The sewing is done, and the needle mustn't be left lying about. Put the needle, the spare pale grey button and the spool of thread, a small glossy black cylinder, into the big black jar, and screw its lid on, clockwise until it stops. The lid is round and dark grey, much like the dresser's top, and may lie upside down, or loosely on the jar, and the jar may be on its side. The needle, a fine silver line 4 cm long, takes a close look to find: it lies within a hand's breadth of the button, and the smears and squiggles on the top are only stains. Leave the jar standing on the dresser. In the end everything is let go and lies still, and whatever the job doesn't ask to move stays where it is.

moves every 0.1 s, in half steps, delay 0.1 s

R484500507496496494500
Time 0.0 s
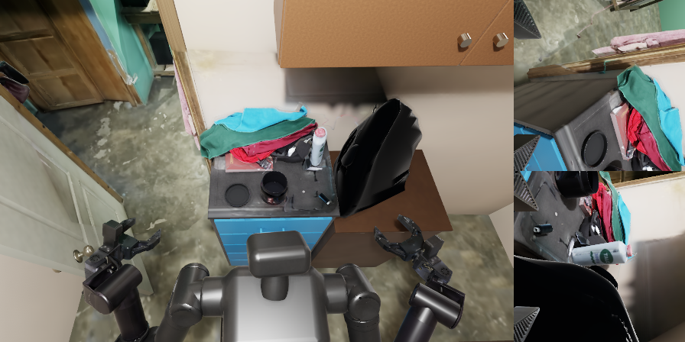C560 R616749347460527587591500542104e593753225 L400750340529557577593502463104e415761240

R471502512491492489500
R443502524485482479489
R422504531478476471489
R397508543473468462479e625434544
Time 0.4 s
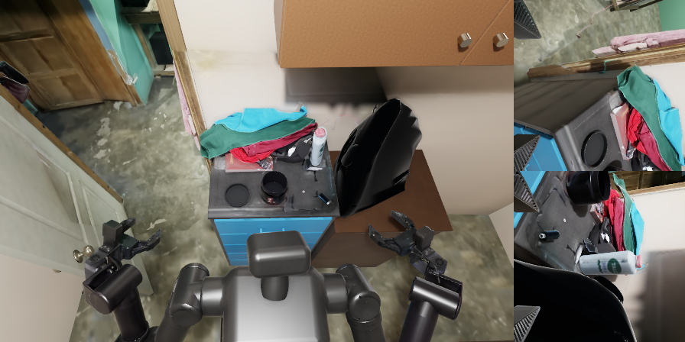C560 R608750351456539581587495549100e602749228 L400750340529557577593502463104e415761240

R385514552469464456484e658418594
R386528559465460452478
R394536569467458450485
R414542570471462456481
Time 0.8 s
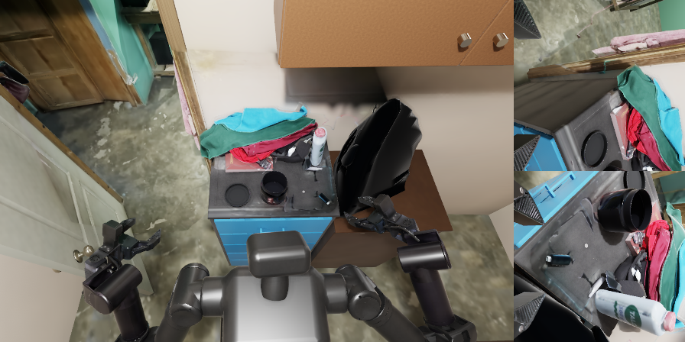C560 R590754360456565561573486567079e628735244 L400750340529557577593502463104e415761240

R438546566473468462487
R454546557476474467486
R463542552480478469491
R463548554478478467486
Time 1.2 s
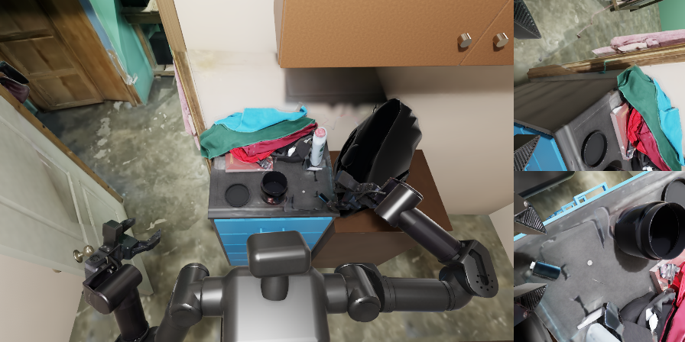C560 R573764375466587535548485586058e640701289 L400750340529557577593502463104e415761240

R460556557476476465489
R454564563473472462483
R446568566469470462487
R452556557476474467486
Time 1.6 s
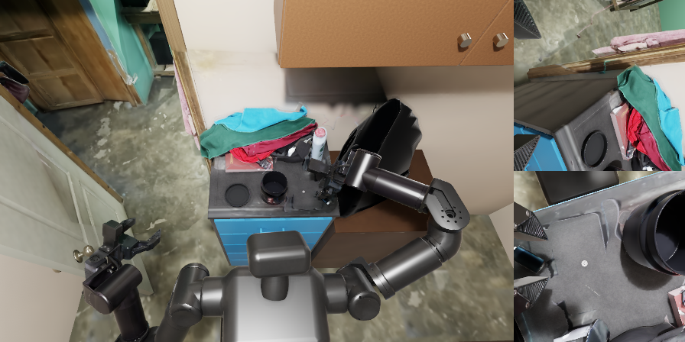C560 R564774387484598513528492596041e621678320 L400750340529557577593502463104e415761240

R463546544482482475492
R478530527489490485494
R489520517493494490500
R498510506
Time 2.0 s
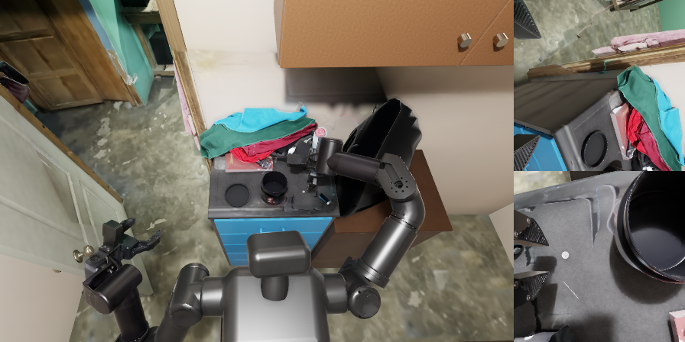C560 R557781395499600501515499599031e600676337 L400750340529557577593502463104e415761240

R500504502
hold
hold
R490520497
R480538493
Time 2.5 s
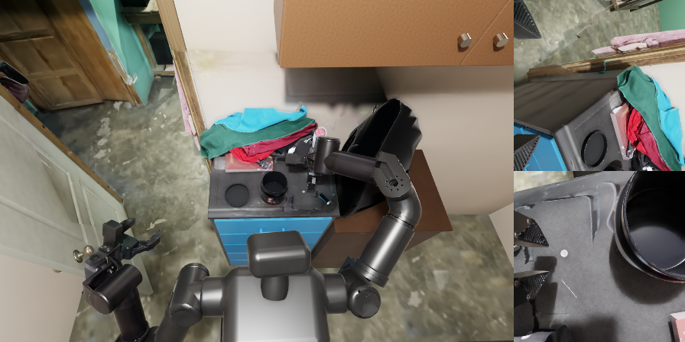C560 R557782396500600500515500599030e598677339 L400750340529557577593502463104e415761240

R475544490
R479538491
R490532495
R496526496
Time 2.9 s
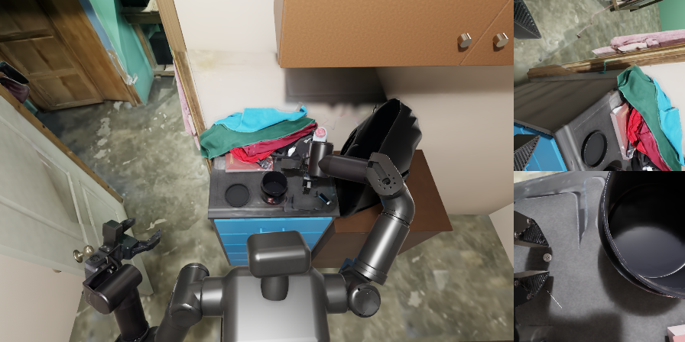C560 R553790395500600500515500599030e596680341 L400750340529557577593502463104e415761240

R498514500
R498506500
R498500502
hold
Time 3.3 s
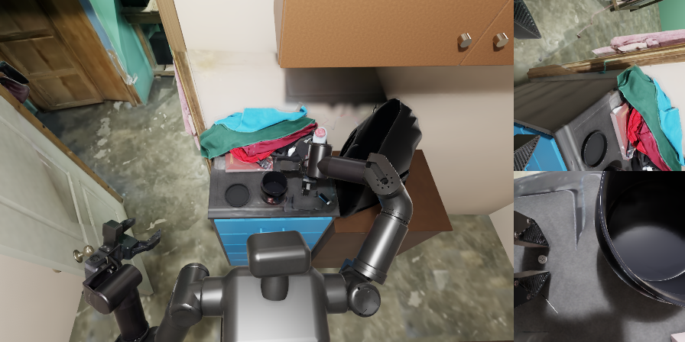C560 R553793394500600500515500599030e595682342 L400750340529557577593502463104e415761240

R498502502
R498506502
R498508500
R500508500
R500508500
R500508502
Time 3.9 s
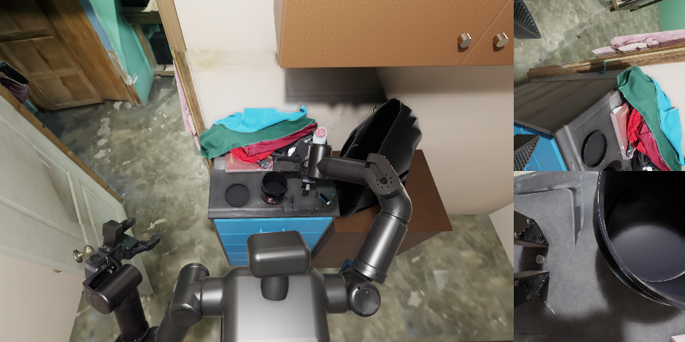C560 R553794394500600500515500599030e595683342 L400750340529557577593502463104e415761240

R500500500
R500500500
hold
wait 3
R500502500500500500478
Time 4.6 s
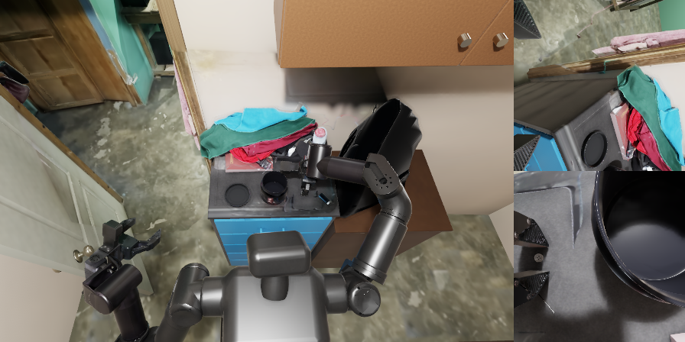C560 R552794395500600500515500599030e595683342 L400750340529557577593502463104e415761240

R500504500500500500478
R502506498500500500484
R502506498
R502506498
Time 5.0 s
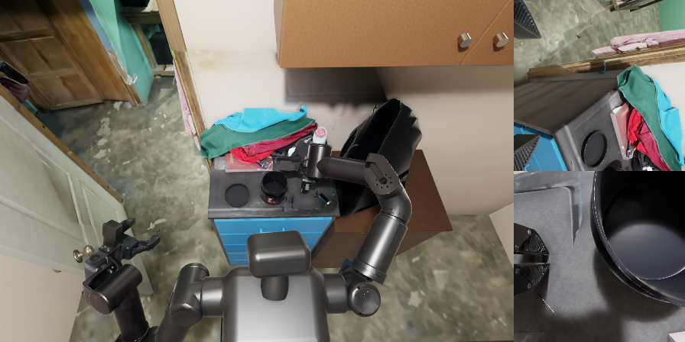C560 R552794395500600500515500599010e595683342 L400750340529557577593502463104e415761240

R502506498
R502506498
R502506498
R504506498
R504506498
R502486498
R502466498
R490430501500496500500
R478404503502492500500
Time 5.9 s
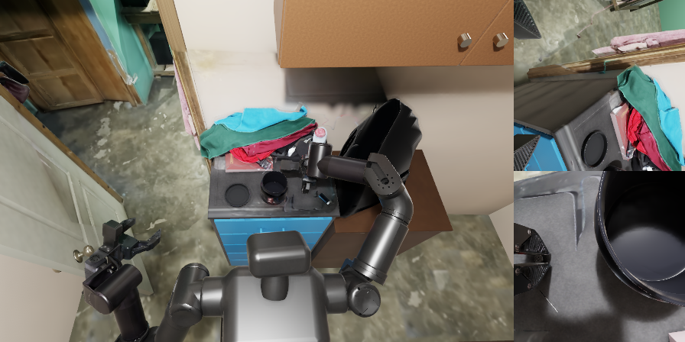C560 R552790394500600499514501599010e595680341 L400750340529557577593502463104e415761240

R466386508504486500500
R460380507504484502500
R448396505504486502500
R442416504502488500500
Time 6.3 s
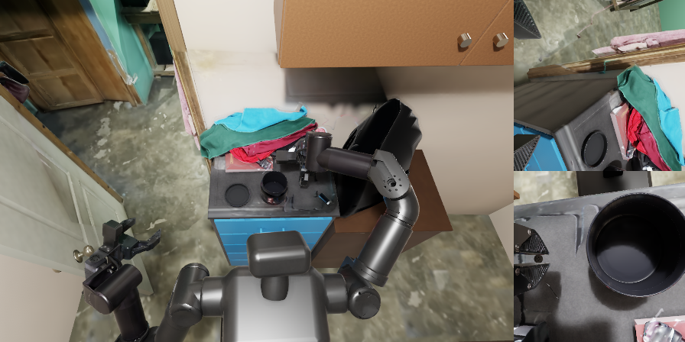C560 R547771394500600499507501600010e594671338 L400750340529557577593502463104e415761240

R428450503502490500500
R418474505504494500500
R410492498500496500500
R406500498500494500500
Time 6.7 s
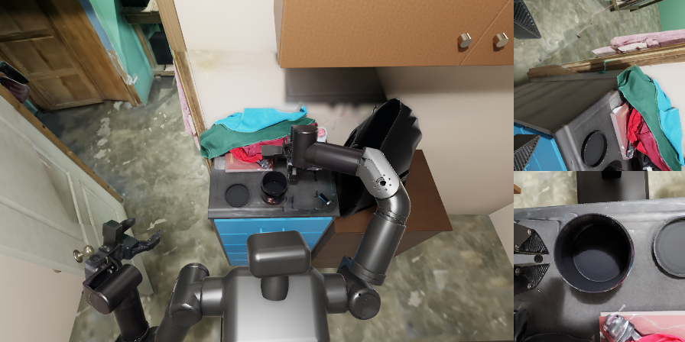C560 R531759394500600500500500600010e583666339 L400750340529557577593502463104e415761240

R428504497
R450504495
R478502501
R492500501e500510506
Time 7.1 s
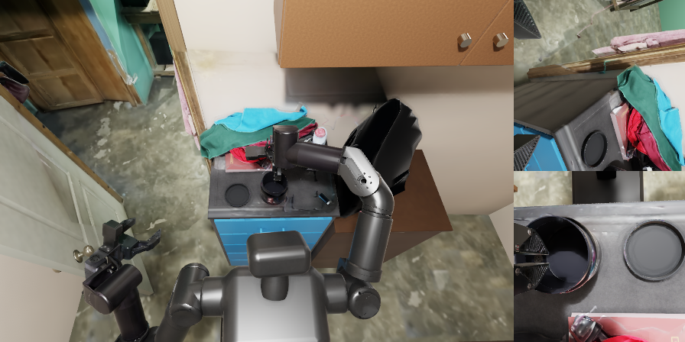C560 R518760394501600500497500600010e573668342 L400750340529557577593502463104e415761240

Re506510504
R498502496
hold
hold
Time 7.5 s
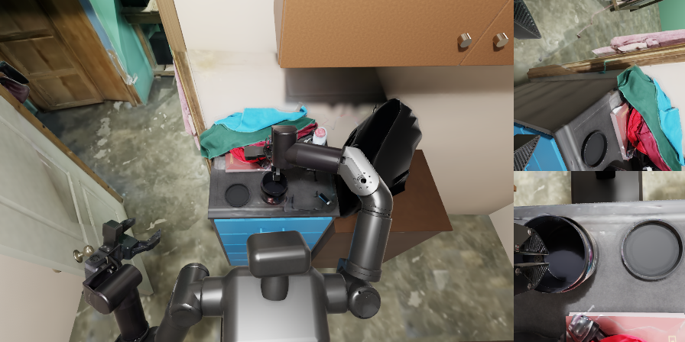C560 R518760394500600500498500600010e573669342 L400750340529557577593502463104e415761240

hold
R500522496
R499542492
R499576488
R499594490
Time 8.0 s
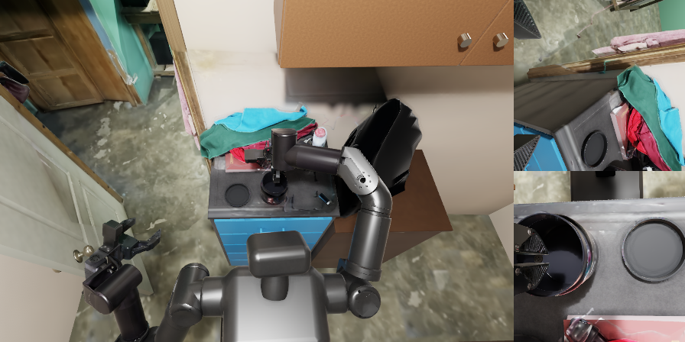C560 R518764394500600501498499600010e573671343 L400750340529557577593502463104e415761240

R501604490e506572528
R501602492e506576524
R497578490
R498552494
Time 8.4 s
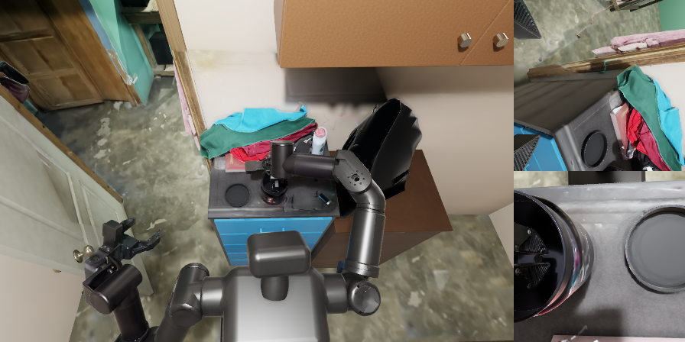C560 R518785393500600500497500600010e574684348 L400750340529557577593502463104e415761240

R498522502500500502510
R500508502500500500510
R502500504500500500508
hold
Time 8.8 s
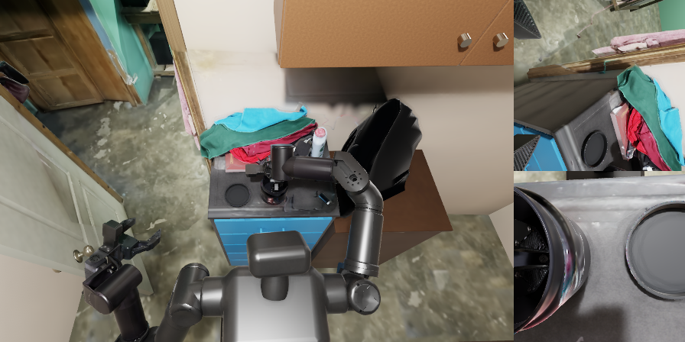C560 R517789392500600500497500600017e574687349 L400750340529557577593502463104e415761240

hold
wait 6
R500480500
R500460500
R498420502
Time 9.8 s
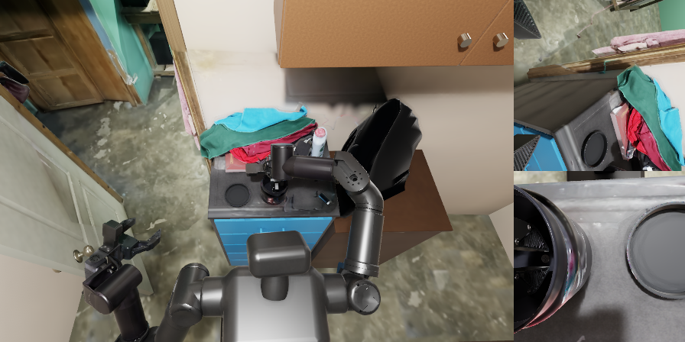C560 R518787392500600499498501600019e574686348 L400750340529557577593502463104e415761240

R496392500
R498384506
R502394504e513450479
R516426503504506500500e519472485
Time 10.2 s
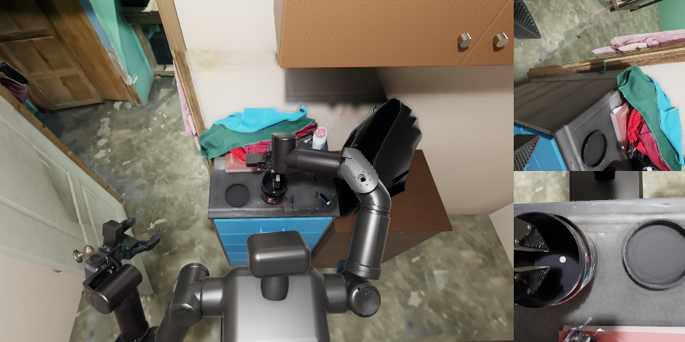C560 R518768392500600499498501600019e576676345 L400750340529557577593502463104e415761240

R524454502502512500500
R554478501500526500500
R578488501500538502500
R599510510500548502500
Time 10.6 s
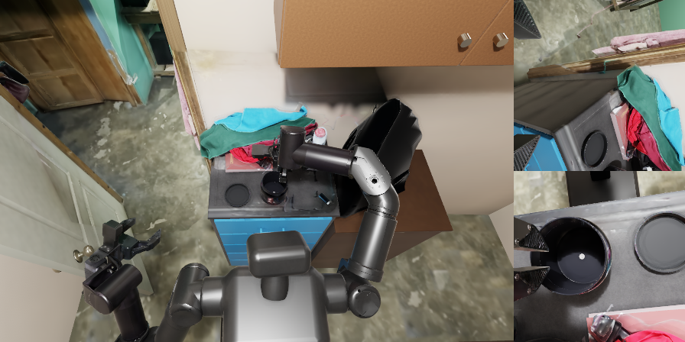C560 R527759393500600500512500599019e581673343 L400750340529557577593502463104e415761240

R605526515500556500500
R594558526498560500505
R575580539498558502505e513556515
R554586535496548502500e497546516
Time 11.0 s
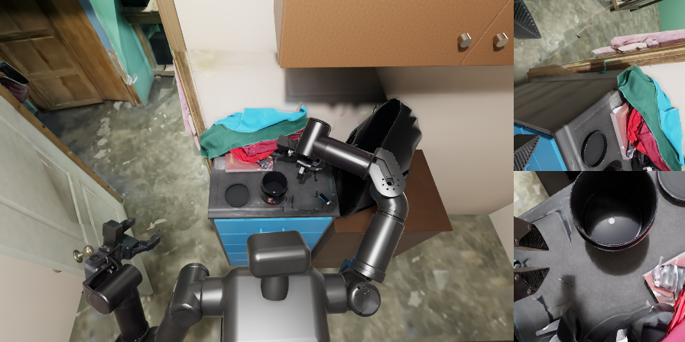C560 R547766398500600501550499586021e591680343 L400750340529557577593502463104e415761240

R549572539500542498500
R525550522500528500500
R515534511498516502500
R502514506498506502500e490492501
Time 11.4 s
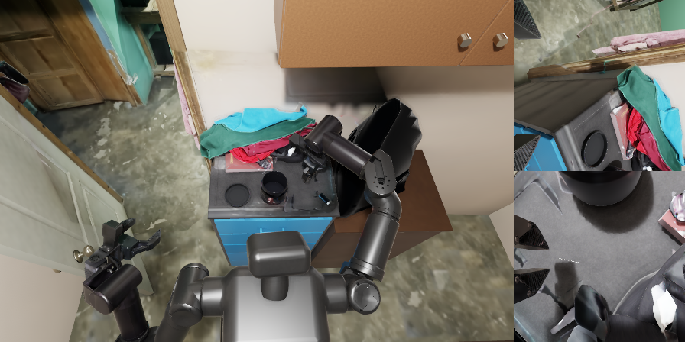C560 R556779404500600500571499571023e590688346 L400750340529557577593502463104e415761240

R498506502e490484501
R504496502
hold
hold
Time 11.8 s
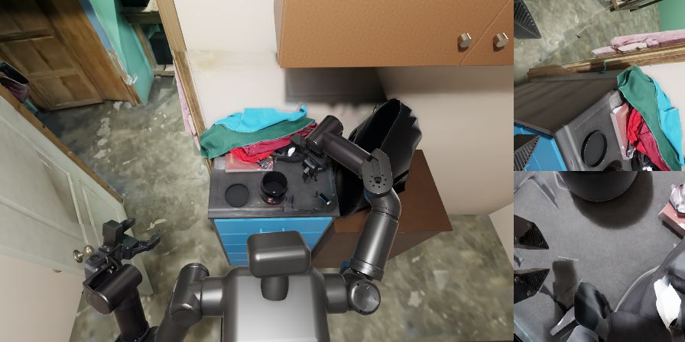C560 R556781405500600500572500569023e589688346 L400750340529557577593502463104e415761240

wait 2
R496516504
R492532507
R492548507
R493552508e475516510
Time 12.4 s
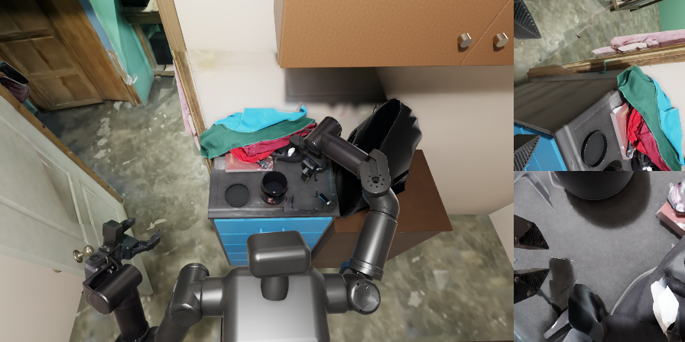C560 R555784406499600500572500569023e587689347 L400750340529557577593502463104e415761240

R494542506e478508507
R502528504
R500522502
R500524498
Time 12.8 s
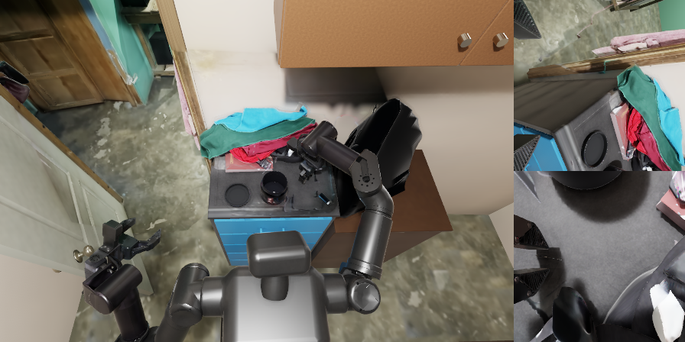C560 R554791407500600500572500569023e584691348 L400750340529557577593502463104e415761240

R502514498
R502506500
hold
hold
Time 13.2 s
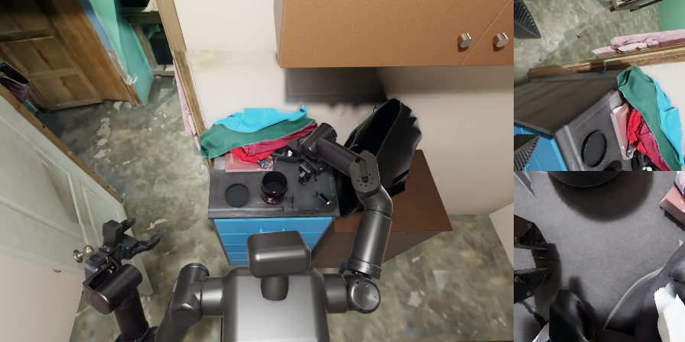C560 R554793407500600500572500569023e584693348 L400750340529557577593502463104e415761240

R500504500
R500506500
R500508500
R500506500
R500500500
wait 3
R500502500500500500477
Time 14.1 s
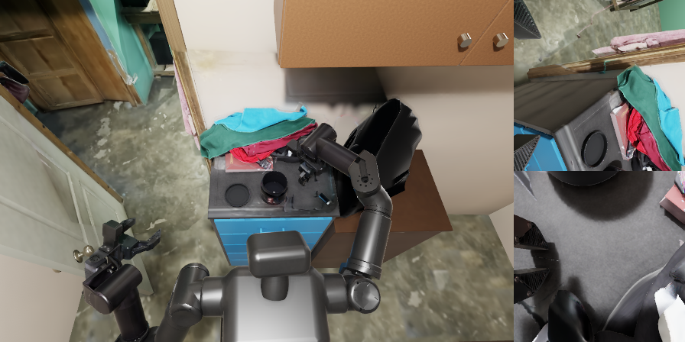C560 R554794407500600500572500569023e584693348 L400750340529557577593502463104e415761240

R500504500500500500477
R498504500500500500486
R500504500
R500504500
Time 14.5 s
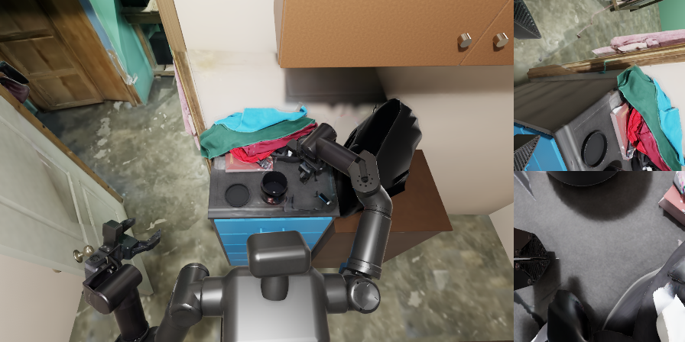C560 R554794407500600500572500569001e584693348 L400750340529557577593502463104e415761240

R500504500
R502504498
R502504498
R502504498
R502504498
R500484498
R500464498
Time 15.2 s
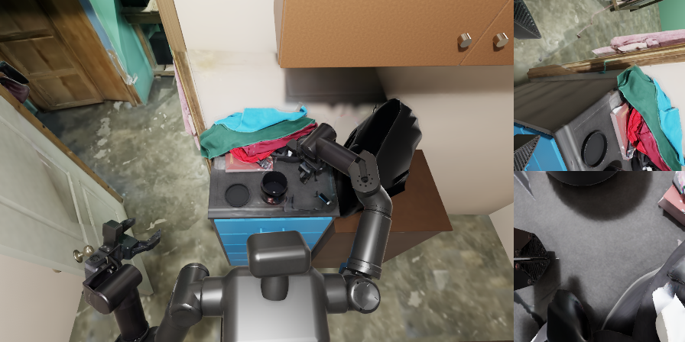C560 R554794407500600500572500569002e584692348 L400750340529557577593502463104e415761240

R484432495500492500500
R467412490500482500500
R449396487502474500500
R443388484504470500500
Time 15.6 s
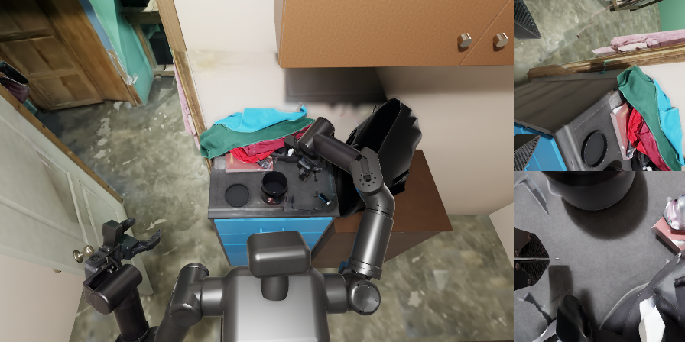C560 R551783405500600499568501573002e583687347 L400750340529557577593502463104e415761240

R445404484504472500500e472422476
R447424483502474500500e471434478
R457450485502472498500
R457464487502468500500
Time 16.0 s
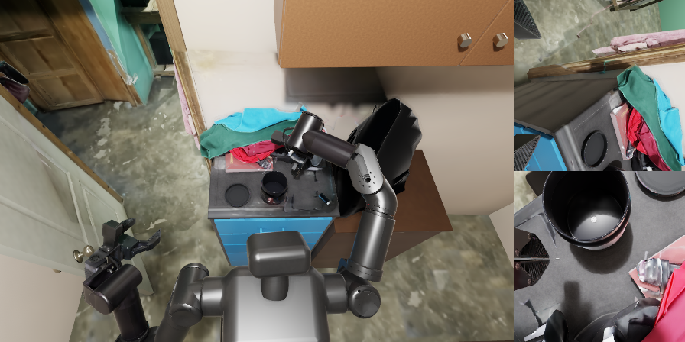C560 R538764401500600499550501587002e578672343 L400750340529557577593502463104e415761240

R442478476500454500500
R428484469502444500500
R428494467500448500500
R438498472500454498500
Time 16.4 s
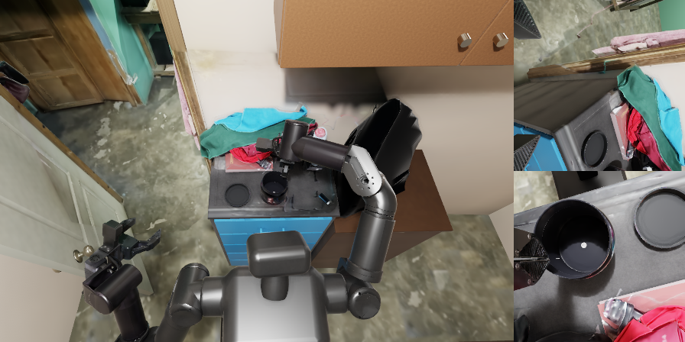C560 R526760396499600500518500598002e575667341 L400750340529557577593502463104e415761240

R459500481500468498500
R473500486500480500500e500510506
R490498495500492500500e508512505
R493502492
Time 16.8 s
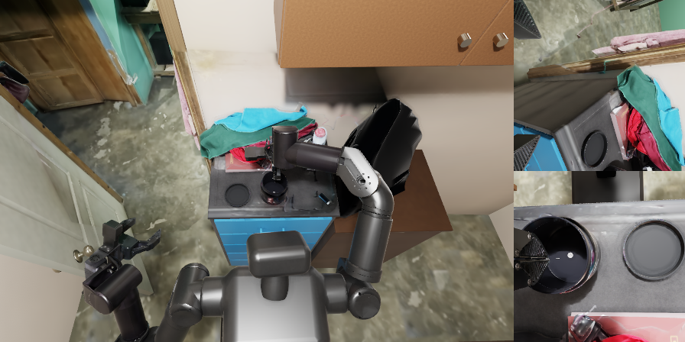C560 R518760394501600501498499600002e572666341 L400750340529557577593502463104e415761240

hold
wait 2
R500520500
R500542500
R500576498
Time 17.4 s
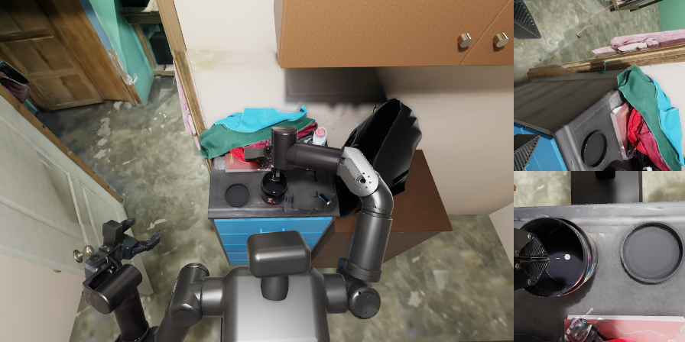C560 R517762393500600501497499600002e573669342 L400750340529557577593502463104e415761240

R500596496
R501604492e506572530
R499600492e506576526
R497576490
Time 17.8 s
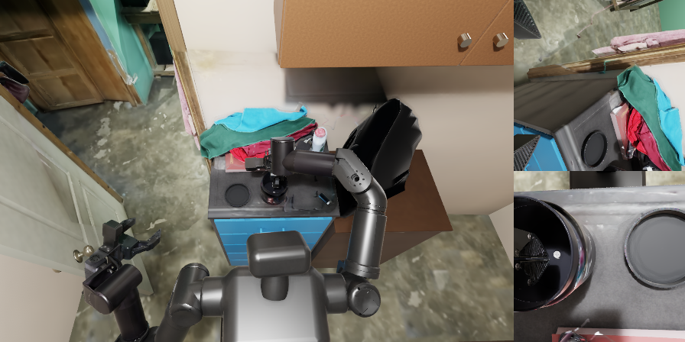C560 R518780393501600501497499600002e573679347 L400750340529557577593502463104e415761240

R500552494
R498522502500500500514
R500508500500500500512
R500500502502500500509
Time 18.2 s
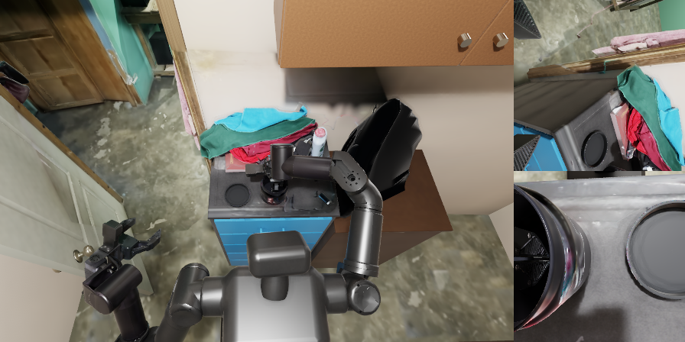C560 R518789392500600500497500600007e573686349 L400750340529557577593502463104e415761240

R500500502
hold
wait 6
R500480500
R500462500
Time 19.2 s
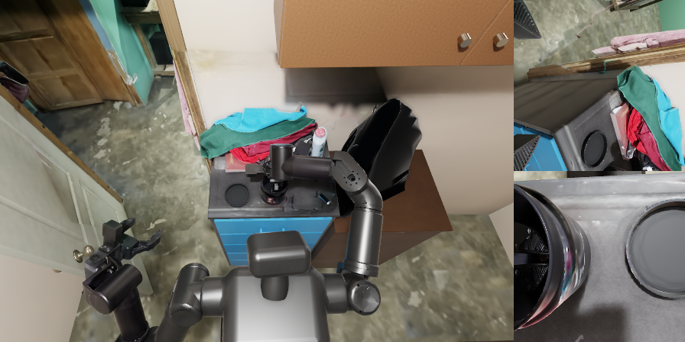C560 R518789392500600500497500600012e573685348 L400750340529557577593502463104e415761240

R498424502
R500398502
R501388508
R504392506e515454479
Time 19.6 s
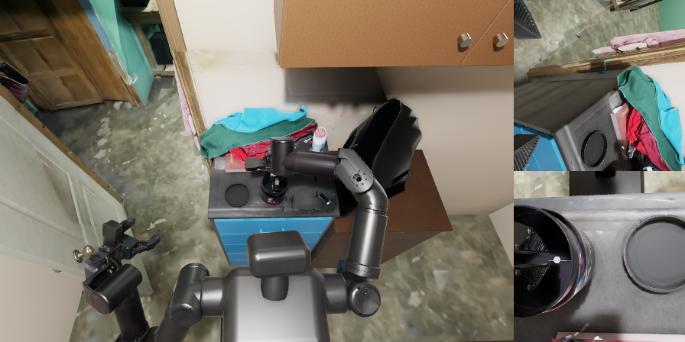C560 R518774392500600499497501600012e574678346 L400750340529557577593502463104e415761240

R520422503502506500500e525472484
R530452500500510502500
R564482494500520500511
R590498490500528500511
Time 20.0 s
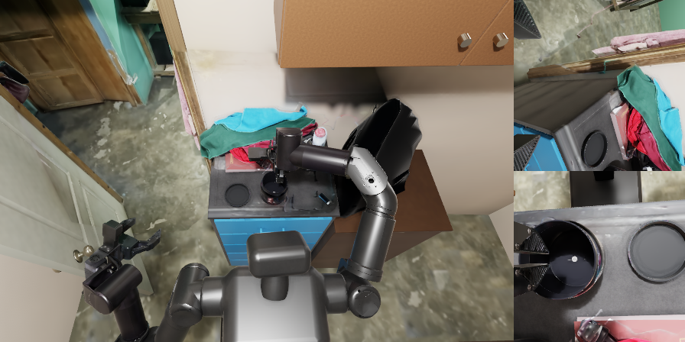C560 R523760392500600500503500600014e580672342 L400750340529557577593502463104e415761240

R611512487500534500518
R621518486500536500513
R621534484500538502518
R619546484500538502513
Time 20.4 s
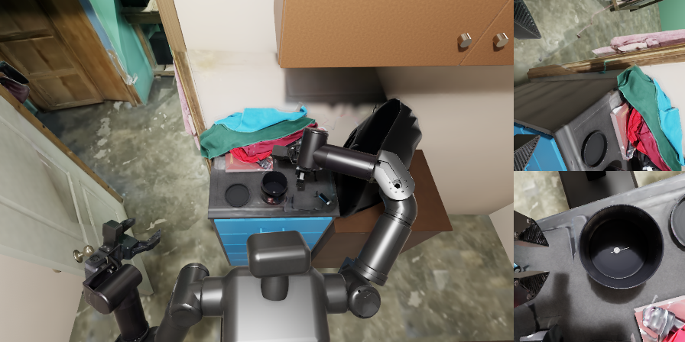C560 R546763390501600501528499596032e596674338 L400750340529557577593502463104e415761240

R613556481498538502517e572528469
R609562483498538500512e562524468
R598552490498532498514
R582546491498528500509
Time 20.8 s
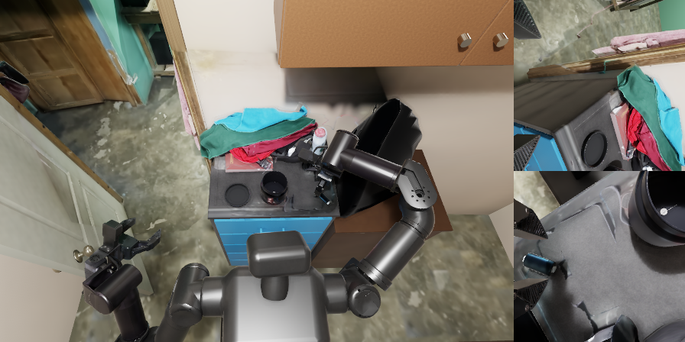C560 R568774387500600501552499586050e610680333 L400750340529557577593502463104e415761240

R554532493498520500508
R534522494498512500500e511496487
R514510497e502488494
R512500503
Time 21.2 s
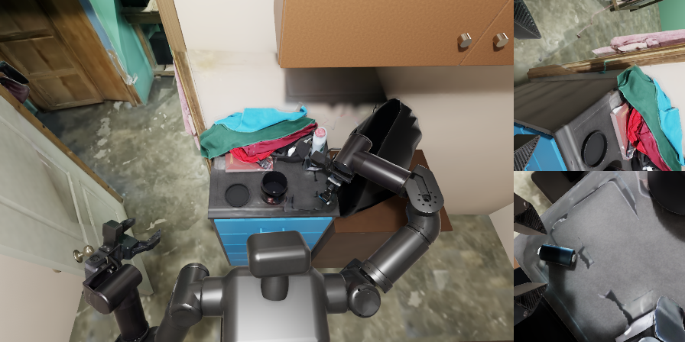C560 R578780385500600499562501579059e615683330 L400750340529557577593502463104e415761240

R502498504
hold
hold
R500500502500490500500
R500500504502478500500
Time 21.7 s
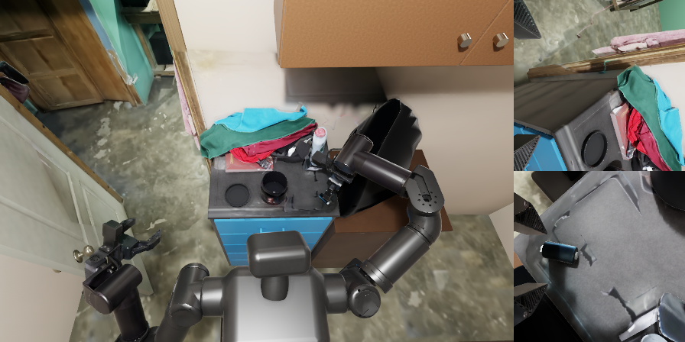C560 R579780385500600500561500579059e615682329 L400750340529557577593502463104e415761240

R498500500500456500500
R498500498498440500500
R498502494498434500500
R502502494500430500500
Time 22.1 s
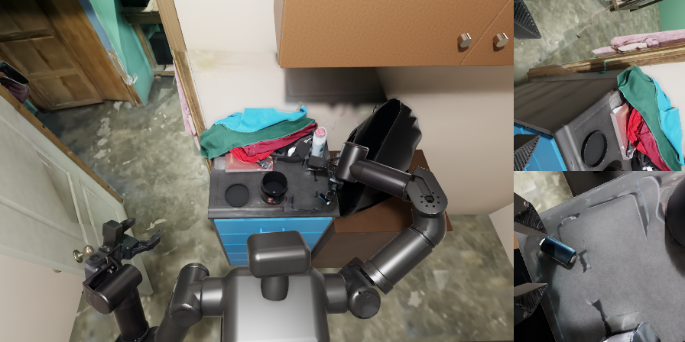C560 R578780387500600500536500593059e617680327 L400750340529557577593502463104e415761240

R504502494500428498500
R502502496498430498500
R502502498498430500500
R504500502500430500500
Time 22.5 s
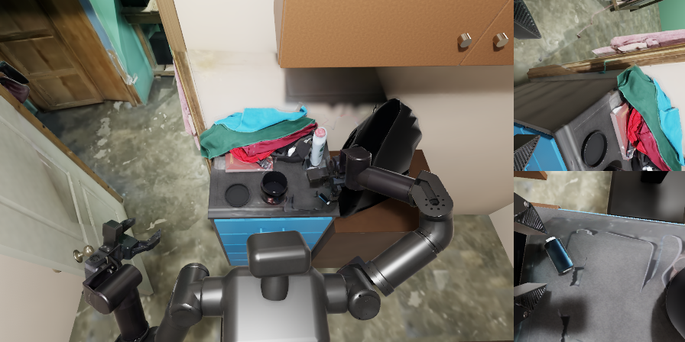C560 R577780386500600500475500597059e620678323 L400750340529557577593502463104e415761240

R504500502500432500500
R502500504500430500500
R504504502498430500500
R502506502498430498500
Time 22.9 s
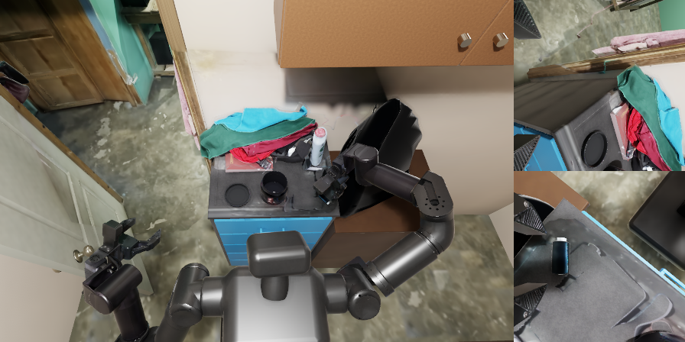C560 R576779387499600501433499575059e621679322 L400750340529557577593502463104e415761240

R500502506500430498500
R498502506500430500500e478518531
R498502506500430500500e474520534
R494504504498430500500
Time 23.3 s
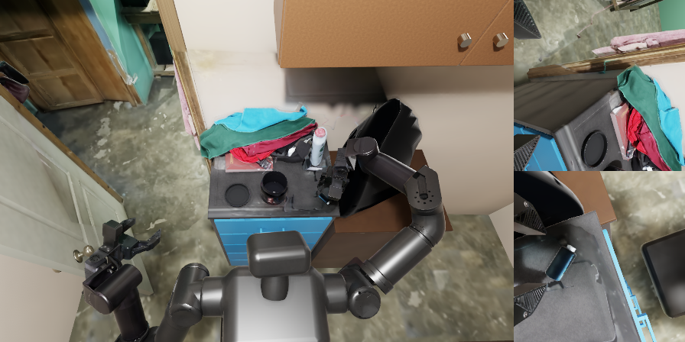C560 R577779387500600500403500523059e616682328 L400750340529557577593502463104e415761240

R494502504498440500500
R494500504500450500500
R494500504500470502500
R492500503500486502500
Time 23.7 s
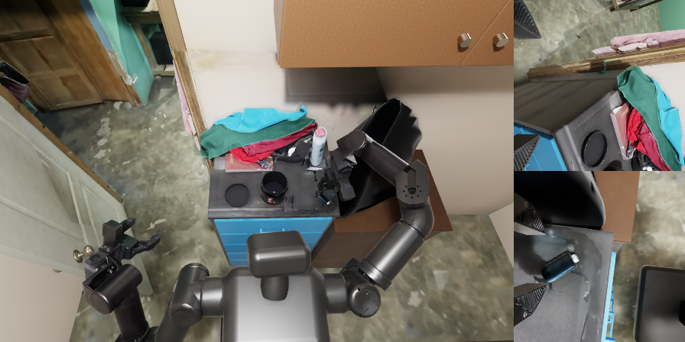C560 R577780388500600500402500482059e611684334 L400750340529557577593502463104e415761240

hold
hold
hold
hold
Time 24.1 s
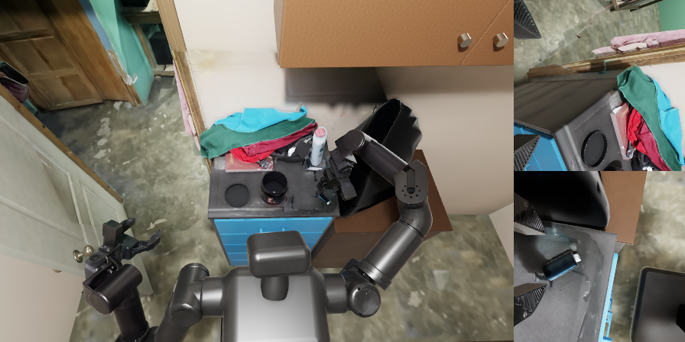C560 R576780388500600501402500479059e610684334 L400750340529557577593502463104e415761240

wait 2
R500494498500516500500
R500488498500532500500
R510478497500552498500
R510474495500568498500
R511480491500570498500
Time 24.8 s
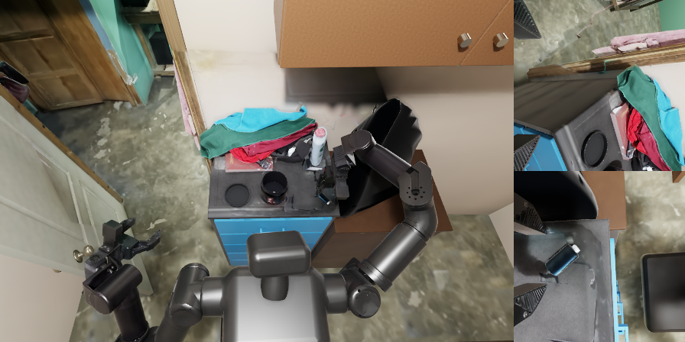C560 R575777388500600500400500508059e613682331 L400750340529557577593502463104e415761240

R509486487500568500500
R507496488500568500500
R507502488500566500500
R503504490500568500500
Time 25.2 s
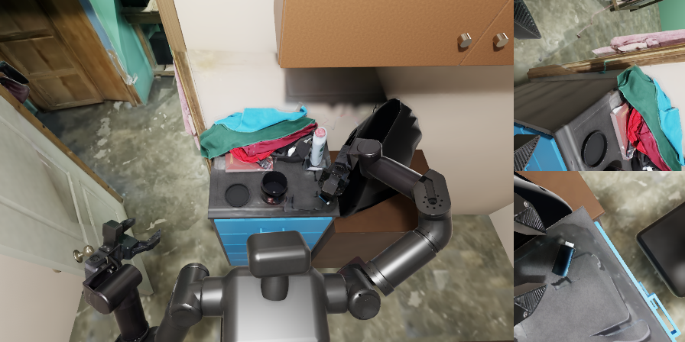C560 R576775387500600500414500552059e620679323 L400750340529557577593502463104e415761240

R501502492500572500500
R501504492500572500500e509504491
R502504494500572500500e502506500
R498506496498572500500
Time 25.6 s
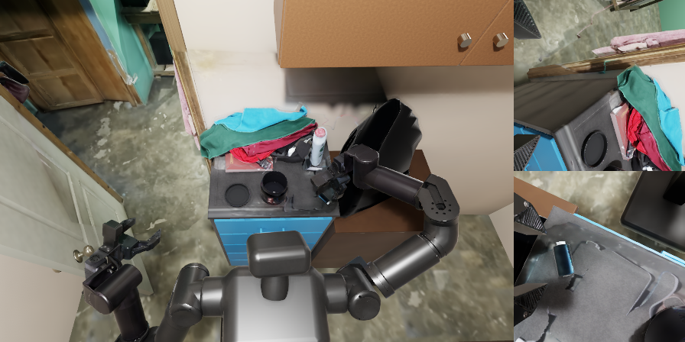C560 R577776386500600501459499591059e622679320 L400750340529557577593502463104e415761240

R498508496500572500500
R498508496500572500500
R498508496498572498500
R496508500500572498500
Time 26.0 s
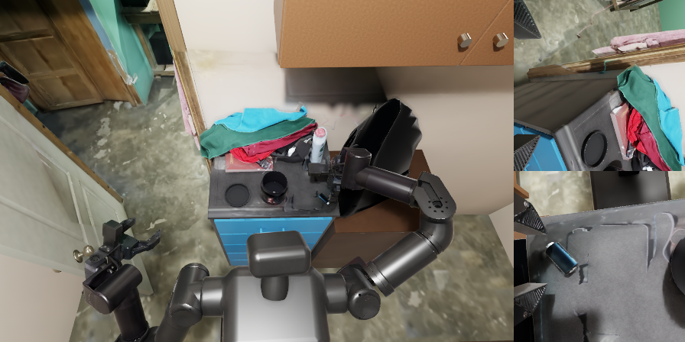C560 R578778385500600500514500599059e620680323 L400750340529557577593502463104e415761240

R496508500500572500500
R498508500500568502500
R498506502500562502500
R498504502498540502500
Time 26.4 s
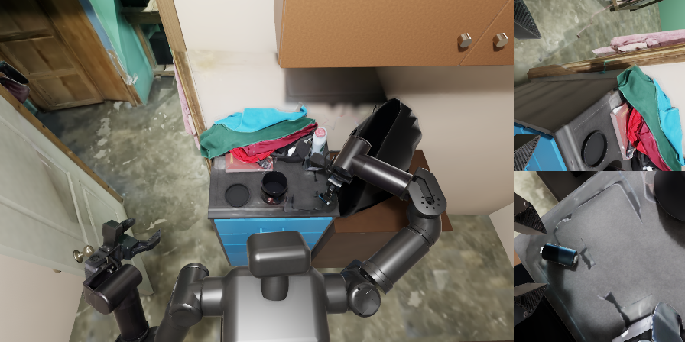C560 R578779384501600501557499582059e617685329 L400750340529557577593502463104e415761240

R500504504498522500500e488486507
R500502500500510500500e492478501
R510496505
R504496502
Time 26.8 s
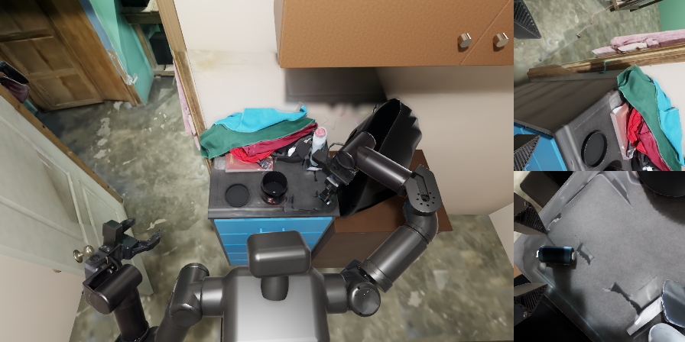C560 R577780385500600500572500569059e615686331 L400750340529557577593502463104e415761240

hold
hold
R496520498
R490542499
R490556495
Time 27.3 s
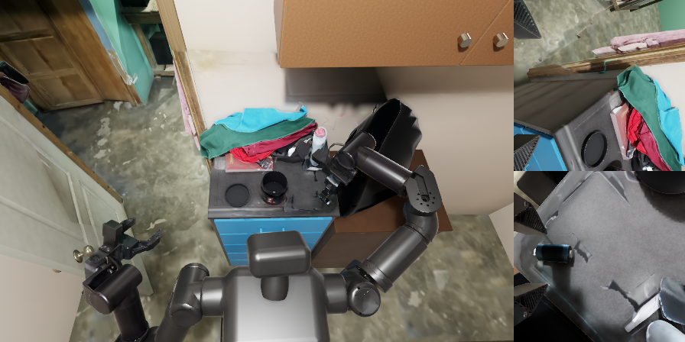C560 R577782385500600501572499569059e615686331 L400750340529557577593502463104e415761240

R490556495e487506513
R494544494e487498511
R504532496
R502516500500500500460
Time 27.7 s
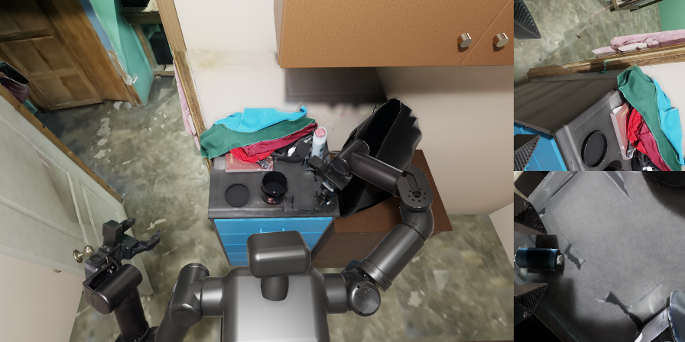C560 R575792385500600501573500569059e613688333 L400750340529557577593502463104e415761240

R502506498498500500460
R500502498498500500470
R502502500500500498488
R502502500500500498494
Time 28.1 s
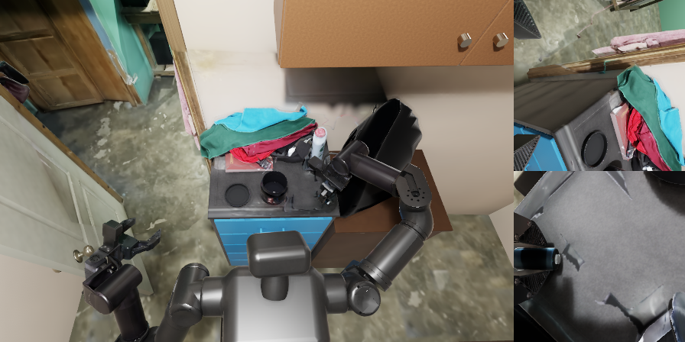C560 R575793385500600500572500569027e613688333 L400750340529557577593502463104e415761240

R502502500500500500494
R502502500500500500494
R502500500500500500504
R502500500
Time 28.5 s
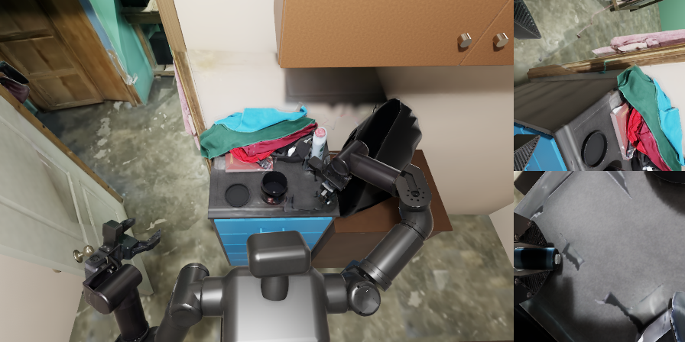C560 R575793385500600500572500569027e613688333 L400750340529557577593502463104e415761240

R500500500
hold
R500480500
R500460500
R474440506500490502500
R453434511502480502500
R429422517504468500500e453438511
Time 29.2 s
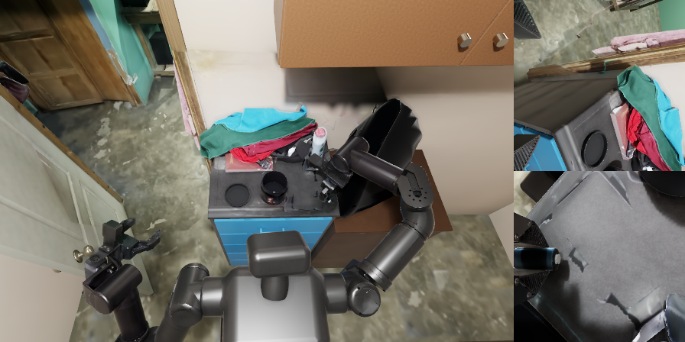C560 R573786384500600499569501572026e611684333 L400750340529557577593502463104e415761240

R415412516502460500500e439426510
R409406520504456500500
R405410518504456500500
R399426517502456500500
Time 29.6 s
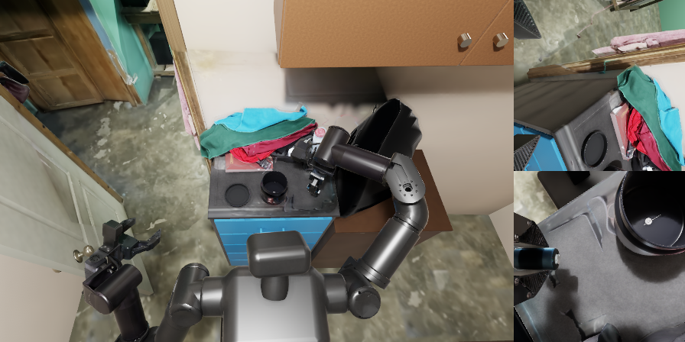C560 R556769387500600499547501588026e600673336 L400750340529557577593502463104e415761240

R397442515502458500500
R389466515502458500500
R379482518502458500500
R393496513500464500500
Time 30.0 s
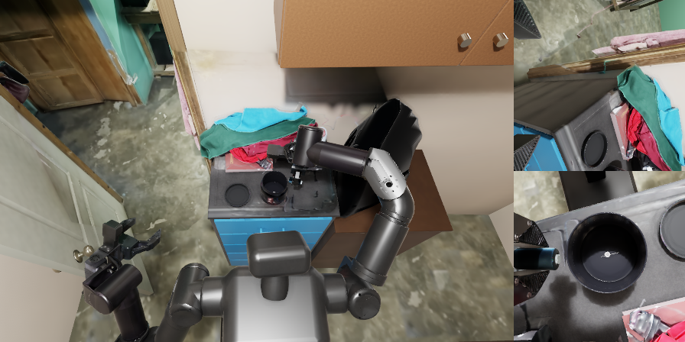C560 R535760390500600500517500598026e586666338 L400750340529557577593502463104e415761240

R411502512500470500500
R440502508500480500500
R460502505500488500500
R482500503
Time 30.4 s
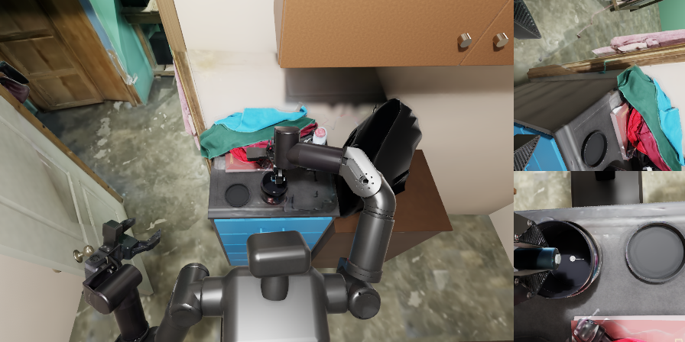C560 R520760392500600500499500600026e574666341 L400750340529557577593502463104e415761240

R492498501e502508504
R498498498e506508504
R496500496
R496498498
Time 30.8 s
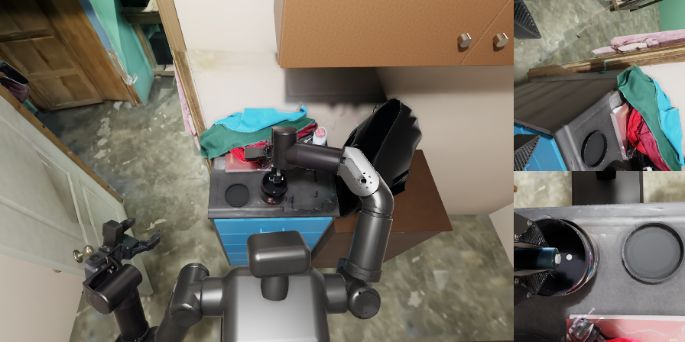C560 R518760393501600500497500600026e573668342 L400750340529557577593502463104e415761240

R496498498
R498498498
R498498500
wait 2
R500520500
R500542500
R500576496
R502596494
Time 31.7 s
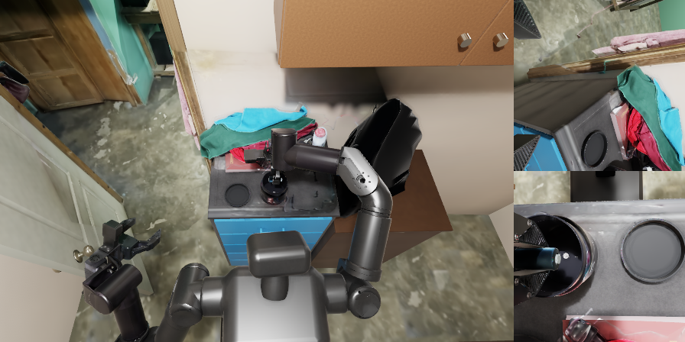C560 R517765393500600501497499600026e573671343 L400750340529557577593502463104e415761240

R501604492e506574528
R501602492e506576526
R497580490
R500554494
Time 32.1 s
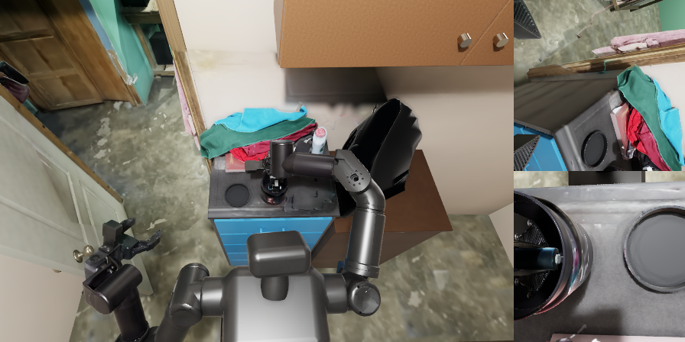C560 R517784393500600500497500600026e573682348 L400750340529557577593502463104e415761240

R500524500500500500514
R502510500500500500507
R502504502
hold
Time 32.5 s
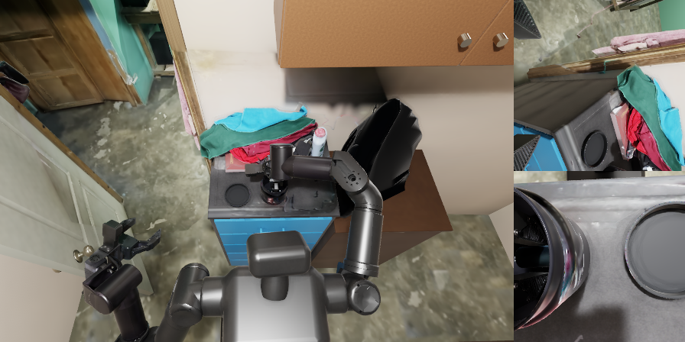C560 R517788392500600500497500600034e573686349 L400750340529557577593502463104e415761240

hold
hold
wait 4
R500478500 L506502506499512508500
R500458500 L513506509495522514500
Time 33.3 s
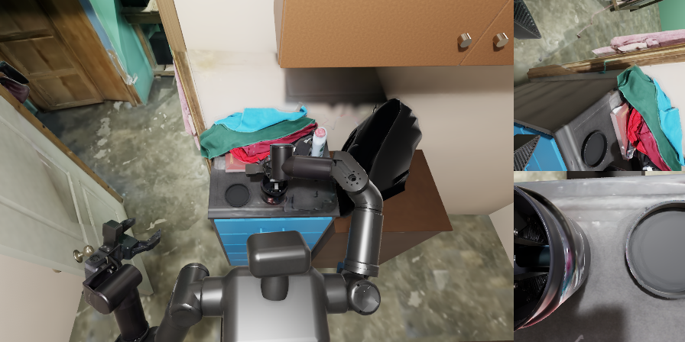C560 R517788392500600500497500600034e573685348 L401750340530558576592503462104e414760240

R498418504 L523512515490540525495
R498390502 L529514520486552533495
R496384504 L536520528486556535493e420420501
R494392502e509454479 L542520531486556535495e419412513
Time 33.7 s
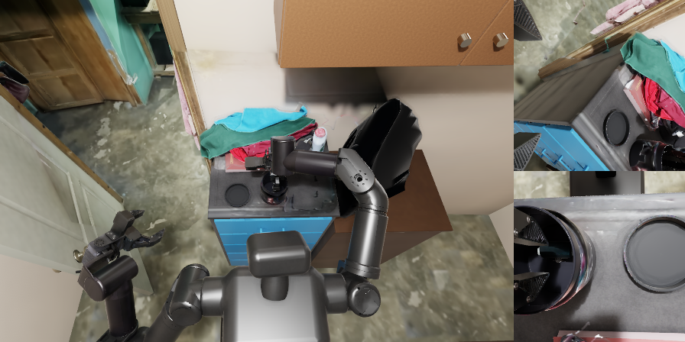C560 R518773392500600499497501600034e574678346 L406751344539568562575516436100e405752241

R492426499500506506500e513480489 L550526535484550535490
R488458497497510512500 L559526544486548533492
R492476493490524525500 L578528557486554533485
R490478493484540539500 L589532568486558535489
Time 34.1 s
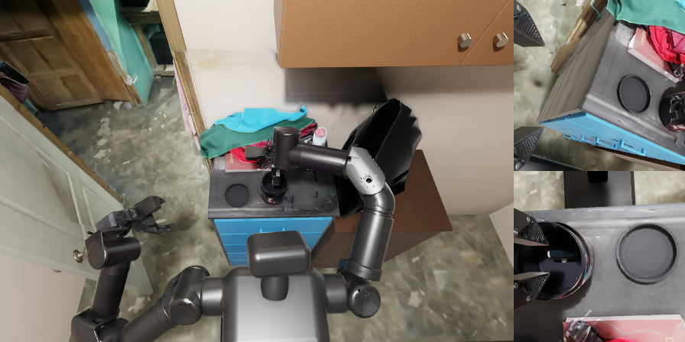C560 R516760391494600498503502600034e578674344 L417755353539582541542524412089e389735251

R488478497481548547500 L595532572488552535484
R486478493479550551500 L591532572490546531489
R485480491479552551500 L591534572490542529483
R485482491479552551500 L587536575490538529488
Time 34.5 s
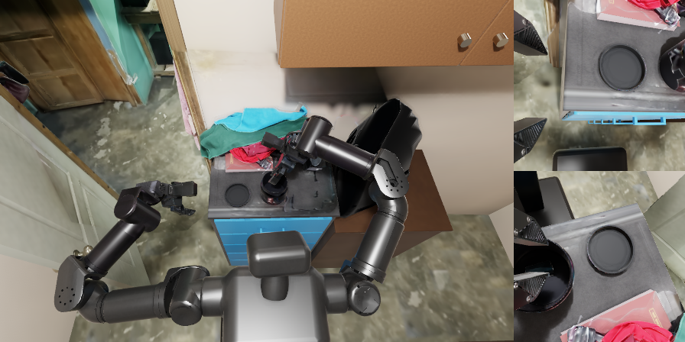C560 R513756390464593493529518594034e592681343 L434761366534591524507522403074e379713274

R485486489479550551500 L585538575490536531483
R487490489479550551500 L587546573490536529488
R489496485481544543500 L595548572490538527483
R489500483484536535500 L599550572490538525488
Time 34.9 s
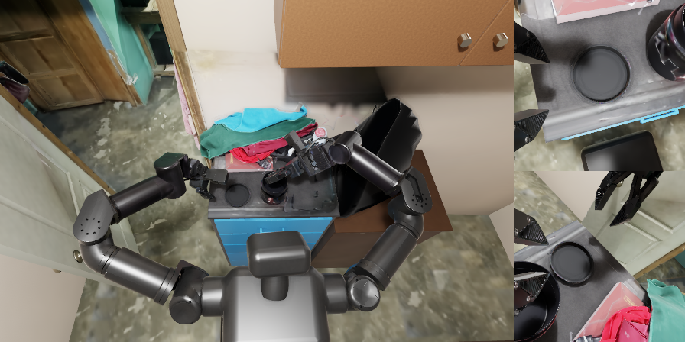C560 R509751388428570503551549571034e613698334 L454768384519598510476515404054e394681311

R476496473482536539500 L599546570491536523484
R470496466481542543500 L593544568493532522489
R467510458479546547504 L576536553493526516489
R461514450477548550500 L561530540495520512493
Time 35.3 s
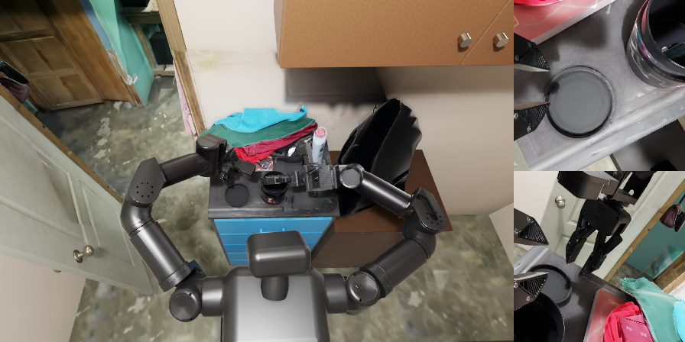C560 R504749385414546522550571549034e626710322 L472776399505600502452504412037e418679334

R462532446475546550505 L536518526497512508495
R463544448475544550500 L525512512498508504500
R467566452473546550500 L510506507
R465580454473546552500 L504502500
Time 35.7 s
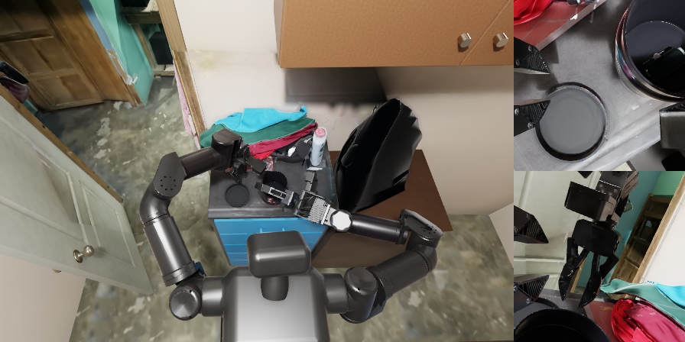C560 R498753380415518550533592523038e628726313 L479779404500600500445500417031e428683340

R467584456475540548500
R471582460477534542500
R482560475484524527500
R485540483489516517500
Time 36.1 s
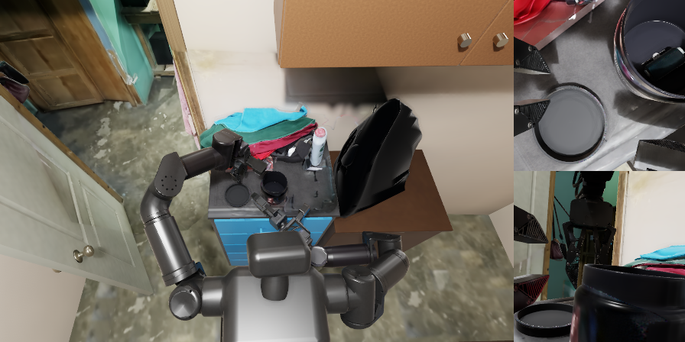C560 R493766374430501571505600504038e615750310 L479779404500600500445500417031e429683341

R494514496497508508500
R496506496e492504505
hold
hold
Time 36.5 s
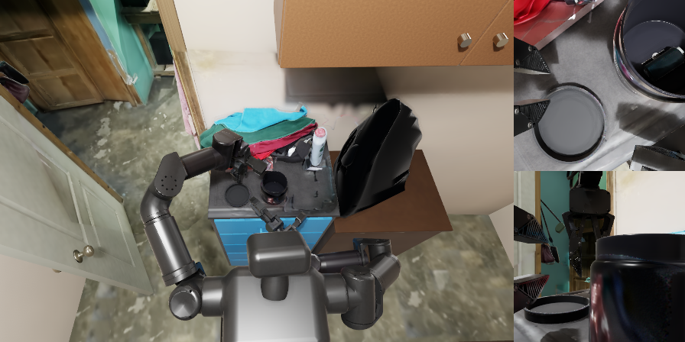C560 R492770372434500575500600500038e610756308 L479779403500600500444500417031e429683341

R498496502
hold
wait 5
L508514495
L515528491
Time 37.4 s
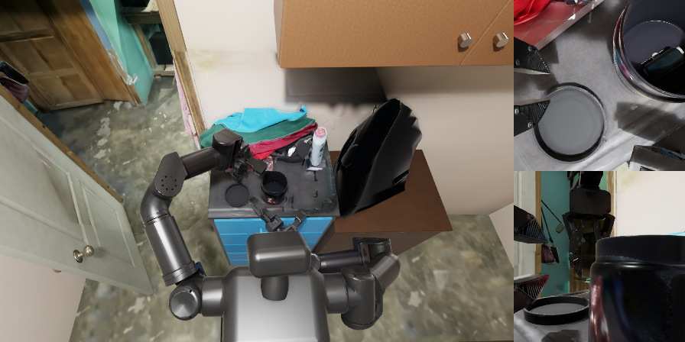C560 R491769373434500575500600500038e610756309 L479779404500600500445500417031e429683341

L521544485
L525550482
L517544487
L509536491
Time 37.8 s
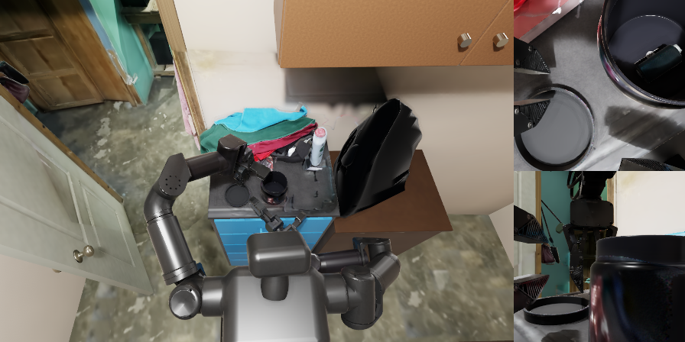C560 R491769373434500575500600500038e610756309 L483787402500600500445500417031e431686342

L504532496
L502530498
L500520498498498500469
L498510498498498500469
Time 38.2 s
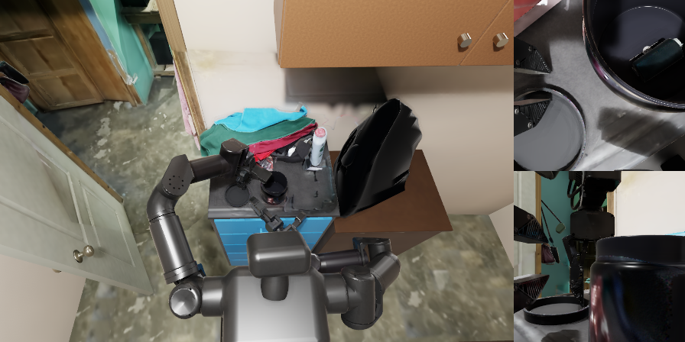C560 R491769373434500575500600500038e610756309 L484792401500600500444500417026e432689343

L498504500500500500479
hold
hold
hold
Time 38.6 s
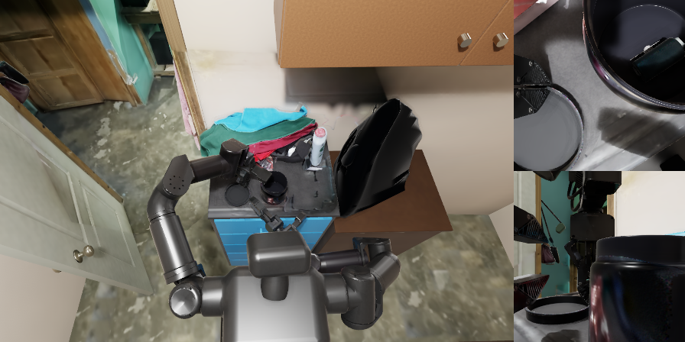C560 R491769373434500575500600500038e610756309 L484792401501600500445500417003e432689343

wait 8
L498486498
L498468498
L498440504500496500498
L501418508502492500498
L501412512502490500498
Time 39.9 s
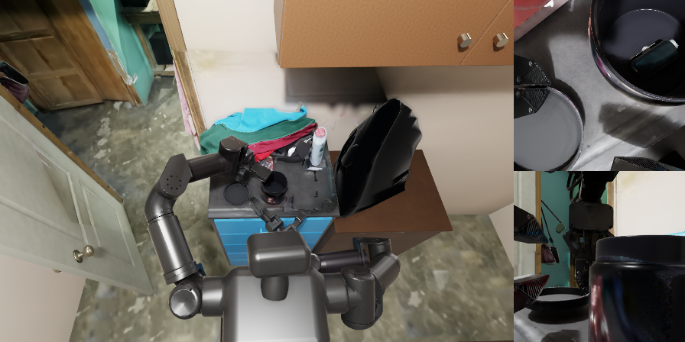C560 R491769373434500575500600500038e610756309 L483785400500600499446499416003e431686342

L501416510502490500498
L501438510502492498498
L503454508502494498498
L500476504
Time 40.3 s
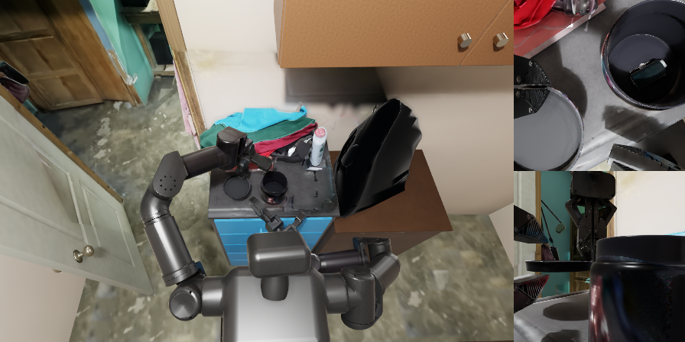C560 R491769373434500575500600500038e610756309 L483773401500600499451499413003e430680340

L500488504
L500494502
L500496502
L500496502
L502496502
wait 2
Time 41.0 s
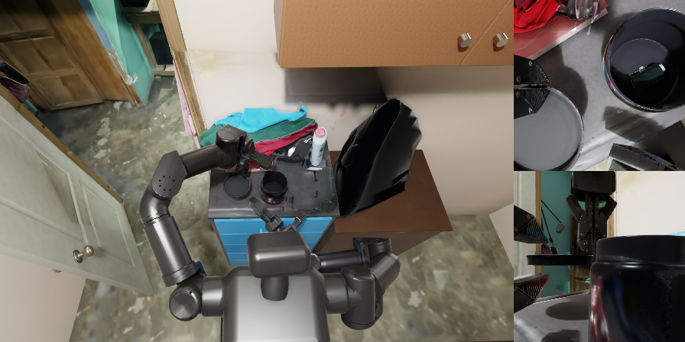C560 R491769373434500575500600500038e610756309 L483770402500600500452500412003e430679340

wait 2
R489502511
R479502521
R472498530
R472500532
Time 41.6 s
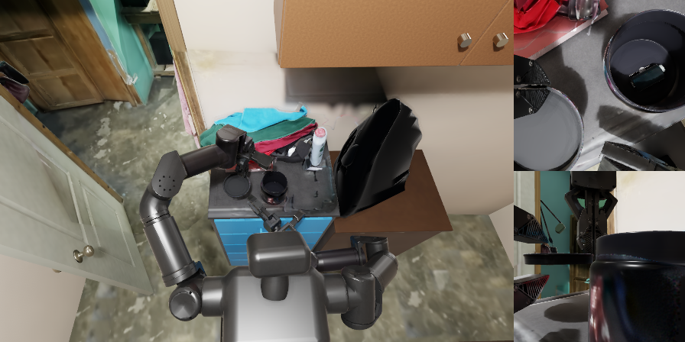C560 R489770375434500575500600500038e607757311 L483770402500600500452500412003e430679340

R474500528
R478500525
R487500515500500498470
R496500506500500498470
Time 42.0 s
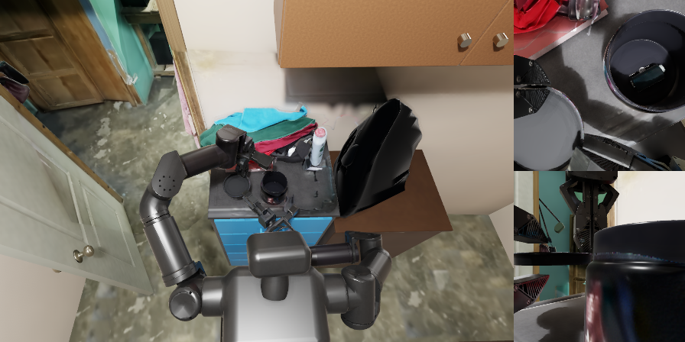C560 R484770380434500575500600500038e603758314 L483770402500600500452500412003e430679340

R500502500500500500479
R500500500500500500493
R500500500500500500492
R500500500500500500492
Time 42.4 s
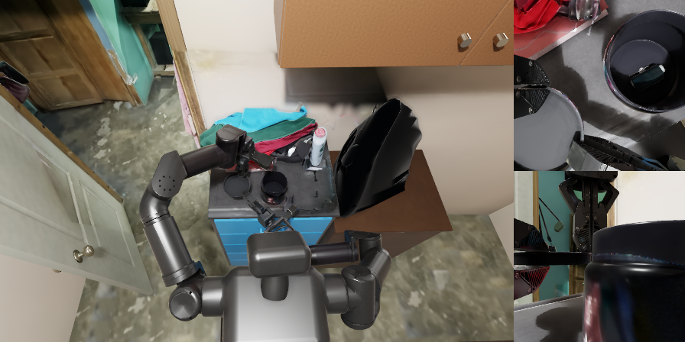C560 R484770381434500575500600500017e603758315 L483770402500600500452500412003e430679340

hold
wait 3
L500500498500500500516
L500500498500500500516
L500500500500500500512
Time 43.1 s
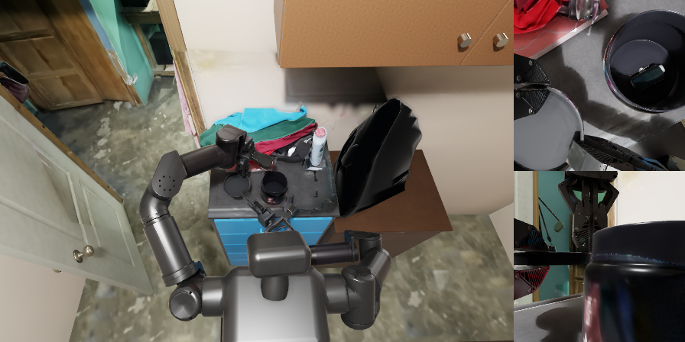C560 R484769381434500575500600500017e603758315 L483770402500600500452500412009e430679340

L498500500500500500505
hold
hold
hold
L500500500500500500512
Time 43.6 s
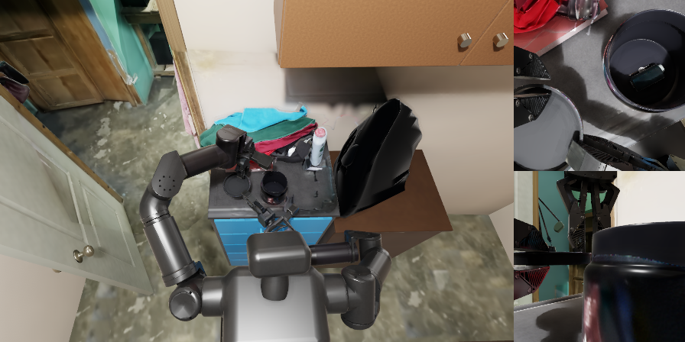C560 R484769381434500575500600500017e603758315 L483770402500600500452500412018e430679340

L500500500500500500512
L500500500500500500509
hold
hold
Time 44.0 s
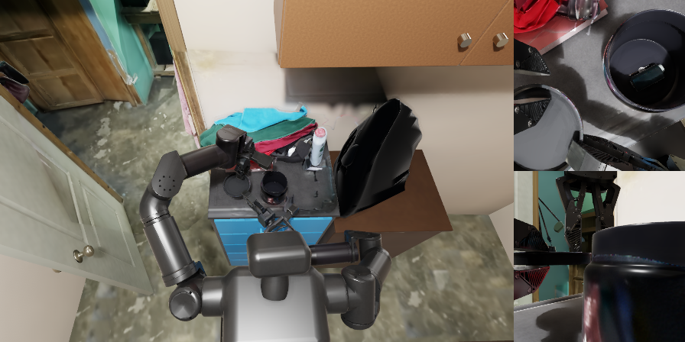C560 R484769381434500575500600500017e603758315 L483770402500600500452500412029e430679340

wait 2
L500478502
L500458502
L508436526
L513426543
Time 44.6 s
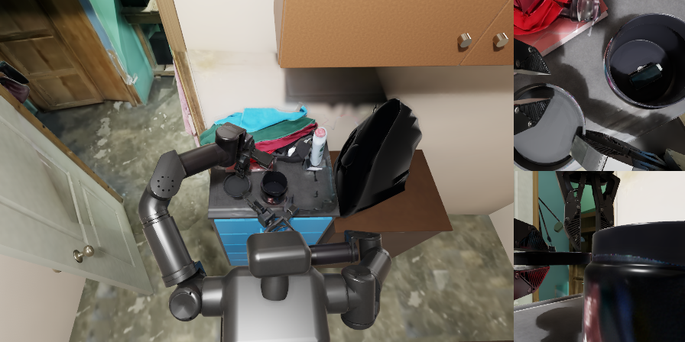C560 R484769381434500575500600500017e603758315 L483765402500600499452499412029e430678339

R500502500507500490490 L515440541502500500505
R500502500517498479490 L514460531502500500505
R500502500531498458490 L509482515
R502502502544498443490 L506496506
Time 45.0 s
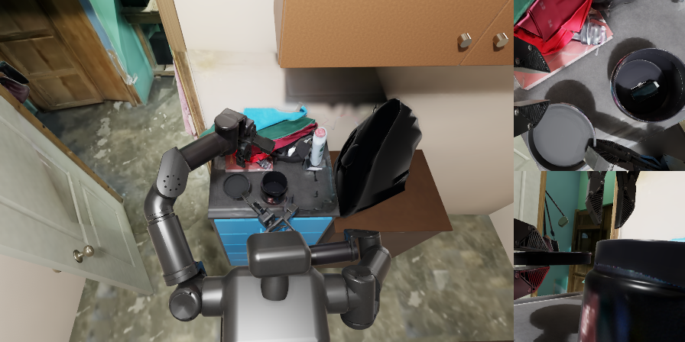C560 R484770380434502575512599509017e602755318 L485754409500600500452500412033e435676340

R498502502554496430490
R500506504559496420490
R500504506563496418490
R503502508563496420490
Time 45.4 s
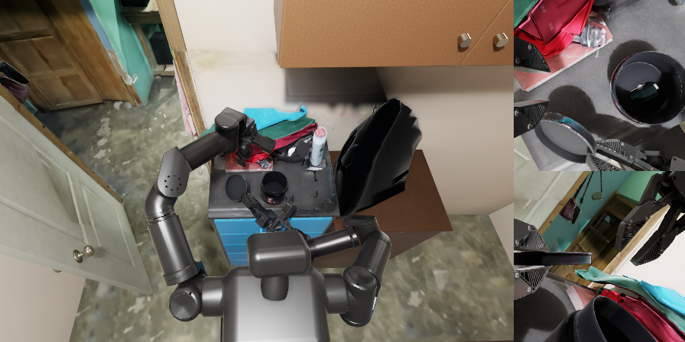C560 R484771379434508575558569544017e601746328 L485754410500600500453500412034e435676340

R503502508561496420490
R503498508563494420490 Le494510502
R500494506561488422490 Le492512503
R498496504559486420490e488416539
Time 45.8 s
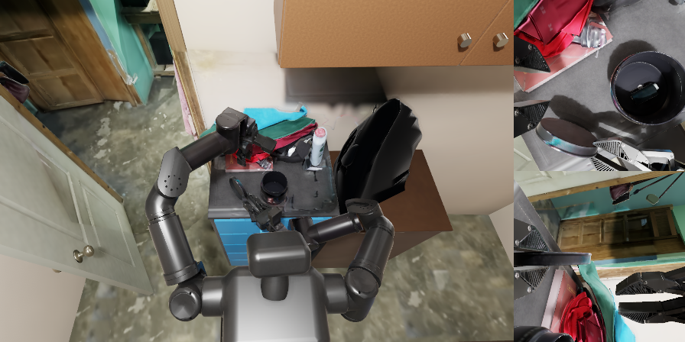C560 R485774380437513577578500563017e600731337 L485754410500600500452500412034e435677341

R498496502559484420490e474414538
R496496500557482420490
R496498500559482418490
R494498500559482420490
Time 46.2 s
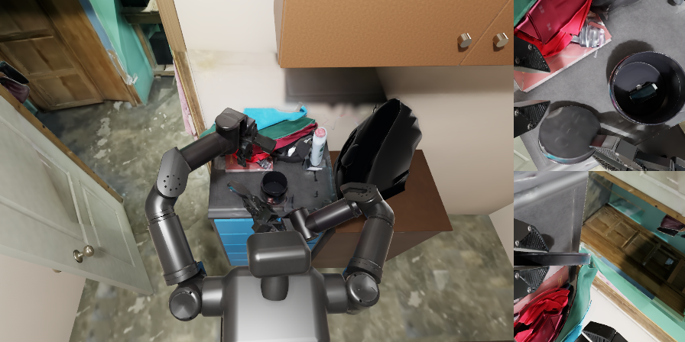C560 R485777380439519577549433556017e593715345 L485754409500600500452500412034e435678341

R494502498555482424490e415446525
R494502496551484427490e419470517
R494502494537488448490
R488500493524490466490
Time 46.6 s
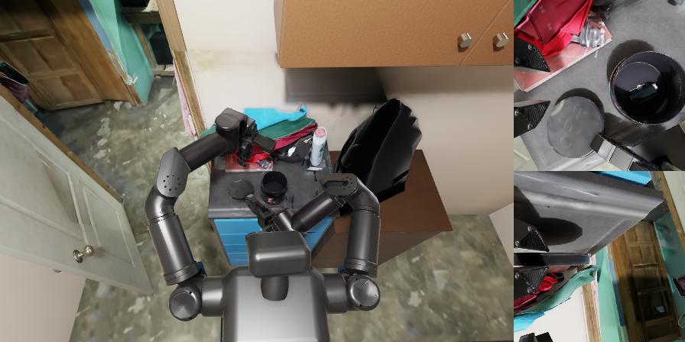C560 R486778381442522578498403526017e578705350 L485754409500600500452500412034e435678341

R496520498513496483490e488534501
R496536500e510558497
R506546498
R504536500
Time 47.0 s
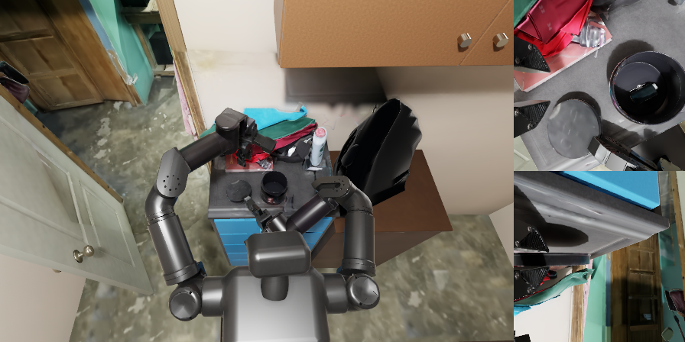C560 R484782380442522578487402517017e573710351 L485754409500600500452500412034e435678341

R500518502498500500514
R500508500498500500509e510518497 Le494508502
R500500500500500500506e510516497 Le494508502
R502502498
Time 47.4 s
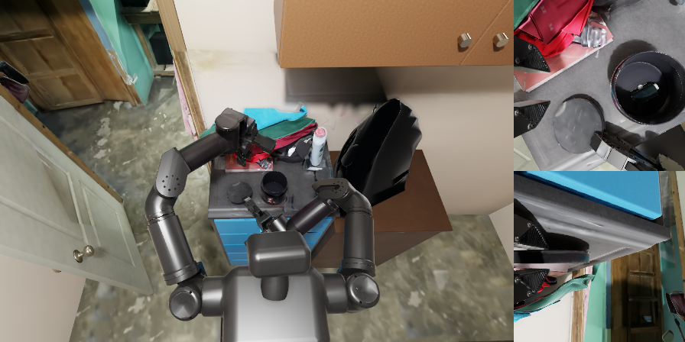C560 R485786380442522578487402517024e574713350 L485754410500600500452500412034e435678341

hold
hold
R504498496
R507498490
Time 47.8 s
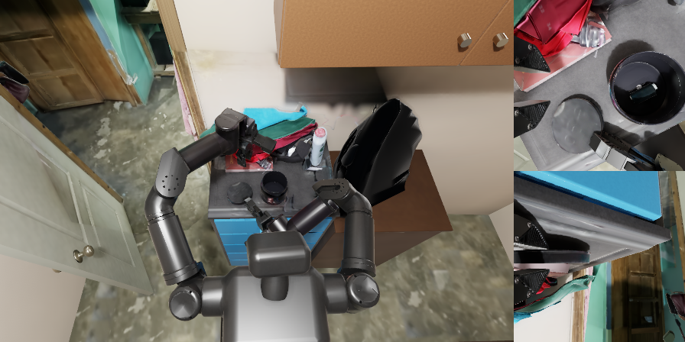C560 R485786380442522578487403518025e575714350 L485754409500600500452500412034e434679341

R511496485
R513496481e526524492
R517494477e531530490
R520498473
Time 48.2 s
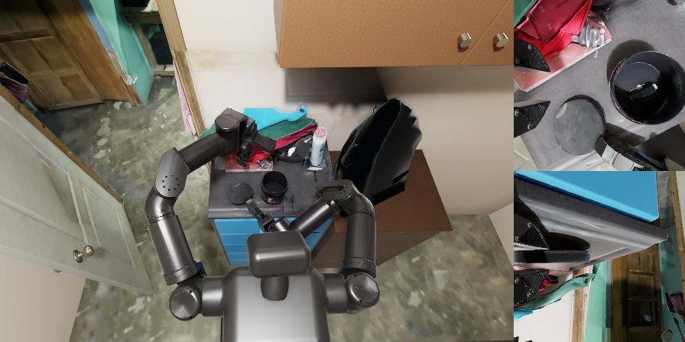C560 R487785377442522578486402517025e578716349 L485754409500600500452500412034e434679341

R511496483
R504500494
hold
hold
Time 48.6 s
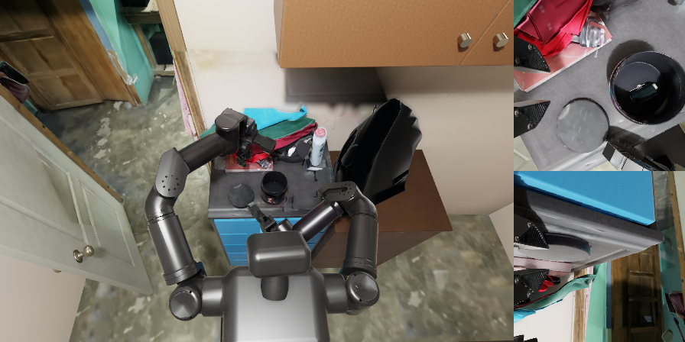C560 R489784374442522578487403518025e581718348 L485754409500600500452500412034e434679341

hold
R508484493 L496512496500508500507
R513468485 L490524493500516500507
R507472488496504506500 L481550483500528500523
R501484492493506512500 L473572478500538500519
R500500494482512531512 L466590470498546500535
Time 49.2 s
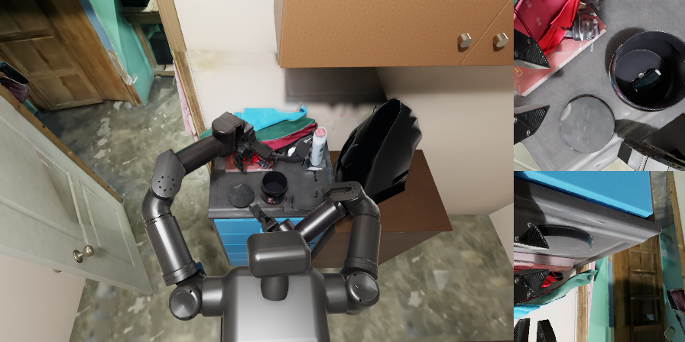C560 R490780372442522579490403520025e584719347 L484760408500600501438501421049e430682341

R500506496473520546512e556566466 L462596468496552500526
R504514498467524552518e561582454 L464592468496548500534
R502522496462526557512 L466584474498542500523
R502526498462526557517 L477562481498528500521
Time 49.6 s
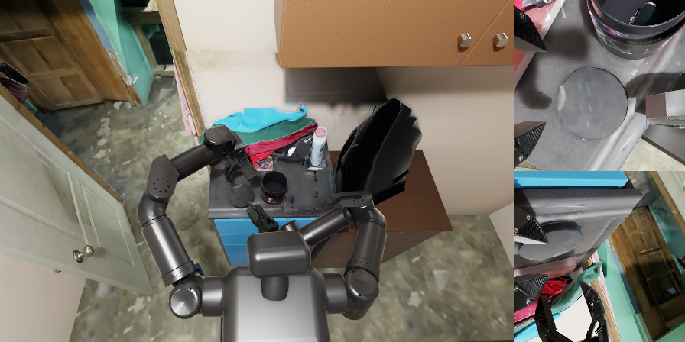C560 R490780371446519582526411538040e593730341 L477778402501600501414501449087e424689341

R500522500464526558512 L483546487498516502511
R500524498464526556517 L492540495500508500506
R500524498464526556512e522576436 L496542496
R500524498464526556516e516574433 L496528496
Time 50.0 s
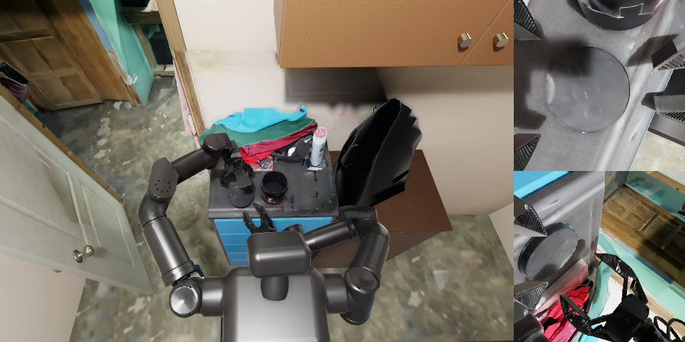C560 R488783371453519586566443549058e598743332 L475787400501600501409501459103e423694341

R502530496462526557512 L498512498
R500526496465522550514
R498524496471520544510
R498516496482512529508
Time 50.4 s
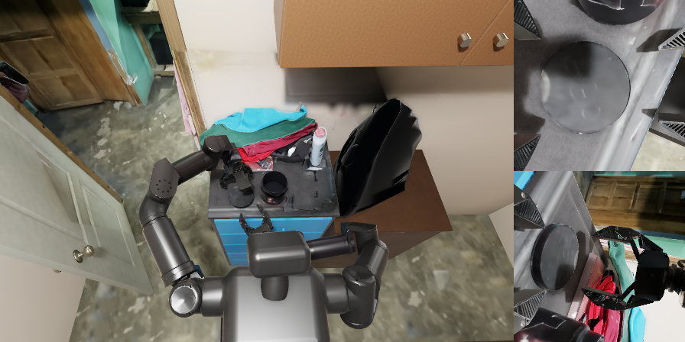C560 R488787371459524588589487544075e600754321 L474790400501600500409501459103e423695341

R498514496489506517500e498524470
R500506500494504506500e501514480
hold
hold
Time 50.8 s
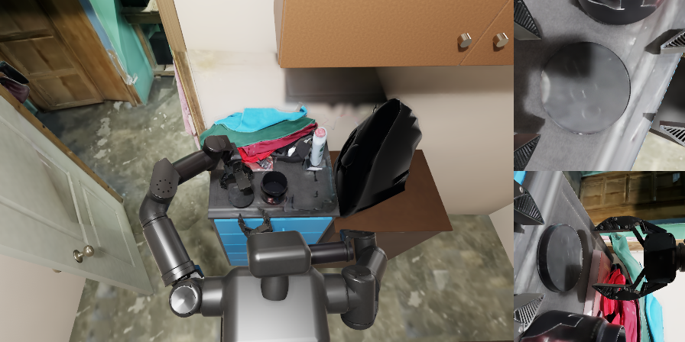C560 R488789370461526588591499541080e599759316 L475790400501600500409501459103e424695341

hold
hold
R491504517 L500520498
R484510535 L500540498
R483512545 L498552494
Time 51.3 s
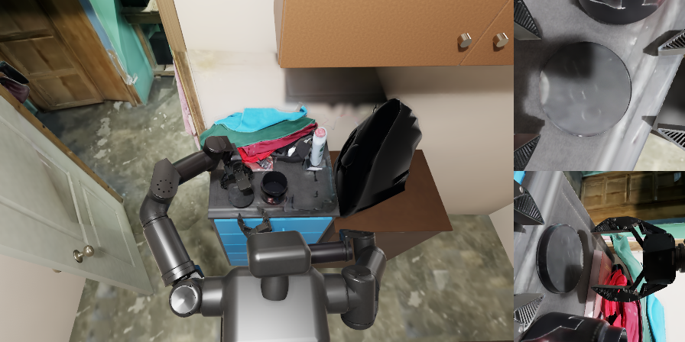C560 R487790372461527588591500541080e598759316 L475792400501600500409501459103e424696341

R483510545 L500552494
R486504535 L503534488
R490498527 L507514482
R493498520 L509502481498502500493
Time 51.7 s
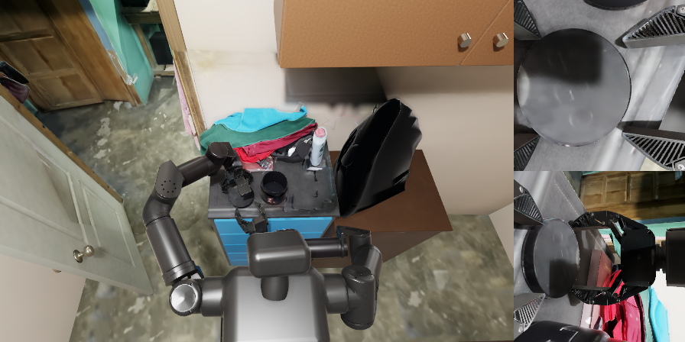C560 R484791378461527588591500540080e594760318 L475800399500600500409500459103e425700342

R493498518 L505498486500500500493
R497500512 L503498490500500500494
R499498508 L505498490498502500504
R501498508 L507500490
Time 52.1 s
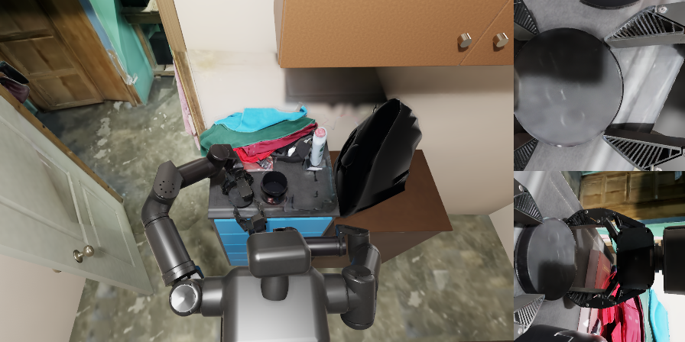C560 R483791381461526588591500540082e593760319 L475800397500600501409500458102e424699342

R501498508 L507500490
R501498508 L507500490
R501498508 L507500490
R501498508 L507500490
R503498508 L507500490
R503480508 L507482490
R501462508 L507464490
R503434510 L510436493
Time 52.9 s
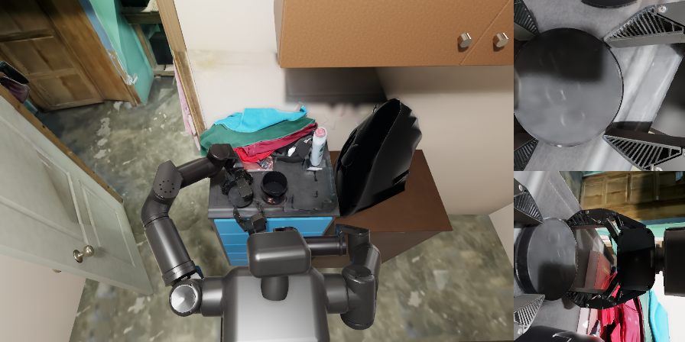C560 R482790380461527588591500541082e593759320 L475798397499600500409499458102e423698341

R503416510 L512418493
R505400512 L512402495
R505392512 L512394495
R517396517 L526398500
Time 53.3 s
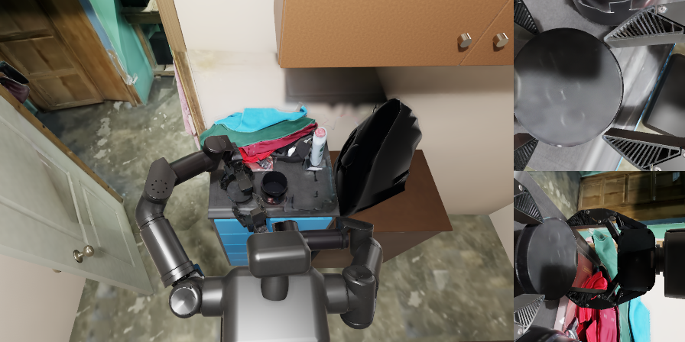C560 R482774380461528588591500541082e595754325 L475783397498600499409498458102e422691340

R529404520 L538406504
R550426525504494502500 L555430508502496496500
R562444530504486502500 L563448510502488498500
R584466535504480500500 L581468513500484498500
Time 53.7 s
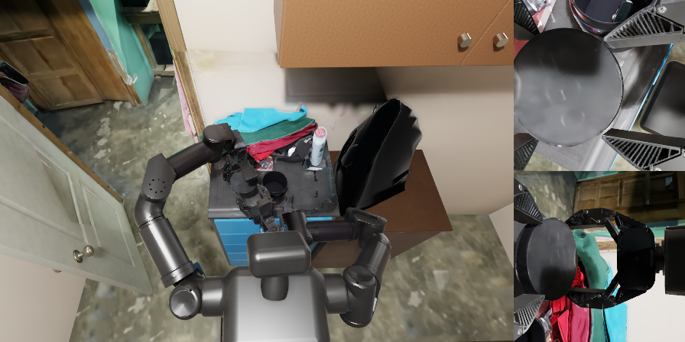C560 R489759383457527586589501545083e603744327 L480767399499600500411499454102e425685340

R601476540504478500500 L597478518500482498500
R605488539502482498500 L601490516500484498500
R599494536502484498500 L597496512500486498500e572520523
R578498529502488500500 L579500507498488498500e557524518
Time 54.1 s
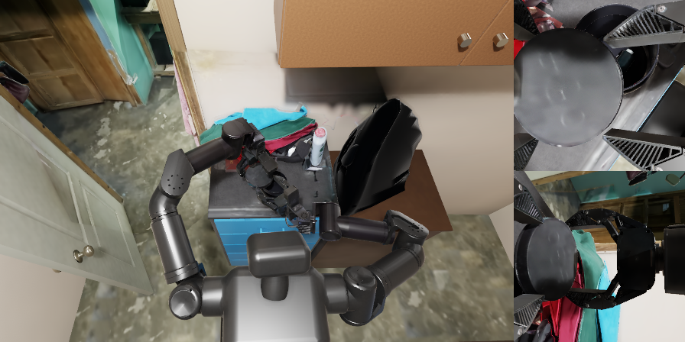C560 R507755389443526578581500559083e625730315 L496764404498600501419499441102e437684343

R562500524502492500500 L566504504498490496500
R535510516 L542512497
R519516511 L528518494
R506512506 L515514491
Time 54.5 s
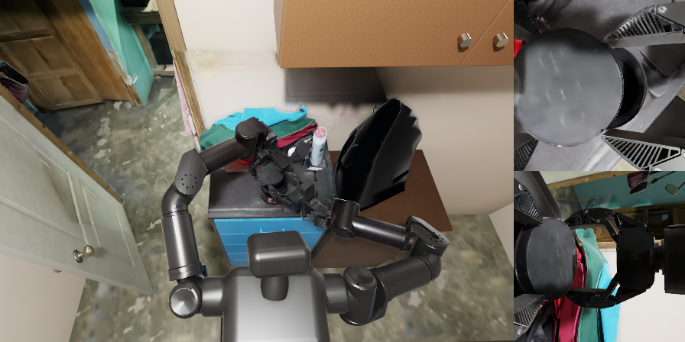C560 R517756392439526575577500563083e633723307 L505765406499600501424500435102e445687346

R504504504 L513506489
R502498504 L511500491
R502498504 L511500491
L511500489
L511500489
L511500489
L511500489
R509502491 L519504479
R517506481 L528508468
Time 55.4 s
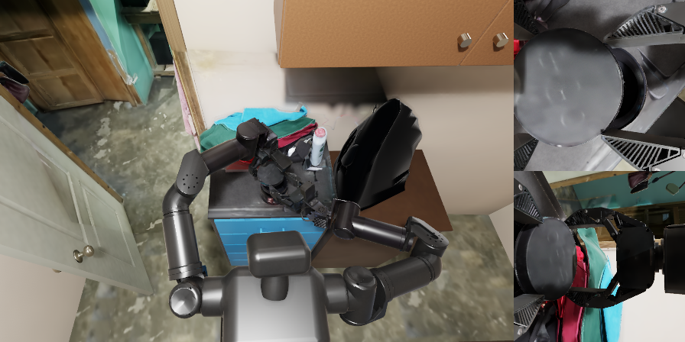C560 R517757393439526575577500563083e633724307 L505766406499600501424500435102e446688346

R521510477 L532510462
R520512475 L530512462
R515516483 L524516468e496516502
R507520492 L517520477e496522504
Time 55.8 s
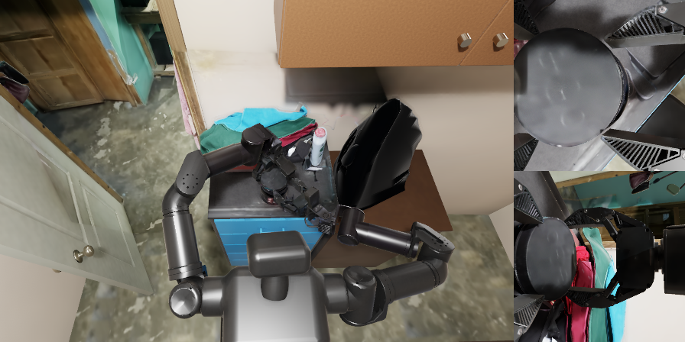C560 R521760388439526575578500563083e635722302 L509769402499600501424500435102e446688346

R504522498 L513524483496504496500
R502522500 L511524487
R500512502 L509514487
R500504502 L509506487
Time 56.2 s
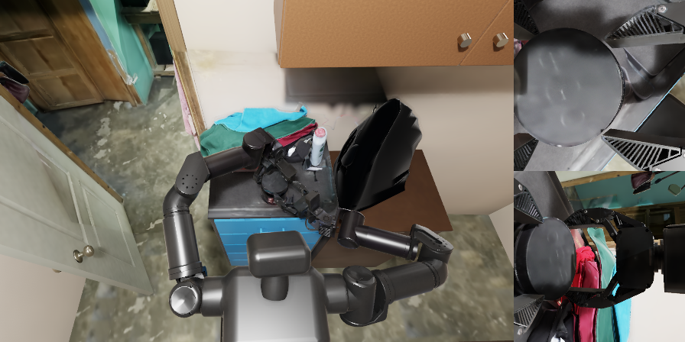C560 R522764387439526575577500563083e635723301 L510773401500600501424500435102e445691346

L509500489
L509500489
L509500489
L509500489
L509500489
L509500489
R500504502 L509504489
R500508502 L509508489
R502506500 L506506494498502500514
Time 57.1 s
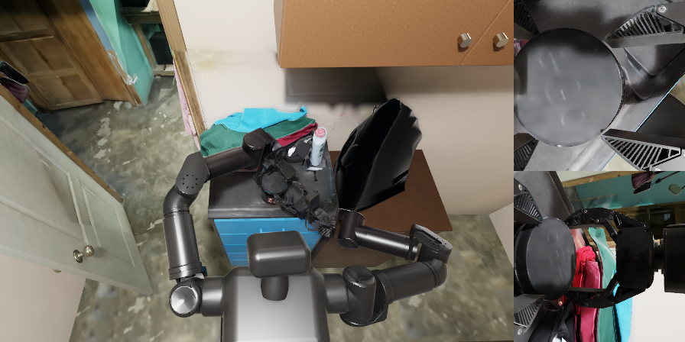C560 R522765387439526575578500563083e635723301 L510774401500600501424500435102e445691347

R506502496 L502502498
R511500489 L496500506
R515500483 L489500513e492518503
R505514486500510498509 L482498507500484500500e482514499
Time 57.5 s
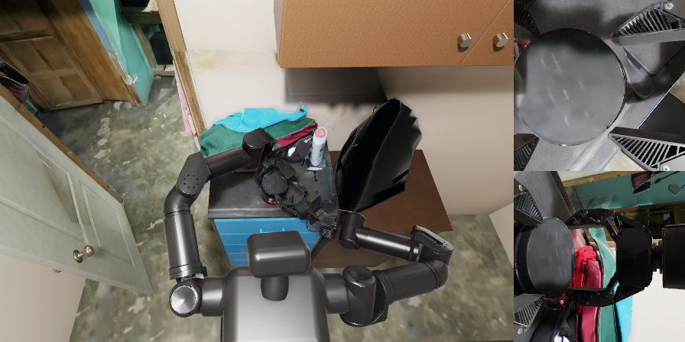C560 R523765386439525575578500563082e636723300 L510774401500600500423500436103e446692347

R495526492500520498509 L484500495498468496500
R481534491498524500520 L481498481500448498500
R482538493498528502516 L476496475500432500500
R476538500498522502511 L482492465500430500500
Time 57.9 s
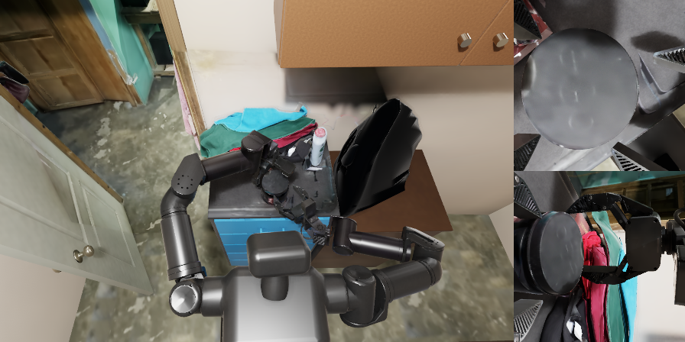C560 R524769385453525584587499549096e632729303 L505775400500600499447499416103e442693346

R479542509496516500505 L488492463502426500500
R483536519498512500500 L497494460502428498500
R483534521500510500500 L505496458500432498500
R491520513500506500500 L510500463498452498500
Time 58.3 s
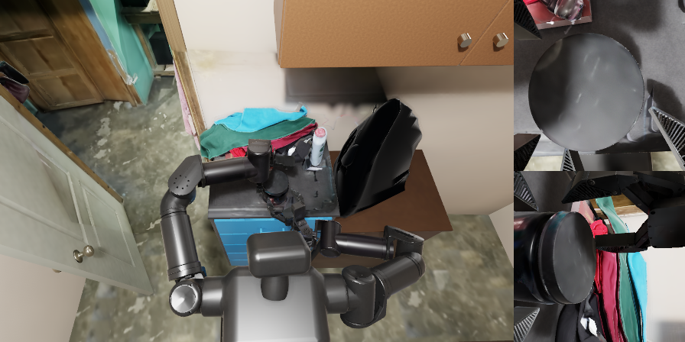C560 R520776388463526589592500538104e625739308 L501774393499600501500501400103e442694347

R496508502 L516502473498470496500
L511502485498484498500
L506496498
L502496500
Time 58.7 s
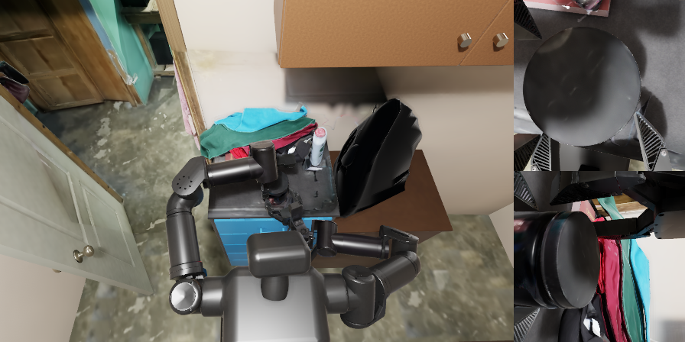C560 R519778388464526590593500537104e623741309 L503775389500600500520500402103e446697347

hold
hold
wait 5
R496500506 L508500501
R495500512 L514500505
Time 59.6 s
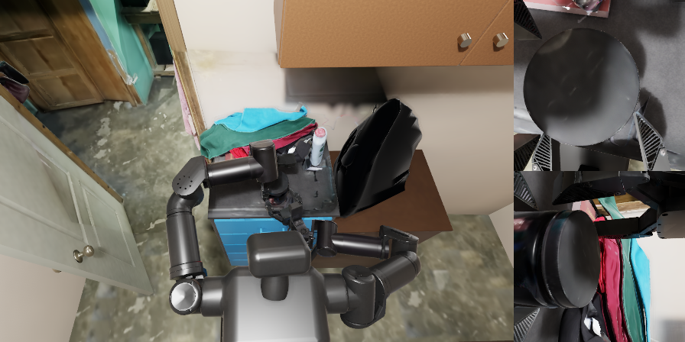C560 R519778389464526590593500537104e623741309 L503774389500600500520500402103e446697347

R493498514 L516500505
R495496514 L514500505
R497496508502500500490 L510502503500500500490
R496496504502500500490 L508502501500502500490e508480497
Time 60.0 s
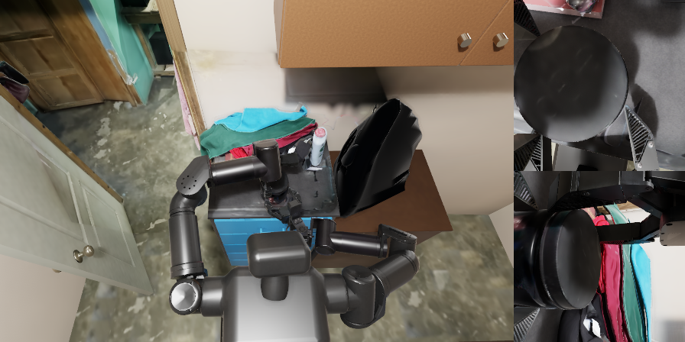C560 R518779391465526590593500537104e622742310 L506774389500600500520500402103e449697348

R496498502500500500491 L506502502500510500492e502466496
R496498502 L504500502498520500495
R496496502 L504500506498536498500
R496496502 L505502510498548498500
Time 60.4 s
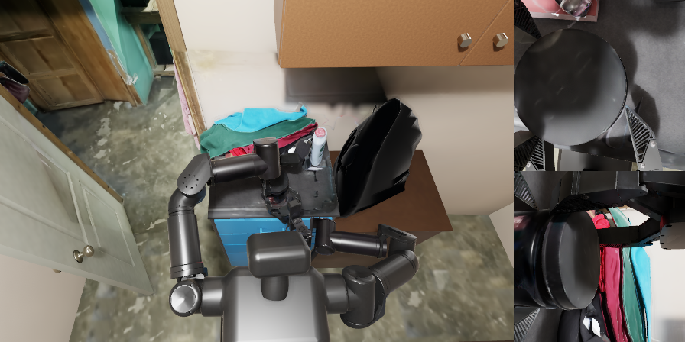C560 R519779391466526590593500536104e622742311 L506774392500600501511501401098e449691347

R494496500 L505500510498554500506
R494496500 L505500510498556500500
R494496500 L508502507498556500500
R494496500 L510502505496554500500
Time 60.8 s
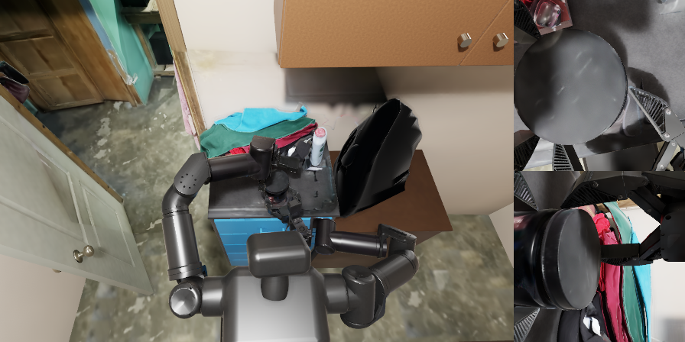C560 R519779391466526590593500535104e622742311 L506774396500600502478502402097e446687346

R494498500 L512504505496554500500
R494498500 L514504503496554500500e494524504
R496498500 L516506501496556500500e498532506
L520508501494554498500
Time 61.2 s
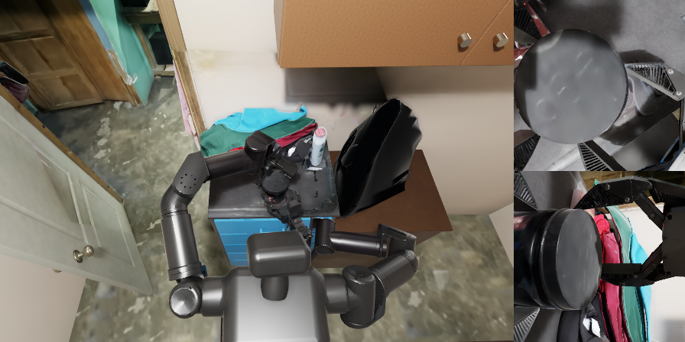C560 R518779391465526590593500536104e622742311 L508773401499600503438501422096e445688346

L522508499494554498500
L524510498496554500500
L526510496496556500500
L528510494496556500500
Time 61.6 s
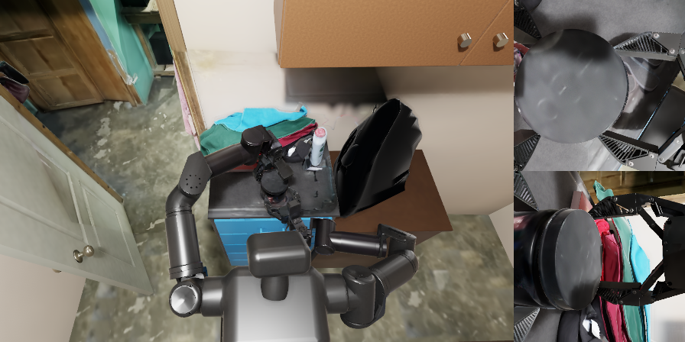C560 R518779391465526590593500536103e622742311 L511773404500600502413501452096e448693347

R500498504 L527510488494544498500e540540505
R500498504 L527512484494534498500e536538504
R502498504 L523514480494520496500
R502498504 L519512479496510498500
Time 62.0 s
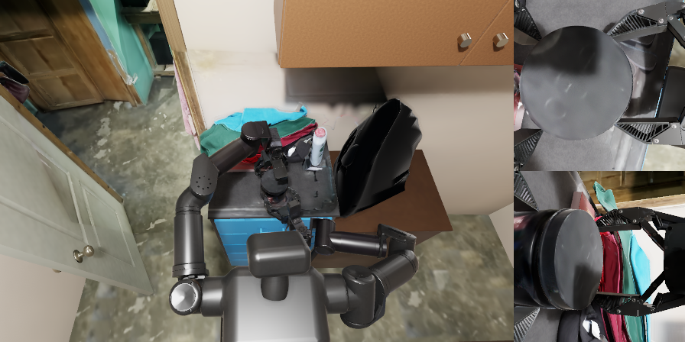C560 R518779391465526590593500537103e622742311 L513773406499600502403500475095e455698348

R500498504 L517512477496508498500
R500498504 L515510477496506498500
R500498504 L515510479494506498500
R500498504 L515510479494508500500
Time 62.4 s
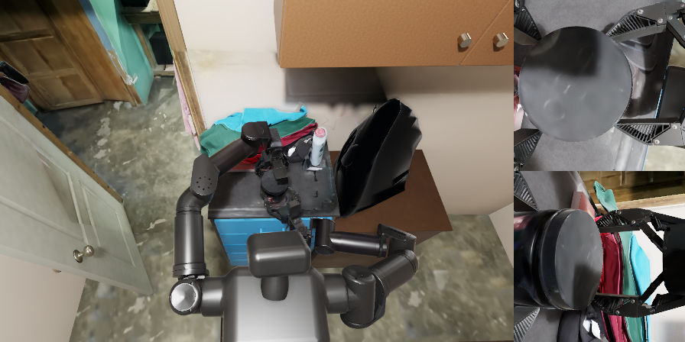C560 R518779391465526590593500536103e622742311 L513773406500600502403500476095e455698348

R502498504 L515510479496506500500
R502498504 L515510479496506498500
R502498504 L513508479496508498500
R500498506 L513508479496506498500
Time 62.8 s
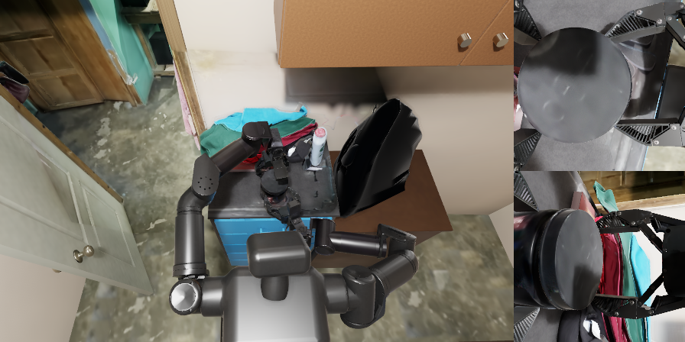C560 R518779390465526590593500537103e622742311 L513773405499600502403500476095e456699348

R500498506 L513508479496506498500
R502498506 L513508479496506498500
R502498506 L513508481496506498500
R502498506 L513508481496506498500
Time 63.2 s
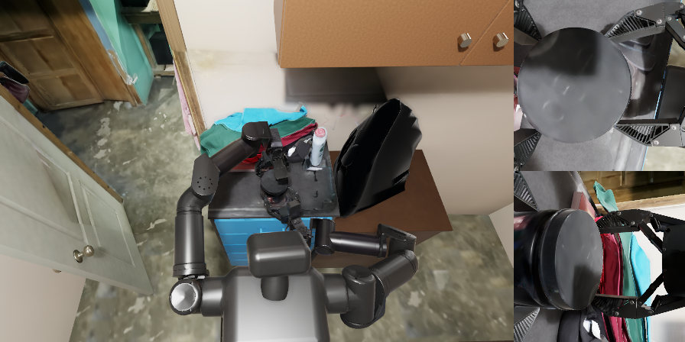C560 R518779390465526590593500537103e622742311 L513773405500600502403500476095e455699348

R500498506 L513508479496506498500
R502498506502500500514 L513508479496506498514
R502498506 L513508481496508500509
R500498506 L511508481496506500507
R500498504 L513506483496506498500
R500498504 L513506485496506498500
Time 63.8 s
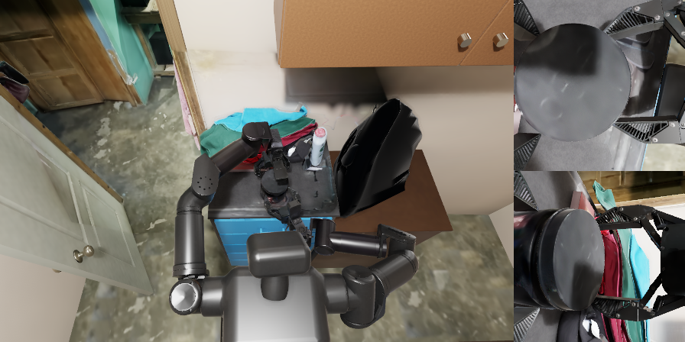C560 R518778391465526590593500536104e622742310 L513773405499600501403499477102e456699348

R500498504 L513506485496504498500
R500498504 L513506485
R502498496 L510504497
R505498490 L507502512
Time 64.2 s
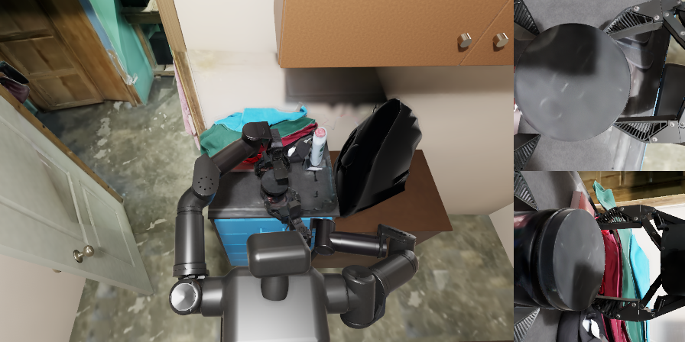C560 R518778391465526590593500536104e622742310 L513773405499600501402499478102e457699348

R511490477 L503484516
R512484467 L499464514
R512482463 L504452506
R512482461 L506450504
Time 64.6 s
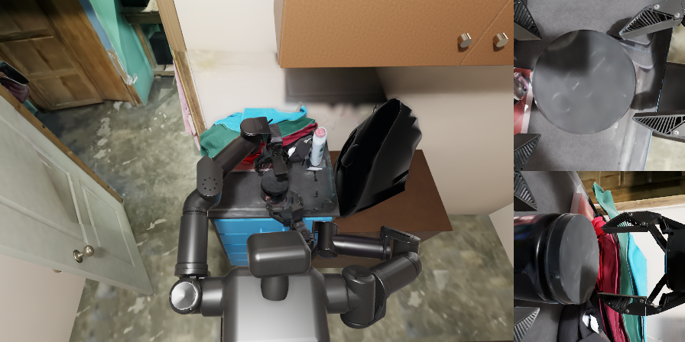C560 R520776386465525590593500536104e624740308 L513768407499600500402499479102e461701348

R512484463 L504454504
R510484467 L504460502
R508488473 L504468502
R507490480 L502472504
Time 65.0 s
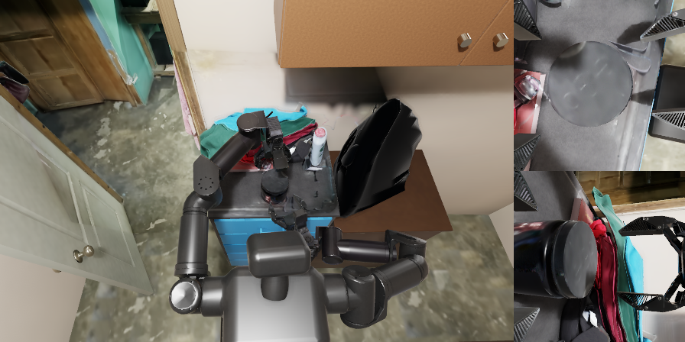C560 R523773380465525590593500536104e628738305 L514760407500600500402500479102e461700348

R507490480 L502472504
R507488480 L502470504
R503494486 L502482504
R502498494 L500494504
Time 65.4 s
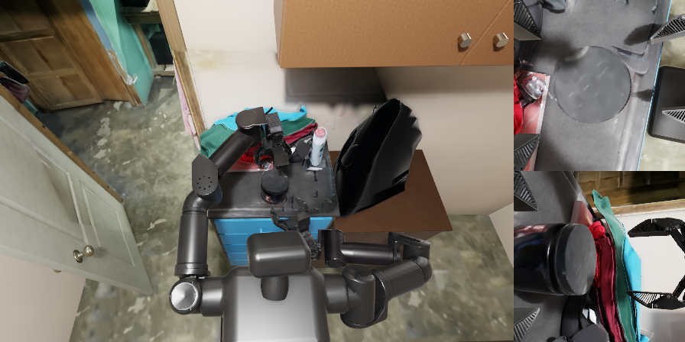C560 R524771376465525590593500536104e629736303 L514754407500600501402500479102e461698348

L500500504
hold
hold
hold
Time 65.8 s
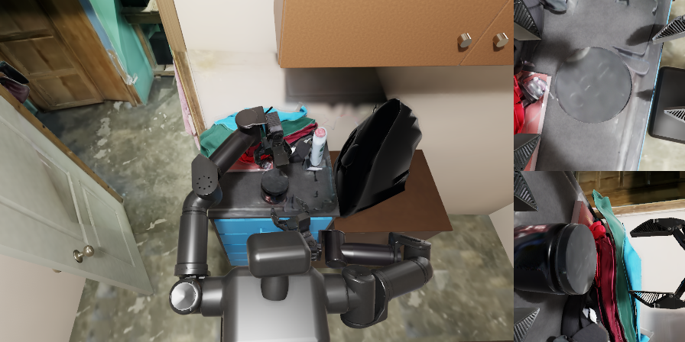C560 R524771376465525590593500536104e630736302 L514754407500600501402501479102e461697348

hold
hold
hold
hold
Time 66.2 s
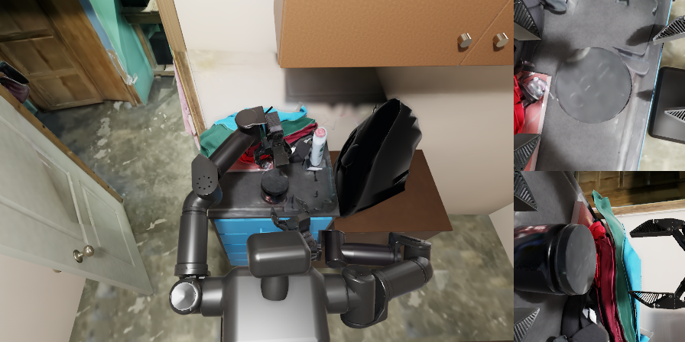C560 R524771375465525590593500536104e630736302 L514754407501600501402501479102e461697348

hold
hold
hold
hold
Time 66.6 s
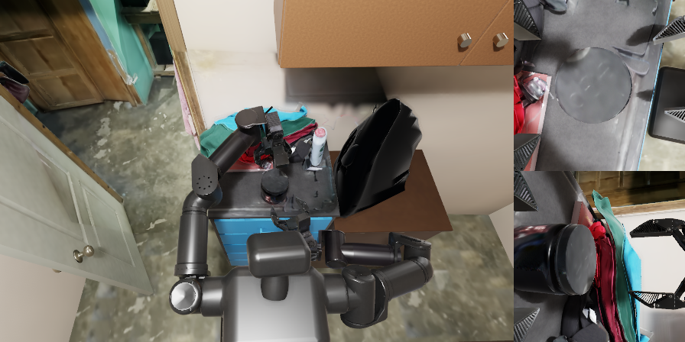C560 R524771375465525590593500536104e630736302 L514754407501600501402501479102e461697348

hold
hold
hold
hold
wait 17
done
